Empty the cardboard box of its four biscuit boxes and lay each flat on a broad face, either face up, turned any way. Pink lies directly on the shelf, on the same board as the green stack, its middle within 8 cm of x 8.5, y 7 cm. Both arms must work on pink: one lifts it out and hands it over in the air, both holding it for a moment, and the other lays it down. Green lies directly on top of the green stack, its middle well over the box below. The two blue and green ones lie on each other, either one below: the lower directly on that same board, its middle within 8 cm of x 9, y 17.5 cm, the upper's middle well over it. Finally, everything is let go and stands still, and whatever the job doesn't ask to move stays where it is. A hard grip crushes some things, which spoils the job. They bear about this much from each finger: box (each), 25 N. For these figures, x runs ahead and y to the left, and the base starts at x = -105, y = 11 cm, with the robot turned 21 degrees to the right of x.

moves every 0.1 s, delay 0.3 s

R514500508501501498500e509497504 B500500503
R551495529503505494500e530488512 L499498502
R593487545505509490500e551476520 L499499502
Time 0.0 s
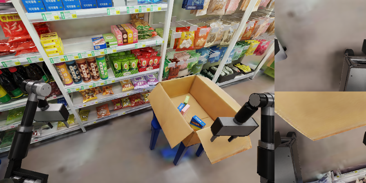C543 R609660331500600500600500502082e622645269 L395657345499600502600501506082e392640277 E500543

R615477547507511489500e561468519
R609473535506511490500e556467514
R574478519504508493500e536477508
R530489507502504497500e514490503
R504497502
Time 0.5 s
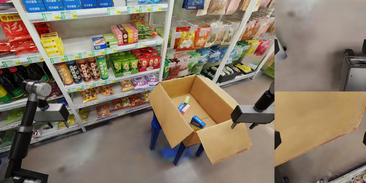C543 R648654350514599507598487488082e639636276 L395657345499600502600501506082e392640277 E500543

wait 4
B503504502
B506508503
B508512504
B511515505
B512516505
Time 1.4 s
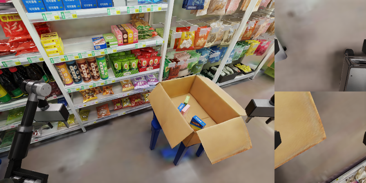C543 R662650354519598508597483483082e647631278 L395657345499600502600501506082e391640277 E500543

B513516506
B513516506
B513515506
B513515506
B513515505
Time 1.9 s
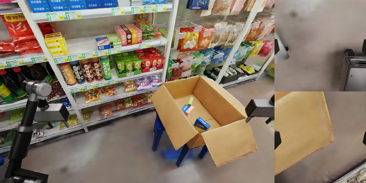C543 R660652350519598508596483480082e643633275 L393659349499600502600501503082e387642281 E500543

B513516505
B514516505
B514516506
B514516506
B513516506
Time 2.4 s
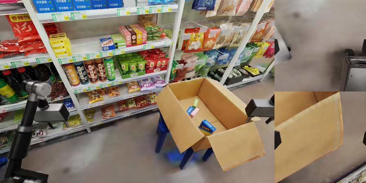C543 R659650349519598508596483480082e642632274 L392658347499600502600501504082e386640279 E500543

B513516506
B513516505
B513516505
B513515506
B513515506
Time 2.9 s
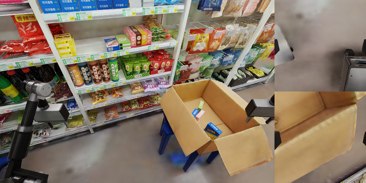C544 R659653348519598508596483480082e643634273 L392660348499600502600501503082e387642279 E500543

B513515506
B513516505
B514516505
B514516505
B514516506
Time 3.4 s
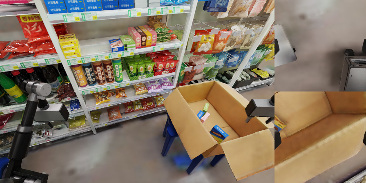C543 R658650352519598508596483479082e641632276 L391658352499600502600501502082e385640284 E500543

B513516506
B513516506
B513515506
B513515506
B513515505
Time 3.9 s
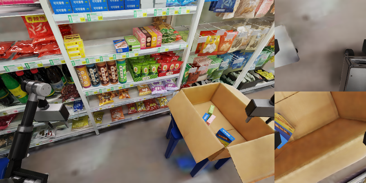C543 R659651351519598508597483481082e643633275 L392659347499600502600501504082e387641278 E500543

B513515505
B513516505
B513516505
B514516506
B514516506
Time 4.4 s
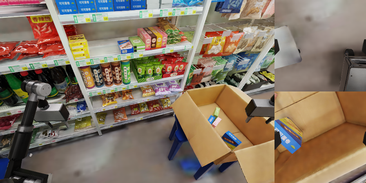C544 R658651349519598508596483480082e642633273 L391659348499600502600501503082e386641280 E500543

B514516506
B513515506
B513515505
B513515505
B513515505
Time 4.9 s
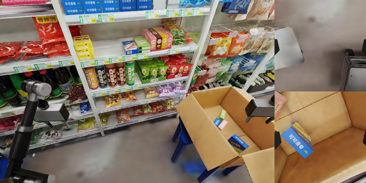C543 R658651351519598508597483481082e642632275 L391658348499600502600501504082e386641280 E500543

B513516505
B513516506
B514516506
B514516506
B514515506
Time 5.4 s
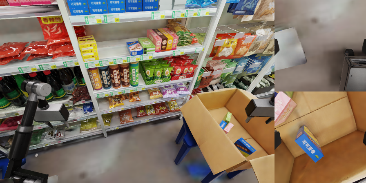C543 R658651350519598508596483480082e642633275 L391659349499600502600501503082e386641281 E500543

B513515506
B513515505
B513515505
B513516505
B513516506
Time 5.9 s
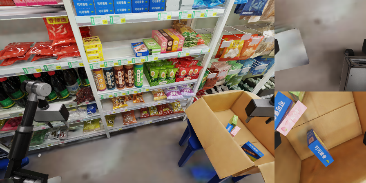C543 R662654347519598508596483479082e645635272 L395661348499600502600501502082e389644279 E500543

B513516506
B514516506
B514515506
B514515505
B513515505
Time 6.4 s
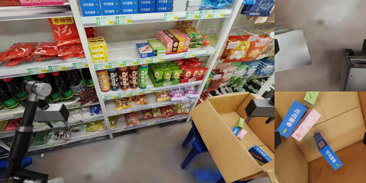C542 R654653353519598508597483481082e639634277 L388660349499600502600501504082e383642281 E500543

B513515506
B513515506
B513516506
B514516506
B514516505
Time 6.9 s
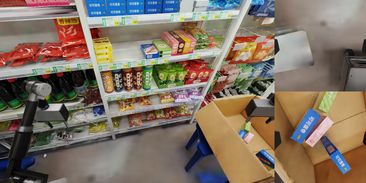C543 R656651352519598508597483481082e641632276 L389659348499600502600501504082e385641280 E500543

B514515505
B513515505
B513515506
B510511504
B508508503
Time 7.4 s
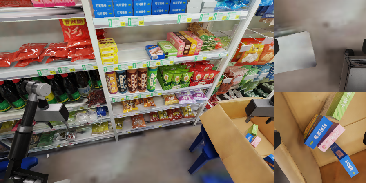C543 R664653353519598508597483481082e648634277 L397661350499600502600501504082e392643281 E500543

B505504501
hold
hold
hold
E400500
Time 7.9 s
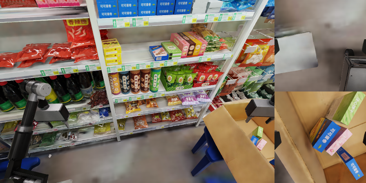C543 R661650352519598508596483480082e644631277 L394657351499600502600501503082e388640282 E498543

E400500
E447500
E489500
hold
hold
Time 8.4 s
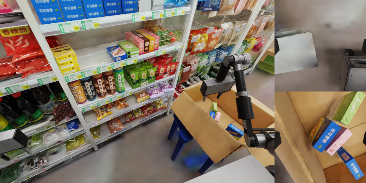C543 R615650393516598513598483510082e622631316 L361657311498600501594501533082e376639244 E482543

R503503503499501501500e502499501
R510510510498506502500e507495504
R521517517497512504500e513490506
R529523520496516506500e518487507
R535526520496519507500e520484508
R538527517495521507500e520484507
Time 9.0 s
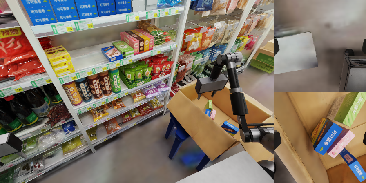C543 R612650397513599511599486508082e622626319 L359654303498600501593501537082e377636236 E480543

R536524513496521507500e518484507
R529518509497517506500e515488504
R518511504498510503500e509492503
R508504501499503501500e504497501
R501501500
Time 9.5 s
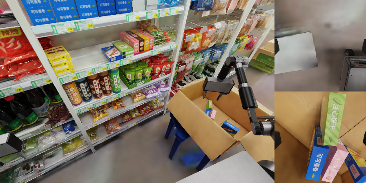C543 R629664406502600501596498472082e631619322 L359654303498600501593501537082e377636236 E480543

hold
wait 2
R501504499500500500495
R501508498500501500495
R500509498500501500492
R500509498500500500495
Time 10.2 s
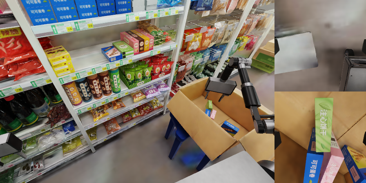C543 R633666407500600499594500467081e633617323 L359654303498600501593501537082e377636236 E480543

R501509497500500500492
R501509497500500500495
R500509498500500500492
R500509498500500500495
R500510498500500500492
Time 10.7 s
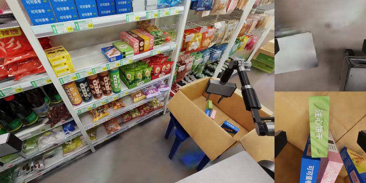C543 R634670406501600500594499466069e634618321 L359654303498600501593501537082e377636236 E480543

R500510499500500500495
R500509500500500500492
R500509500500500500495
R500506499500500500492
R499506499500500500495
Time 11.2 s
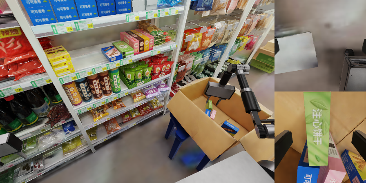C543 R634675405501600500594499466057e634620319 L359654303498600501593501537082e377636236 E480543

R500507500500500500492
R500505500499500500495
R500504500499500500492
R499505500500500500495
R500505500500500500492
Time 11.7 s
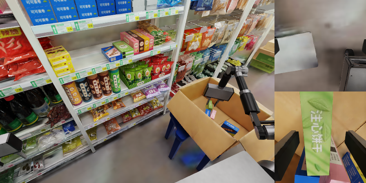C543 R634678405501600500594499466045e633621318 L359654303498600501593501537082e377636236 E480543

R500503500500500500495
R499501500500500500492
R500501500500500500495
R500501500500500500492
R499500500500500500495
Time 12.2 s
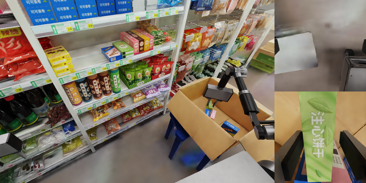C543 R634680405500600500594500466032e633621318 L359654303498600501593501537082e377636236 E480543

R499500500500500500492
R500501500500500500495
R500500500500500500492
R500500500500500500495
R500500500500500500495
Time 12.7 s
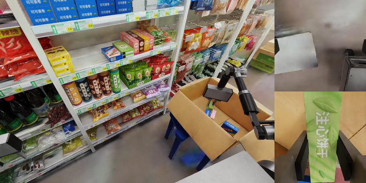C543 R633680405500600500594500466021e633621318 L359654303498600501593501537082e377636236 E480543

R500500500500500500495
hold
R500495500500500500506
R500490500
R500489500
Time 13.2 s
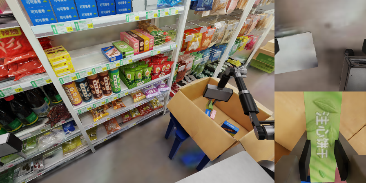C543 R633680405500600500594500466018e633621318 L359654303498600501593501537082e377636236 E480543

R500489500
R501493501
R501498501
hold
hold
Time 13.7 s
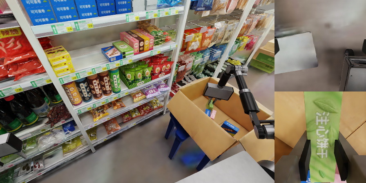C543 R633676405500600500594500466018e633621319 L359654303498600501593501537082e377636236 E480543

hold
R501494502501500500500e502499500
R502476506504499499500e508495500
R503453508508498498500e516490500
R504435507510496497500e523485499
R502424502511494495500e527480499
R499420494512493494500e530478497
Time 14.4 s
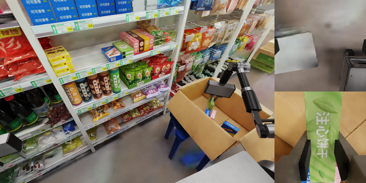C543 R633668407501600504595500467018e636618319 L359654303498600501593501537082e377636236 E480543

R497423483512491492500e531477495
R495432473510491490500e531476493
R494444467507491490500e529475492
R495455465506491489500e526477492
R496467466504492490500e521481491
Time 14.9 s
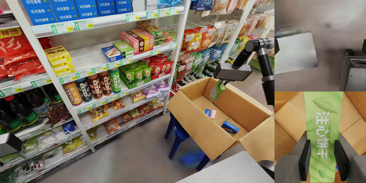C543 R632628403509596525598496480018e650608318 L359654303498600501593501537082e377636236 E480543

R498480473503494492500e515486493
R500489484502497495500e509492495
R501496494e503497499
hold
hold
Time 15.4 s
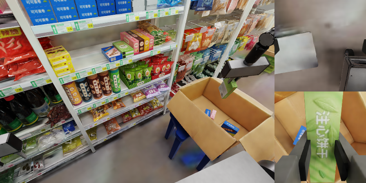C543 R629609386521592535598481493018e661598314 L359654303498600501593501537082e377636236 E480543

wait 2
R497501502500499500500e498501501
R491502506501496499500e495504503
R483503512503491499500e490508506
R473505517504487498500e485512508
R465506521504484497500e480514512
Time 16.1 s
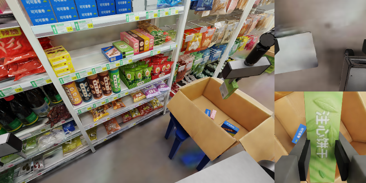C543 R628608385521591535598479495019e661598314 L359654303498600501593501537082e377636236 E480543

R456505524506480496500e476516513
R448503526508477495500e472518514
R441501526508476494500e467519515
R434497525510475493500e463519516
R428492523512473491500e460520514
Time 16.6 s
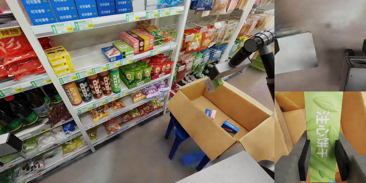C543 R611610397514586549593472522019e652605319 L359654303498600501593501537082e377636236 E480543

R424487519514472490500e457519513
R421482516515473490500e456518511
R420478510516474490500e454516510
R419472504518475490500e454515507
R421468498519477489500e453512506
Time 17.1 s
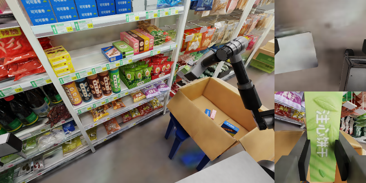C543 R573606410497571571566448555019e631615326 L359654303498600501593501537082e377636236 E480543

R424465493519478489500e454510505
R429463489519481490500e456508503
R435462485519484491500e458506501
R442462482518485491500e462505499
R451465481516488492500e467504498
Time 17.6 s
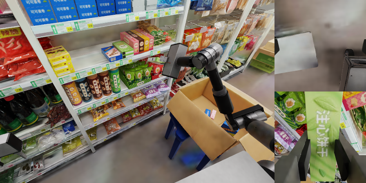C543 R532588412474545585525418551019e607621330 L359654303498600501593501537082e377636236 E480543

R459469482514491494500e472503498
R467475484512493496500e478502497
R478482488509495497500e485502497
R488490492505497498500e491501498
R495497497e497500500
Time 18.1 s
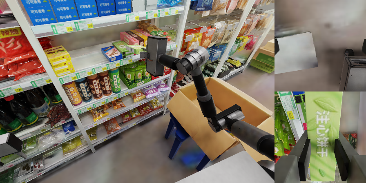C543 R505569403459522588502403525019e589623330 L359654302498600501593501537082e377636236 E480543

hold
hold
hold
hold
R497500505e499498502
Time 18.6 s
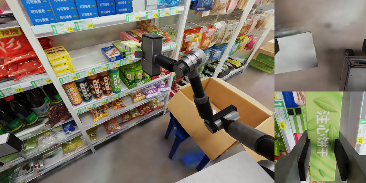C543 R500565400456517588499402519019e585624329 L359654303498600501593501537082e377636236 E480543

R490500518500499499500e496496504
R481501533500497498500e492493507
R475504545501497498500e489490509
R473506551501497498500e487488510
R474508553501497497500e486486511
R477510552501498498500e487486510
R481510545501498499500e488487509
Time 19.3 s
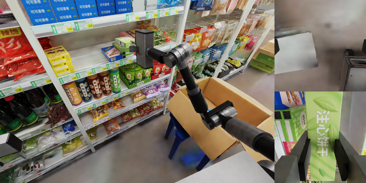C543 R491566417453517587495402517019e582620332 L359654302498600501593501537082e377636236 E480543

R487508534e491490507
R493506520e494493504
R497502507e497497502
hold
hold
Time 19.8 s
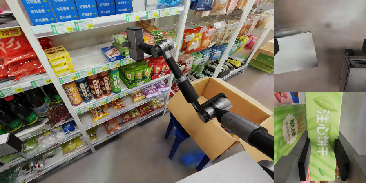C543 R481570440451517585492401515019e576614337 L359654302498600501593501537082e377636236 E480543

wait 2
R501503502
R502506504501500499500
R503507505
R503507505e494507493
R503508505e492508491
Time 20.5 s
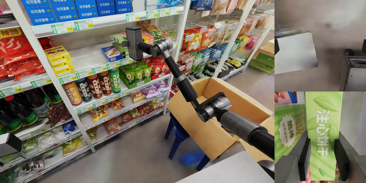C543 R480570441450516585492401514019e576614337 L359654302498600501593501537082e377636236 E480543

R502508504
R501508502
R501508501
R500505501500501500523
R500502500500501501523e496503496
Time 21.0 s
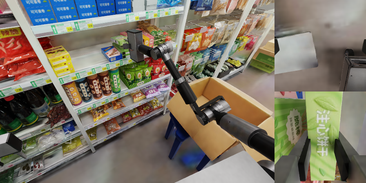C543 R482575444450516585491401514019e575616335 L359654302498600501593501537082e377636236 E480543

R500501500500500501505
hold
hold
hold
R500500501494500496500
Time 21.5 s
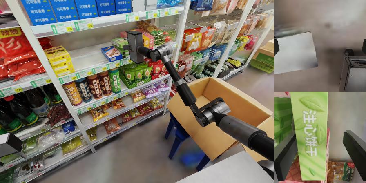C543 R482576444451516586492401514041e574617334 L359654302498600501593501537082e377636236 E480543

R500501501487500492500
R499496501486500492500
R498494501487500492500e473472512
R501495497493500496500e479489501
R501496492
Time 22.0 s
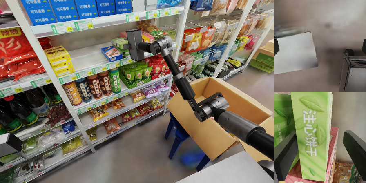C543 R482578444453531583484405527041e572612337 L359654302498600501593501537082e377636236 E480543

R502500495
R503501496
R504501494e493508492
R503500494e490508490
R501500494
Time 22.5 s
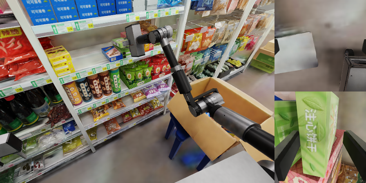C543 R484583441454541579479409535041e568614339 L362661301498600501593501538082e380644235 E480543

R502501494
R502501495
R502500497
R503496496500500500509e491503494
R503493494500500500509e489503493
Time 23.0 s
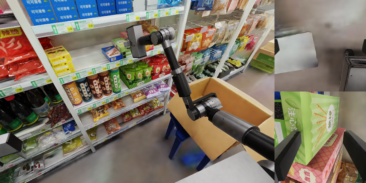C543 R486583439454541579479409535041e566617336 L362661301498600501593501538082e380644235 E480543

R502492493
R503492493
R502495496
hold
hold
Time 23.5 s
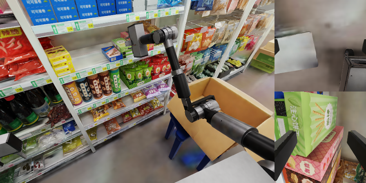C543 R488581436454541579479409535050e564618335 L362661301498600501593501538082e381644235 E480543

hold
R511511502497501501500e506505499
R542540503489506503500e522517495
R582575501479513505500e543531488
R617601491471519505500e562540479
R642611472468523504500e577542469
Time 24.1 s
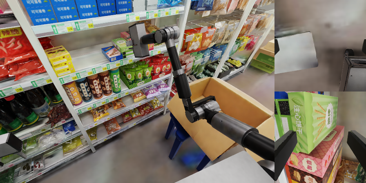C543 R492584435454544578481410539050e567620334 L362661301498600501593501538082e381644235 E480543

R586564480482514502500e548525478
R591557468482516501500e553520474
R634574434473524501500e580523457
R591545458484516498500e554514470
R581530453486515497500e551505470
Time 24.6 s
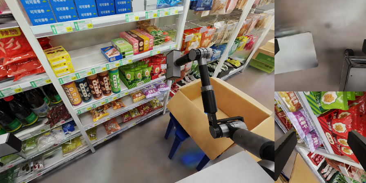C543 R545621426473574562507438578050e593628322 L359654302498600502593501537082e377636236 E480543

R607533424480521496500e570502457
R605521423483521492500e570495456
R576508439488515493500e553491466
R543502464493508496500e530492481
R516501487497503498500e511496494
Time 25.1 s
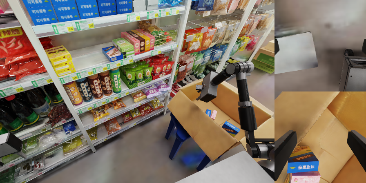C543 R600647394495593536538469587050e625637307 L358657306498600502593501537082e376639239 E480543

R503501498
hold
hold
hold
R517516492495506502500e512497490
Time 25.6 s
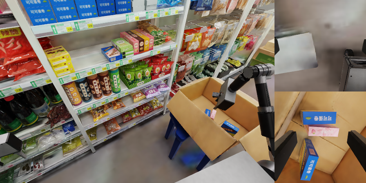C543 R617648381504596527546474585050e640633297 L358657305498600502593501537082e376639239 E480543

R555548471484520505500e537487467
R584563453477530507500e554476454
R572546457482525504500e543476463
R534518479492511500500e518488484
R507503495
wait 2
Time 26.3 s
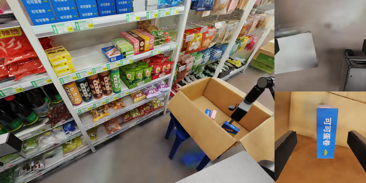C543 R644669365501600500575499566050e655627284 L358657306498600502593501537082e376639239 E480543

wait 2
R502505499
R504509498
R504510497
R504510497
R503510498
R503510498
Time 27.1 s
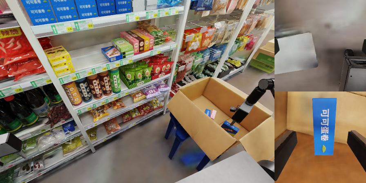C543 R646671364501600500575500566050e656626282 L358657305498600502593501537082e376639239 E480543

R502510498
R501509499
R500509499
R500510499
R499510500
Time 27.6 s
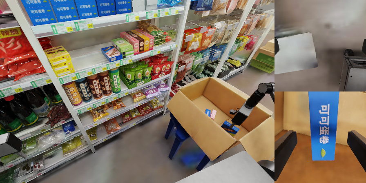C543 R647677364500600500575500566050e656627279 L358657305498600502593501537082e376639239 E480543

R499509500
R500505499
R500505499500500500495
R500507500500500500495
R500505500500500500492
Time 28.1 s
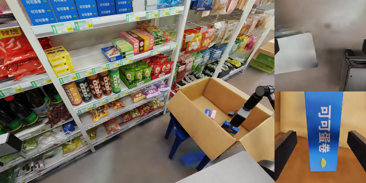C543 R647681364500600500575500566050e655628278 L358657305498600502593501537082e376639239 E480543

R500505500500500500495
R500505500500500500493
R500505499500500500495
R500503499500500500492
R499501500500500500495
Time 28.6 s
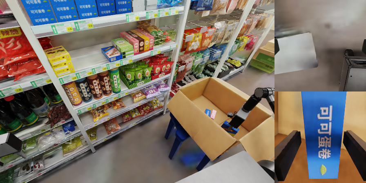C543 R647684364500600500575500566040e655629278 L358657305498600502593501537082e376639239 E480543

R500501500500500500492
R500500500500500500495
R500500500500500500492
R500500500500500500495
R500500500500500500495
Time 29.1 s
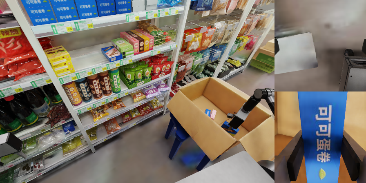C543 R647685364500600500575500566029e654629277 L358657305498600502593501537082e376639239 E480543

R500500500500500500495
hold
R500495500500500500506
R500490500
R500489500
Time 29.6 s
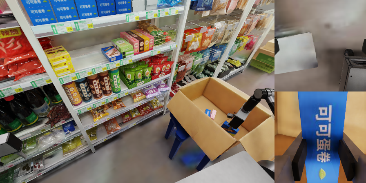C543 R647685364500600500575500566025e654629277 L358657305498600502593501537082e376639239 E480543

R500489501
R500493501
R501498501
hold
hold
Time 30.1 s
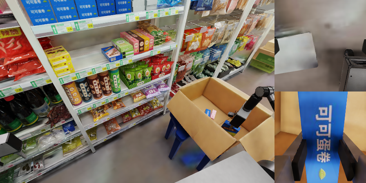C543 R647681363501600500575500566025e655628278 L358657305498600502593501537082e376639239 E480543

R499490502501501501500e501499501
R498463504504504503500e504496503
R498432505509508504500e507492505
R499410501512510504500e509489506
R501402491513510503500e511486508
R503407481513509501500e511485507
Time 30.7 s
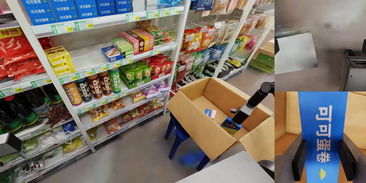C543 R646669364497600504578499562025e656627279 L358657305498600502593501537082e376639239 E480543

R504421474512508499500e510486506
R504443476510507498500e508489504
R503467484506505498500e505493503
R501488494e502497502
hold
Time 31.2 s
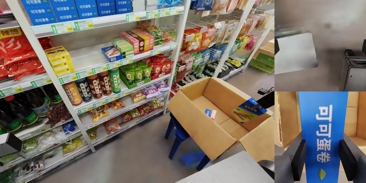C543 R646622355497596527588490546025e661620283 L358657305498600502593501537082e376639239 E480543

hold
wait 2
R498502502500499500500e499501501
R492505508501497501500e495505504
R482509515503494501500e489511507
R471512523504492502500e483515512
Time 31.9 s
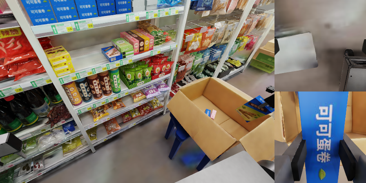C543 R647617352499596529589488543025e662619284 L358657305498600502593501537082e376639239 E480543

R460513530506490502500e477518517
R449512536508487502500e471520521
R438510540509484502500e466520526
R427504543511482501500e461519530
R415497544513480500500e457516534
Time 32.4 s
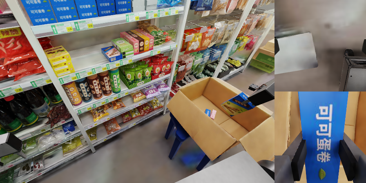C543 R632622364492593537582485555025e654625290 L358657305498600502593501537082e376639239 E480543

R405488543516478499500e453512537
R396477540518477499500e450507539
R390467534520476498500e448501542
R386457525522476497500e447496541
R384450514524476496500e448490541
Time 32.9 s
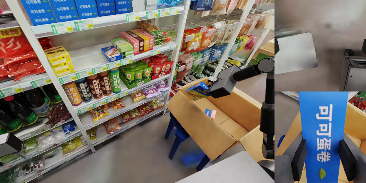C543 R588620388475581553557468576025e632633307 L358657305498600502593501537082e376639239 E480543

R385443504526476495500e449484539
R390440493526477494500e451479538
R397440482526479494500e454475535
R406443473526480494500e458474529
R416449467525482494500e463474525
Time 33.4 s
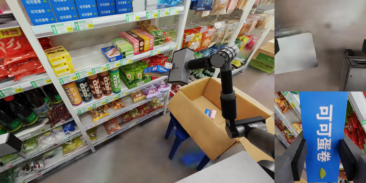C543 R526595398453556568518431570025e605629328 L358657305498600501593501537082e376639239 E480543

R428456465523485495500e468474521
R441463466520487495500e473476517
R455471470516490496500e478479513
R468481476512493497500e485485509
R482490486507496498500e492491505
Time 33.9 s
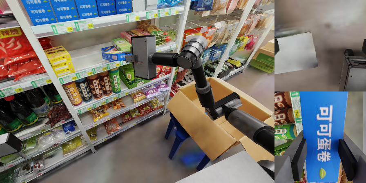C543 R481567383434530569491406532025e585616342 L358657305498600501593501537082e376639239 E480543

R493496495e498497502
hold
hold
hold
hold
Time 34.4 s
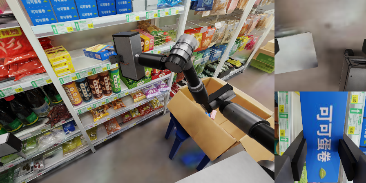C543 R469560375429522567485402516025e578610346 L358657305498600501593501537082e376639239 E480543

R497499505500500501500e498502499
R489496517499503504500e490504496
R480495532498506506500e477506491
R471498543498508507500e467509486
R465506549498510506500e460509482
R460517550498510504500e455509477
R456527546499510502500e453509473
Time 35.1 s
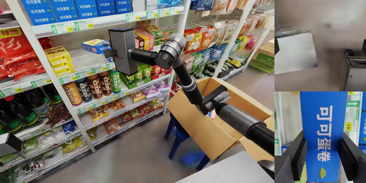C543 R463558385432518571493402517025e571611343 L358657305498600501593501537082e376639239 E480543

R455537537500509499500e454507470
R454542525501507496500e458506469
R456544513502504494500e463504470
R461541504502502493500e470503473
R470533499502501494500e477501479
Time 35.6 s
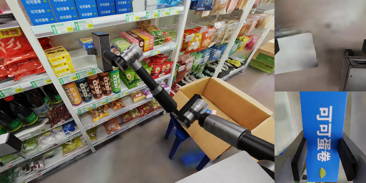C543 R441570411447515583500402517025e549615331 L358657305498600501593501537082e376639239 E480543

R480520497501500497500e487501487
R493508498e495500495
hold
hold
hold
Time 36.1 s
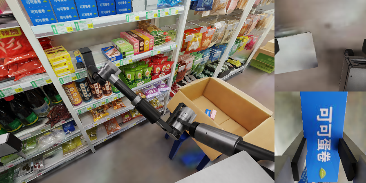C543 R426587413451517586491401514025e536617319 L358657305498600501593501537082e376639239 E480543

hold
R497503501
R494505501
R494506501
R494506501
R496508501
R499508500e505501504
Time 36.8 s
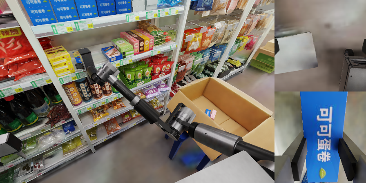C543 R424588413451517586491401514025e535616319 L358657305498600501593501537082e376639239 E480543

R500505500500500500522e505501505
R500501500501500500522
R500500500500500500505
hold
hold
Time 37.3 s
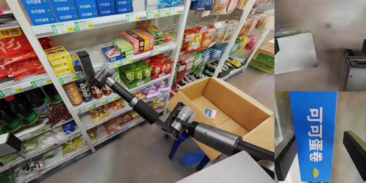C543 R422591413450516585491401514044e535616319 L358657305498600501593501537082e376639239 E480543

hold
R500501501494500496500
R499501502487500493500
R499496502486500493500
R498497501486500492500
R501497497492500496500
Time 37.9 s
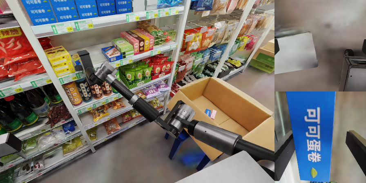C543 R423592414452525584487403521047e534614321 L358657305498600501593501537082e376639239 E480543

R503496493
R502500495
R502500495
R504500493
R503501495
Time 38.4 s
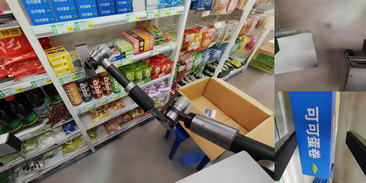C543 R423590413454541579480409535047e529605323 L358657305498600501593501537082e376639239 E480543

R502501495
R503500495
R503500495
R502501496
R503497496
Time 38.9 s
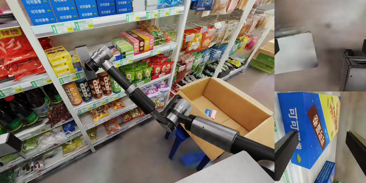C543 R424590409454541579480409536047e530607322 L358657305498600501593501537082e376639239 E480543

R504493494
R503492493
R503492494
R502495497
hold
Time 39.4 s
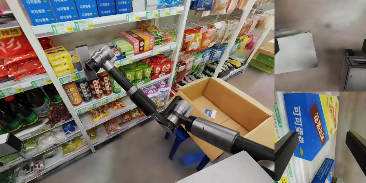C543 R426588406454541579480409535047e530608322 L358657305498600501593501537082e376639239 E480543

hold
hold
R509499505499502501500e502502501
R537496519495510506500e508505503
R575494537490520513500e516509507
R612494549486529518500e523513509
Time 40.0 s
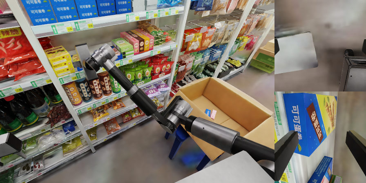C543 R427587405454541579480409536047e531609322 L358657305498600501593501537082e376639239 E480543

R645498551484537522500e529515510
R671505542484544526500e535517510
R602505520492526515500e522511506
R607509508493527516500e523511505
R667518496488545526500e535515506
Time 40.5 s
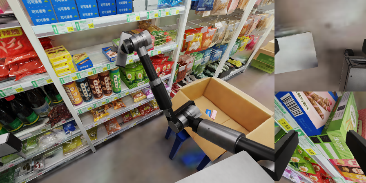C543 R485585426484551585533422553047e541614326 L358657305498600501593501537082e376639239 E480543

R608512497493529516500e524509505
R596513483496528515500e523509503
R633521463494541522500e533512503
R627521456495541521500e534511503
R589516459497531516500e526508502
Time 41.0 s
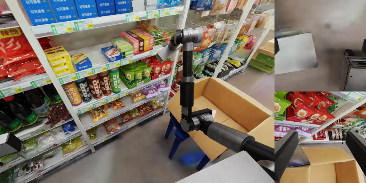C543 R549591427514564576582450527047e555620329 L358657305498600502593501537082e376639239 E480543

R549509475499518509500e515505500
R518503491500507503500e506503499
R503501499
hold
hold
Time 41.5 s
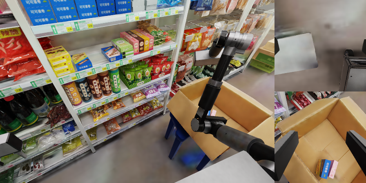C543 R597599409531575558595477479047e568624330 L358657306498600502593501537082e376639239 E480543

hold
R504518500496501503500e505505497
R516563499486505510500e519514490
R531609490476511517500e534523482
R541633472470517522500e545527476
R542629455469520523500e547525474
R537604450474518519500e542519476
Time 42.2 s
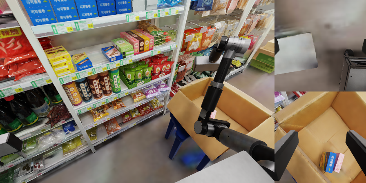C543 R601618409525586545596484476047e573628327 L358657306498600502593501537082e376639239 E480543

R523561464484512512500e527511484
R510522485494505504500e511504494
R502503498
hold
hold
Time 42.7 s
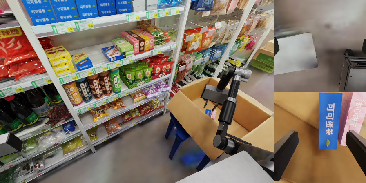C543 R618670389500600500588500452047e592638316 L358657306498600502593501537082e376639239 E480543

hold
R501503502500500500495
R503505505500500500495
R503505504
R502504504
R502504504
R503504504
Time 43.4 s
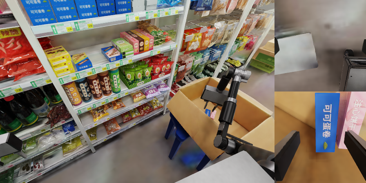C543 R618671390500600499588500452044e593638316 L358657306498600502593501537082e376639239 E480543

R502503503
R502503502499501500500
R502503502
R502502503
R501502503
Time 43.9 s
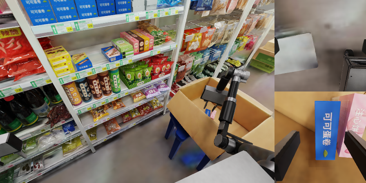C543 R619673392500600499588500452044e593637317 L358657306498600502593501537082e376639239 E480543

R501502502
R501502502
R501502501
R501502501
R501502502
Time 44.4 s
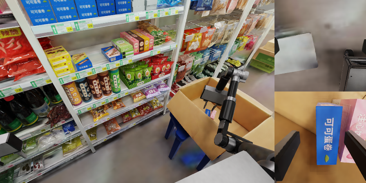C543 R619675393500600499588500452044e593637318 L358657306498600502593501537082e376639239 E480543

R501501501
R501501501
R501502502
R501502502
R501501501
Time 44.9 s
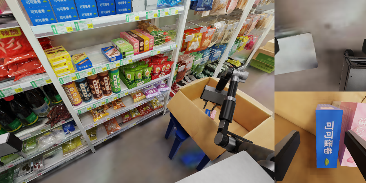C543 R620675394500600499588500452044e594637318 L358657306498600502593501537082e376639239 E480543

R501501501500501500500
R501502502
R501502502
hold
hold
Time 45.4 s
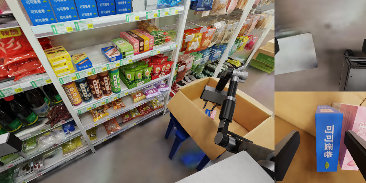C543 R620676395500600499587500451044e594636319 L358657306498600502593501537082e376639239 E480543

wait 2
R501504502
R501507503
R500506502
R500505501
R501503500
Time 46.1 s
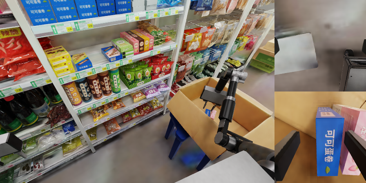C543 R621678395500600499587500451044e594636319 L358657306498600502593501537082e376639239 E480543

R502501499
R503501498
R503501498
R501502499
R500504500
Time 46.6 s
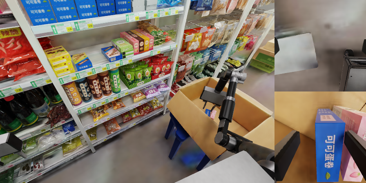C543 R621679396500600499587500451044e594636319 L358657306498600502593501537082e376639239 E480543

R500506500
R500508500
R500509500
R500508499
R500505499
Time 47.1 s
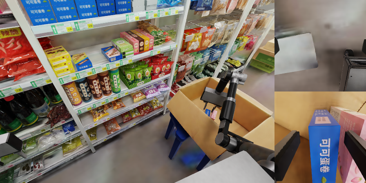C543 R623681396500600499587499450044e595637318 L358657306498600502593501537082e376639239 E480543

R499505500
R499506500
R500505499
R500502499500501500495
R500501499500501500495
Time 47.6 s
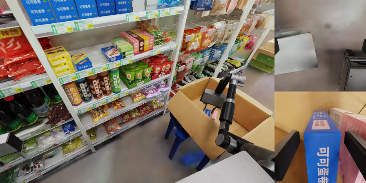C543 R623684396501600499587499451044e595637317 L358657306498600502593501537082e376639239 E480543

R501501499500500500492
R501500500500500500495
R500500500500500500492
R500500500500500500495
R499496501500500500492
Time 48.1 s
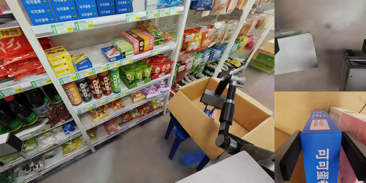C543 R623685395500600499586499450036e595638317 L358657306498600502593501537082e376639239 E480543

R499490502500500500495
R499488502500500500492
R499488503501500500495
R500494502501500500492
R500499500500500500495
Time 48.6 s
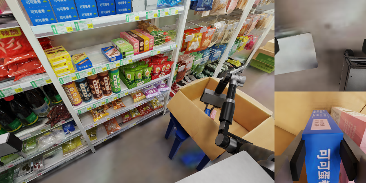C543 R622683396500600499587500450026e594637317 L358657306498600502593501537082e376639239 E480543

R500500500500500500495
R500500500500500500495
R500500500500500500506
R499494503e498497505
R497477509499499498500e491487518
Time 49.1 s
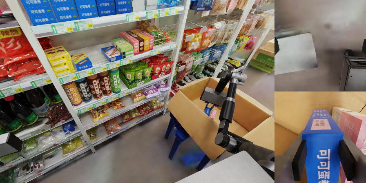C543 R622681396500600500586500450024e594636319 L358657306498600502593501537082e376639239 E480543

R495454517498499497500e484475533
R492433522498499497500e479462544
R490418521499500498500e475452548
R488411517499501499500e475445546
R488411510499502500500e477442541
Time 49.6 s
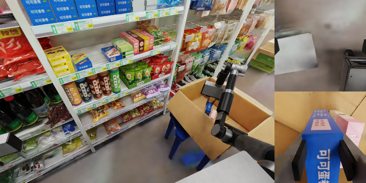C543 R622666400504600497587495450024e590628328 L358657306498600502593501537082e376639239 E480543

R489418504499503501500e480445533
R490435501e486455523
R493461500500501501500e491473513
R497485500e497489505
R500497501
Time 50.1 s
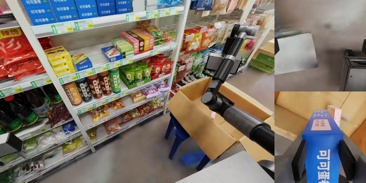C543 R617622405505600493585492448025e579602349 L358657306498600502593501537082e376639239 E480543

hold
hold
hold
R497499502501499499500e497502499
R491496508504494496500e491505497
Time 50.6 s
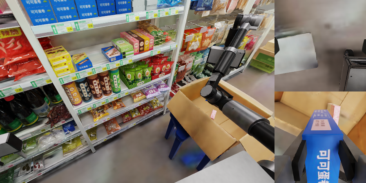C543 R615616405504600492585492447025e576596351 L358657306498600502593501537082e376639239 E480543

R482492516507486491500e485508494
R469488523510479488500e478511491
R455482528512474485500e473513488
R440475530514469482500e469514484
R423469530516464480500e465515481
R405464525517460479500e464516477
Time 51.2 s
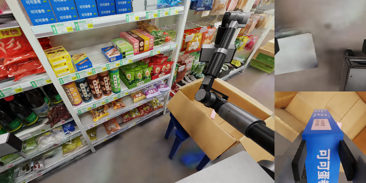C543 R606611413519598508594484468025e569600348 L358657306498600502593501537082e376639239 E480543

R387459515518458478500e464516475
R372457501520457478500e465516472
R361456484520455479500e466516470
R357457464520456480500e468513469
R359459446521459482500e471512469
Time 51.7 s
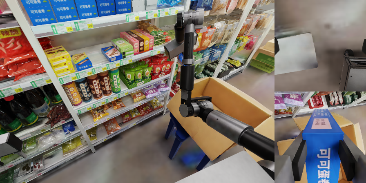C543 R556591426530575558581448526025e551608337 L358657306498600502593501537082e376639239 E480543

R368464431521461484500e475511470
R383469422520465486500e479509473
R402475421518470489500e482506476
R424481429514475491500e485504480
R447487443510482494500e489502485
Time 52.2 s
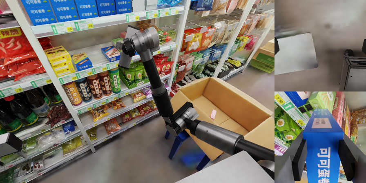C543 R482568401488540591525412541025e536614321 L358657306498600502593501537082e376639239 E480543

R471492466506490497500e494501492
R490498488502497499500e498501497
R499500498
hold
hold
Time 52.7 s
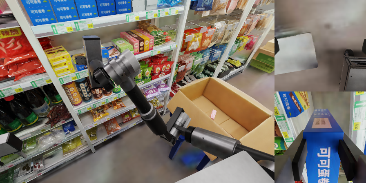C543 R451561373460524588501404527025e530616313 L358657306498600502593501537082e376639239 E480543

hold
R496500504501500500500e500500501
R485502516502499499500e500499502
R474506530504498497500e499497503
R466512540505497497500e499497503
R461517544504496497500e499495504
R461523546504496496500e498494505
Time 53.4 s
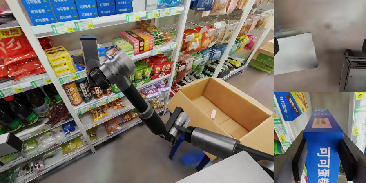C543 R446561377459522589500403524025e530616313 L358657306498600502593501537082e376639239 E480543

R464526543504496496500e499495505
R470528536503496497500e499496504
R478524528502496498500e500497503
R488515516e500499502
R497505506e500500501
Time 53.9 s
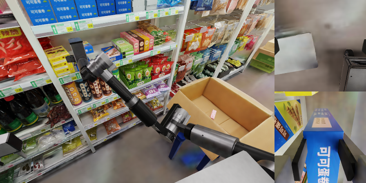C543 R425571400453516587492401515025e529613315 L358657306498600502593501537082e376639239 E480543

hold
hold
hold
hold
R496504502
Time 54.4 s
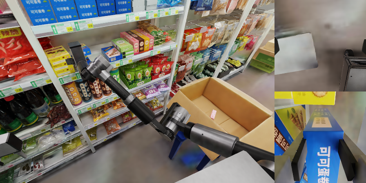C543 R420577406451517585490401514025e528612316 L358657306498600502593501537082e376639239 E480543

R492507503
R492508503
R492507503e501496506
R492508504500500501500e501495507
R492507505
R496508502
R499508500
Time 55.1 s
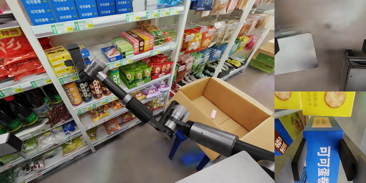C543 R416580407451516585491401514025e528611317 L358657306498600502593501537082e376639239 E480543

R500505500500500500523
R500502500500500500523
R500500500500500500505
hold
hold
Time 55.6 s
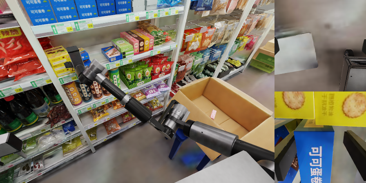C543 R415583409451516586492401513045e528610317 L358657306498600502593501537082e376639239 E480543

hold
R499501501493500496500
R499501501487500492500
R499497501486500493500
R498497501486500493500e487465512
R501497497492500496500e495481508
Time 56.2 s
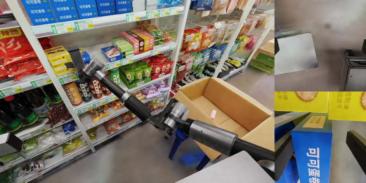C543 R416585410452525584487403521048e526607318 L358657306498600502593501537082e376639239 E480543

R504494494
R502499495
R502500496
R504500494
R503500494
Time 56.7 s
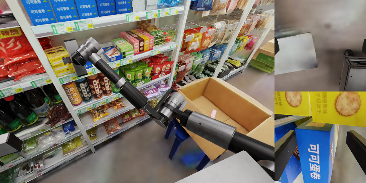C543 R416583408454541579480409536048e522598321 L358657306498600502593501537082e376639239 E480543

R503500495
R503501495
R502501495
R502500497
R503496496
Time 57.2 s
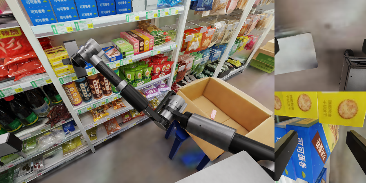C543 R417583404454541579480409536048e523600320 L358657306498600502593501537082e376639239 E480543

R504493494
R504491494
R504491494
R502495496e503499504
Re503499505
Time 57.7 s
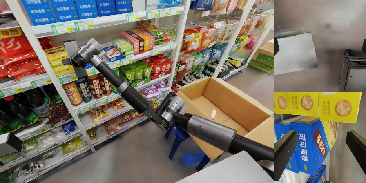C543 R418581401454541579480409536048e523601320 L358657306498600502593501537082e376639239 E480543

hold
hold
hold
R509502506499502501500e503503501
R536508519494509505500e510511502
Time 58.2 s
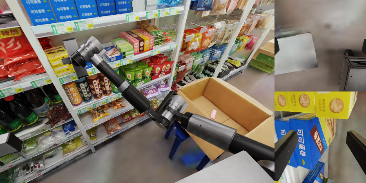C543 R419580400454541579479409535048e524602321 L358657306498600502593501537082e376639239 E480543

R573517534488519510500e519522502
R610528544484528513500e527530502
R641540544482536516500e535537500
R665548535481542518500e541540497
R598531517489524510500e525523497
R603532505491526509500e527523495
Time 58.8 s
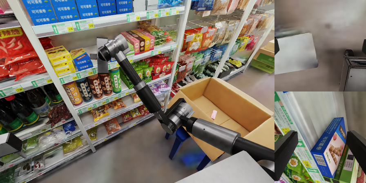C543 R458588415475551582510417555048e533611321 L358657306498600502593501537082e376639239 E480543

R657546491487543514500e540533491
R601531493493527508500e527521494
R589526483495525507500e526519493
R617532467493535510500e533522490
R604528466495531508500e531520490
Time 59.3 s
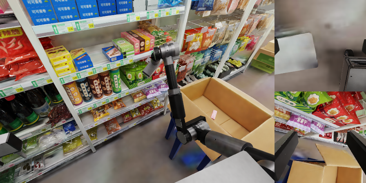C543 R529610420512568572564439547048e551627319 L358657306498600502593501537082e376639239 E480543

R560515476497518504500e519511493
R522505491499506501500e507504498
R503501499
hold
hold
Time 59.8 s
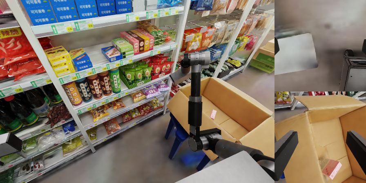C543 R572621407533577555586451517048e563635315 L358657306498600502593501537082e376639239 E480543

hold
R507508500498503502500e504500501
R525529500493510507500e515503503
R549552497488518513500e529505504
R567567489485525518500e542507503
R577571480484531520500e550507502
R579564473484534521500e553504501
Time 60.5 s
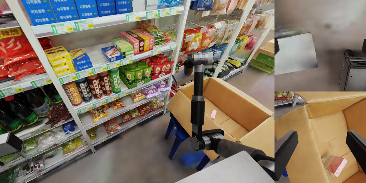C543 R579630407531583547591460511048e568635316 L358657306498600502593501537082e376639239 E480543

R574552469486534520500e553501501
R563537471489531518500e548499499
R547524476492525514500e538498499
R529512485495515508500e523498499
R512503495498505503500e509499500
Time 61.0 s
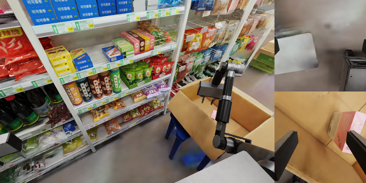C543 R617663394510599507591494460048e593638317 L358657306498600502593501537082e376639239 E480543

R502500499
hold
hold
hold
R500504499
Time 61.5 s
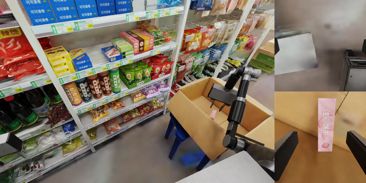C543 R627668388500600500583500444048e602637316 L358657306498600502593501537082e376639239 E480543

R501509498
R501510497
R501510497500501500500
R501510497
R500510496
R500510496
R501510497500501500500
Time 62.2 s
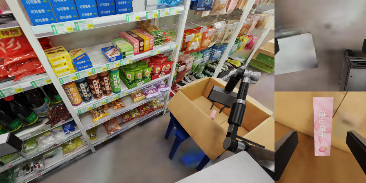C543 R628672387500600500582500443048e602639314 L358657306498600502593501537082e376639239 E480543

R501509498
R500509499
R499510499
R499509499
R500506500
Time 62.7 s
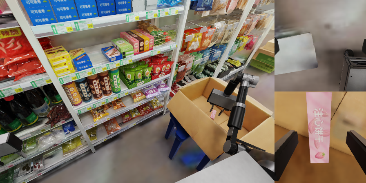C543 R628677386500600500582500442048e602640311 L358657306498600502593501537082e376639239 E480543

R500505500499500500495
R500506500499500500495
R500505500500500500492
R500505500500500500495
R500506499500500500492
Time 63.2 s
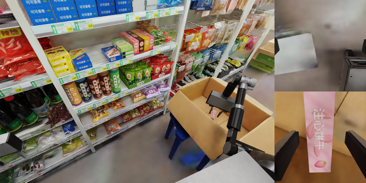C543 R628681386500600499582499443045e601641310 L358657306498600502593501537082e376639239 E480543

R500505499500501500495
R499503499500500500492
R500501500500500500495
R500500500500500500492
R500500500500500500495
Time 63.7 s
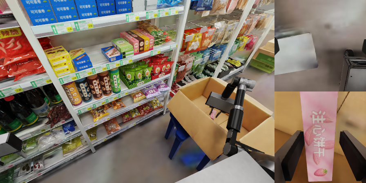C543 R628683386500600499582499442032e601642309 L358657306498600502593501537082e376639239 E480543

R500500500500500500492
R500500500500500500495
R500500500500500500492
R500500500500500500495
R500500500500500500495
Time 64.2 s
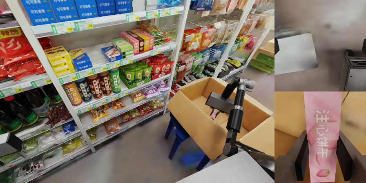C543 R628683386500600499582499442021e601642309 L358657306498600502593501537082e376639239 E480543

R500500500500500500495
hold
R500495500500500500506
R500490500
R500489500
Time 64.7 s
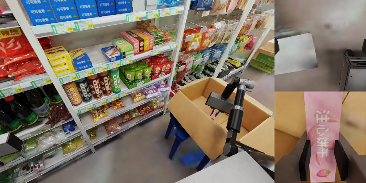C543 R628683386500600499582499442018e601642309 L358657306498600502593501537082e376639239 E480543

R500489500
R500494501
R501498501
hold
hold
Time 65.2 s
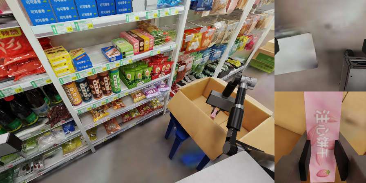C543 R627679386500600499581500442018e601641310 L358657306498600502593501537082e376639239 E480543

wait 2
R499493502501502499500e497499502
R498474505504508497500e489497508
R496450507507516495500e479493516
R493432504511523494500e470489521
R491422498514528495500e465485523
R488422489515532499500e464482525
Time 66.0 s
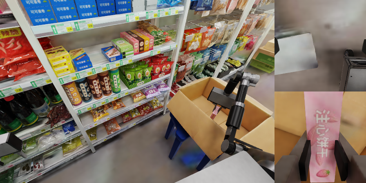C543 R628670387504600503576499434018e598639313 L358657306498600502593501537082e376639239 E480543

R486428482515532502500e465480524
R486441478513529504500e469480520
R487457480511523505500e476484515
R491476487507514504500e485490508
R496492495503505502500e494497502
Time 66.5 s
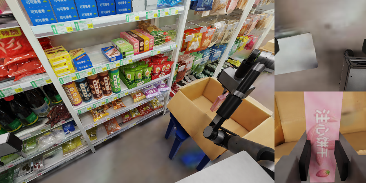C543 R623631381516597521528516405018e581631324 L358657306498600502593501537082e376639239 E480543

hold
hold
hold
hold
R500501501e500501499
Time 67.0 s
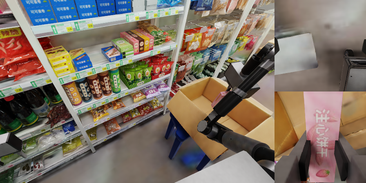C543 R620622376515595526510525404018e575627328 L358657306498600502593501537082e376639239 E480543

R499501504501498499500e501502498
R498500507502495498500e502503497
R497500511502493497500e503504497
R495500515503491497500e504505496
R492500517504488496500e504506495
R489501519504487496500e505507493
R485501522504485496500e506508493
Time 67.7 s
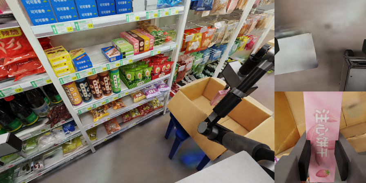C543 R618622380515594531518528406018e576629327 L358657306498600502593501537082e376639239 E480543

R482501524505483496500e507508491
R477502524506482496500e507510489
R472503523507481497500e508511488
R467504523507480498500e509511488
R462505521506479498500e509510487
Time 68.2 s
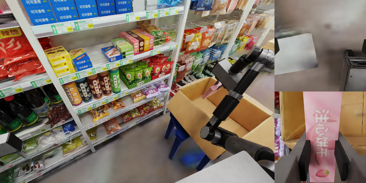C543 R610622392511589544546534418018e579632323 L358657306498600502593501537082e376639239 E480543

R456506517506477499500e510510487
R451507513507477501500e511511485
R448508509507477502500e511511484
R445509503506477504500e511510484
R442508497505477506500e512510484
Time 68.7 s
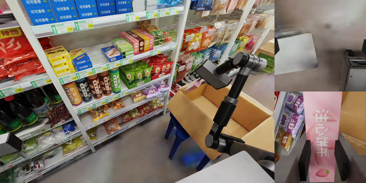C543 R588624404492582557575543450018e583638316 L358657306498600502593501537082e376639239 E480543

R441508491505477507500e512509484
R441507485504478508500e512510482
R442506479503479510500e513509482
R444505474503480512500e513509481
R448503469501481513500e513508481
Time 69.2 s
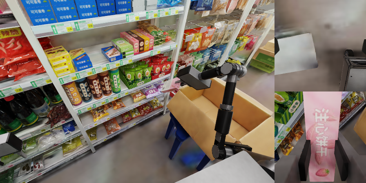C543 R556626403457571556583556493018e589643307 L358657306498600502593501537082e376639239 E480543

R452500466500482515500e513507482
R458497465499484516500e513507482
R463495463497485516500e513505483
R467492464496487516500e512505484
R473490466495489517500e512504483
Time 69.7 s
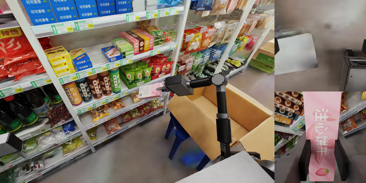C543 R526626388423552536562575524018e596648298 L358657306498600502593501537082e376639239 E480543

R479489468495490517500e512504483
R484488471494492516500e512503484
R489488475493493515500e511502485
R493488479492494515500e511502486
R496488483491496515500e510502486
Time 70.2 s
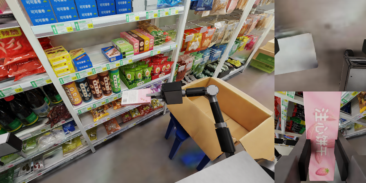C543 R510619369404525514528592528018e603650288 L358657306498600502593501537082e376639239 E480543

R499490486492497513500e509501486
R501491490492498512500e509501488
R502492493492498511500e508501489
R503494495493499509500e507500491
R504495497493500508500e506500491
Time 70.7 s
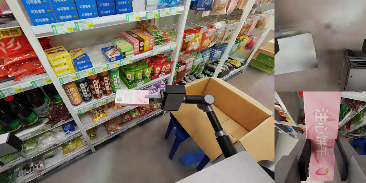C543 R508611359400497503498599516018e608651281 L358657306498600502593501537082e376639239 E480543

R504497498494500506500e505500493
R503498500495500505500e504500496
R502499500497500504500e503500497
R501500500e502500499
Re501500500
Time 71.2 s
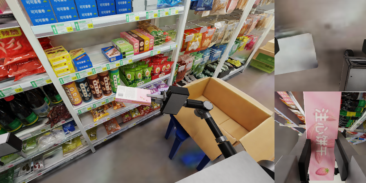C543 R509607357402482504482598503018e611651276 L358657306498600502593501537082e376639239 E480543

hold
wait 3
L504500505501500499500e501500501
L516502517505501497500e505501501
L534503532510503494500e511504501
L552502544514504490500e516505502
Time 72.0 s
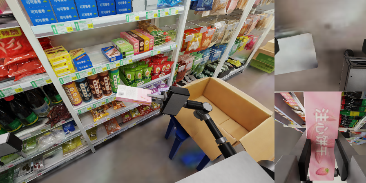C543 R510607357402480504480598502018e612651275 L358657306498600502593501537082e377640239 E480543

L569497552518504485500e521506503
L585488555519503481500e524506503
L597476553519503477500e526505504
L605464548519503473500e528505504
L607452539517502470500e529504503
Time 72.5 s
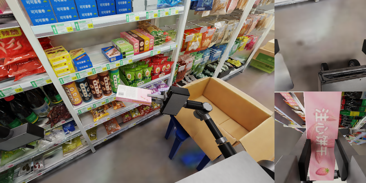C543 R510607357402480504480598502018e612651275 L385656329519594527592474529082e384641241 E480543

L603441529515502469500e529503503
L594434519512502469500e528502503
L582432510509502469500e525501503
L567435503507502472500e522500502
L550444499504502477500e519500502
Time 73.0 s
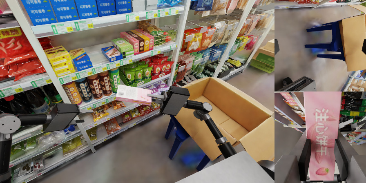C543 R510607357402480504480598502018e612651275 L441630351563557553562422509082e398643243 E480543

L534458498502502483500e514499502
L518475498501502490500e508500501
L506492499501501496500e503500500
hold
hold
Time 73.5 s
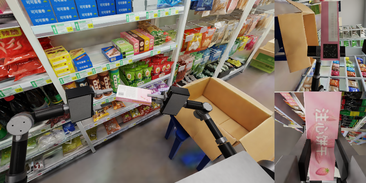C543 R510607357402480504480598502018e612651275 L470600353582519554523403499082e408643244 E480543

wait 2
L504501503500500500495
L507501506500500500495
L508501507500500500492e478497505
L509502507500500500492e470497506
L508505506500500502492
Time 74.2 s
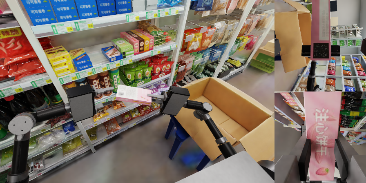C543 R510607357402480504480598502018e612651275 L472600353583517554521402499079e409643244 E480543

L508503506500500501492
L508502507500500500492e483495506
L509502507499500500492e478494508
L508504506500500501492
L508502507500500500492
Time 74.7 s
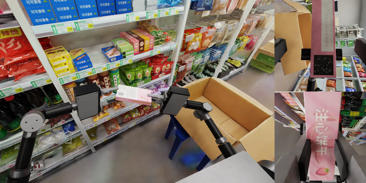C543 R510607357402480504480598502018e612651275 L477601357582517554521402499065e403642246 E480543

L507502505500500500492e489495506
L506501504500500500492e484495506
L503502502500501501492
L501500500500500500492
L500500500500500500492
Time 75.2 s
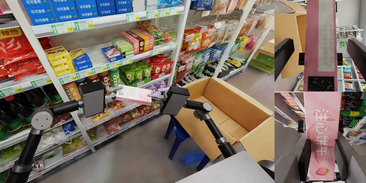C543 R510607357402480504480598502018e612651275 L481601361582517555521402499051e397640250 E480543

L500501500500500500492
L500500500500500500492
L500501500500500500492
L499500500500500500492
L500500500500500500492
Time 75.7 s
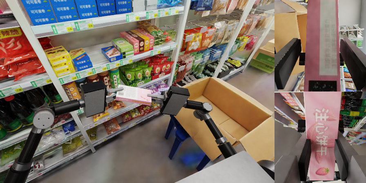C543 R510607357402480504480598502018e612651275 L481602361582518554521402500036e395639251 E480543

L500500501500500500492
L500500500500500500492
L500500500500500500492
L500500500500500500495
L500500500500500500495
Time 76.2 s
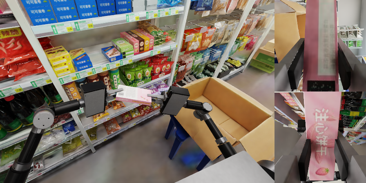C543 R510607357402480504480598501018e612651275 L481601361582517554521402500024e395639251 E480543

L500500500500500500506
hold
hold
hold
hold
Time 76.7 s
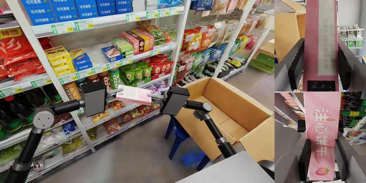C543 R510607357402480504480598501018e612651275 L481601361582517554521402500024e395639251 E480543

R501500500499500500528
R500500500499500500528
R500500500500500500506
hold
hold
hold
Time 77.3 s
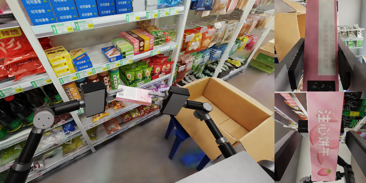C543 R510607358402480504480598501046e612651275 L481602361582518554521402500024e395639251 E480543

R504501499
R508502499
R510502500
R510502500 Le487497502
R505502500 Le484496502
R505502500
R507502500
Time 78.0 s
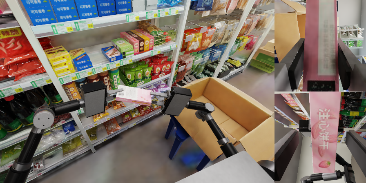C543 R513608357402479504479598501046e614651274 L481602361582518554521402500024e395639251 E480543

R506501501
R505501500
R506502500 Le487496502
R506502500 Le487496502
R504501500
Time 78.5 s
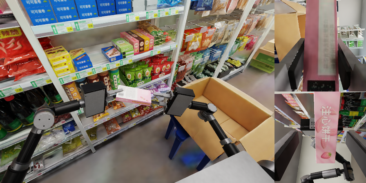C543 R516609357402479504479598501046e616650274 L481602361582518554522402500024e392638251 E480543

R504496500 L501496500
R505492500 L500491500
R505491500 L500489500
R504491500 L500489500
R502495500 L500494500
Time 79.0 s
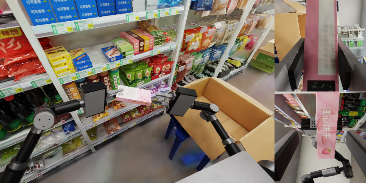C543 R518608357402480504480598501046e617650273 L481601361582518554522402500024e389637252 E480543

L500498500e491496502
Le491497502
hold
hold
hold
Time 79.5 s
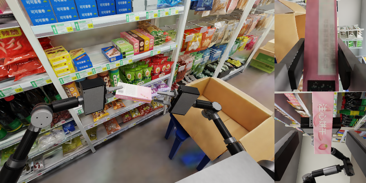C543 R520606357402480504480598501046e619649274 L481598361582518554522402500024e388635254 E480543

hold
hold
hold
hold
hold
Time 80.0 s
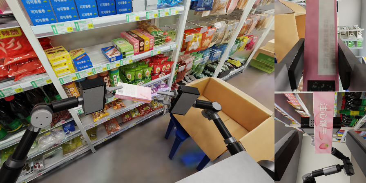C543 R520606357402480504480598501046e619649274 L481598361582518554522402500024e387635254 E480543

L500501500501500501500e500500500
L500502502504500504500e500499502
L500503505508500509500e500497504
L499505507513500514500e500496506
L498505508516500518500e499495507
L498505510519500522500e499494508
L496504512522501525500e499493509
L495502513523502528500e499492510
L493499514525501530500e499491511
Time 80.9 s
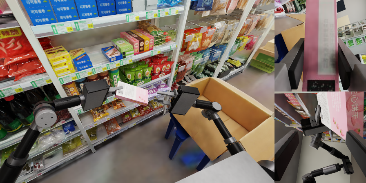C543 R520606357402480504480598501046e619649274 L480600364577525559545413478024e387633257 E480543

L492496515526501532500e499491511
L491494515526502534500e500490512
L490489516527502535500e499489512
L489486515526502536500e499489512
L489482513525502537500e500489511
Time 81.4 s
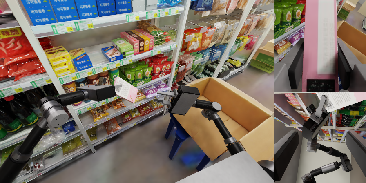C543 R520606357402480504480598501046e619649274 L476600373561534572579471447024e386628262 E480543

L490478511524501536500e500489511
L491476509523500534500e500490510
L491475507521500533500e500490509
L492475505519499531500e500490509
L494474504517499528500e500491508
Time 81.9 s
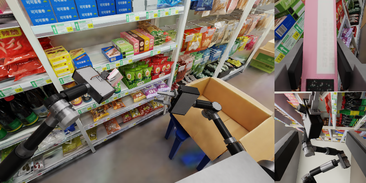C543 R520606357402480504480598501046e619649274 L469591380539530587569553450024e386622268 E480543

L496476502515499525500e500492507
L497479500513498522500e500493506
L497483500510498518500e500494505
L499487499507499512500e500496503
L499493499504499507500e500498502
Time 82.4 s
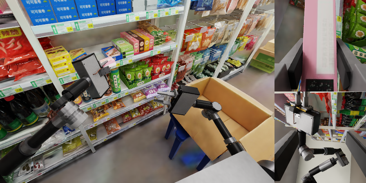C543 R520606357402480504480598501046e619649274 L465577383525517595528593476024e386618272 E480543

L500497500e500500501
hold
hold
hold
hold
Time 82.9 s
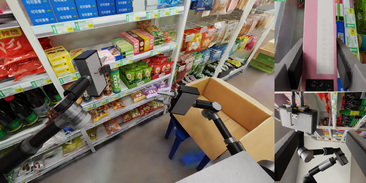C543 R520606357402480504480598501046e619649274 L464573383520512597513598485024e386616274 E480543

L499501506e500499501
L495503523500498501500e502494505
L489506542500496502500e505488510
L483508555500494503500e507484513
L477510561500493503500e508481515
L475511559500494503500e508481514
L474512552499495502500e508482512
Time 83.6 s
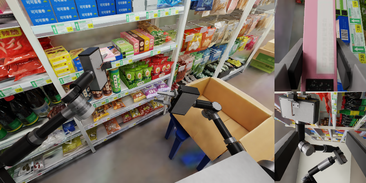C543 R520606357402480504480598501046e619649274 L462575396516512598510598486024e388612277 E480543

L478510540498496501500e507485510
L486505523e504491506
L495501508e501497502
hold
hold
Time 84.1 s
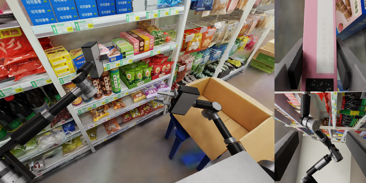C543 R520606357402480504480598501046e619649274 L449581422507514599508599485024e392604283 E480543

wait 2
L499504500
L497508501
L496510502
L496510502
L497510502
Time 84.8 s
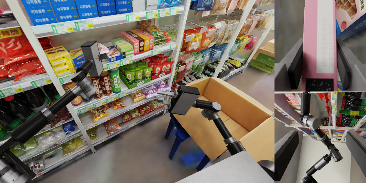C543 R520606357402480504480598501046e619649274 L449581423507514599507599486024e392603284 E480543

L497510502e504508496
L497510502e504508496
L497510502
L497510502
L497510502
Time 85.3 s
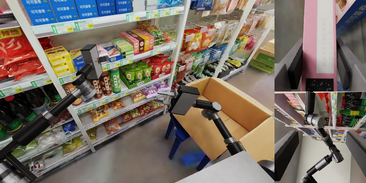C543 R520606357402480504480598501046e619649274 L447586425507514599508599486024e392606282 E480543

L498509501
L499508500
L500505500500500500518
L500502500500500500518
hold
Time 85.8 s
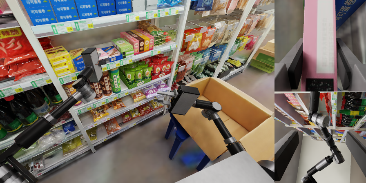C543 R520606357402480504480598501046e619649274 L446590425507514599507599486024e393608281 E480543

hold
hold
hold
L500501500492500500500
L500501501484500501500
L502495502483500502500
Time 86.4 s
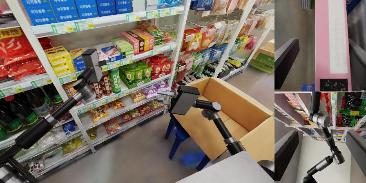C543 R520606357402480504480598501046e619649274 L446591425507514599507599486042e393607281 E480543

L501496502482500501500
L501495497491500501500
L500495492
L499500490
L499501490e500511495
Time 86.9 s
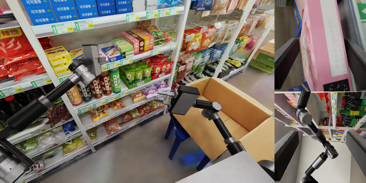C543 R520606357402480504480598501046e619649274 L446593425506540591506591459041e392594288 E480543

L500500494e502509497
L500501494
L500500492
L500501494
L499501495
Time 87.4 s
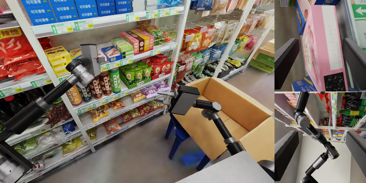C543 R520606357402480504480598501046e619649274 L445592421506541591506591459041e391596287 E480543

L499500494
L500500494
L500500495
L500497495
L500493493
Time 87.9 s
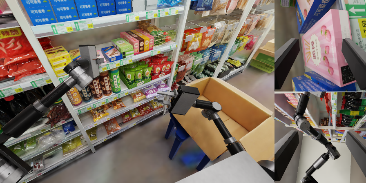C543 R520606357402480504480598501046e619649274 L445591418506541591506591459041e389598286 E480543

L500491493
L499491493
L500495496e503503499
Le504504499
hold
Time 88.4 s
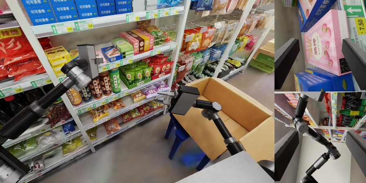C543 R520606357402480504480598501046e619649274 L445589414506541591506591459041e388599285 E480543

hold
hold
L501503495e500505498
L506511482500501501500e501518491
L510519466500502502500e503533482
L511524452e505544474
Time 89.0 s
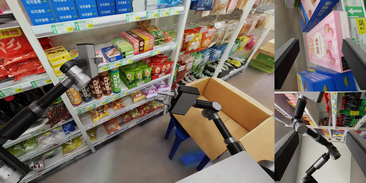C543 R520606357402480504480598501046e619649274 L445588413506541591506591459041e389601284 E480543

L509525443e507549467
L505522441e508548463
L500517445500500498500e508542464
L496513455500499497500e507532469
L497509473e505519481
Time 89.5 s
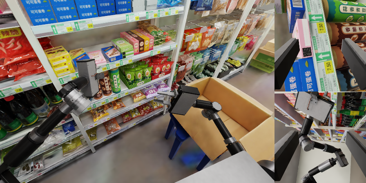C543 R520606357402480504480598501046e619649274 L449597390506540591503591459041e391618273 E480543

L499504490e503507493
L500501498
hold
hold
hold
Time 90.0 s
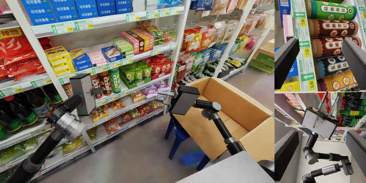C543 R520606357402480504480598501046e619649274 L448602374506541591506591459041e394631261 E480543

hold
hold
hold
hold
hold
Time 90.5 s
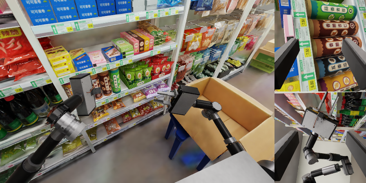C543 R520606357402480504480598501046e619649274 L448602374506541591506591459041e394631261 E480543

hold
hold
hold
hold
hold
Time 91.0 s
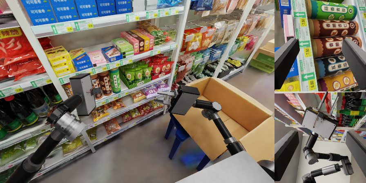C543 R520606357402480504480598501046e619649274 L448602374506540591506591459041e394631261 E480543

done
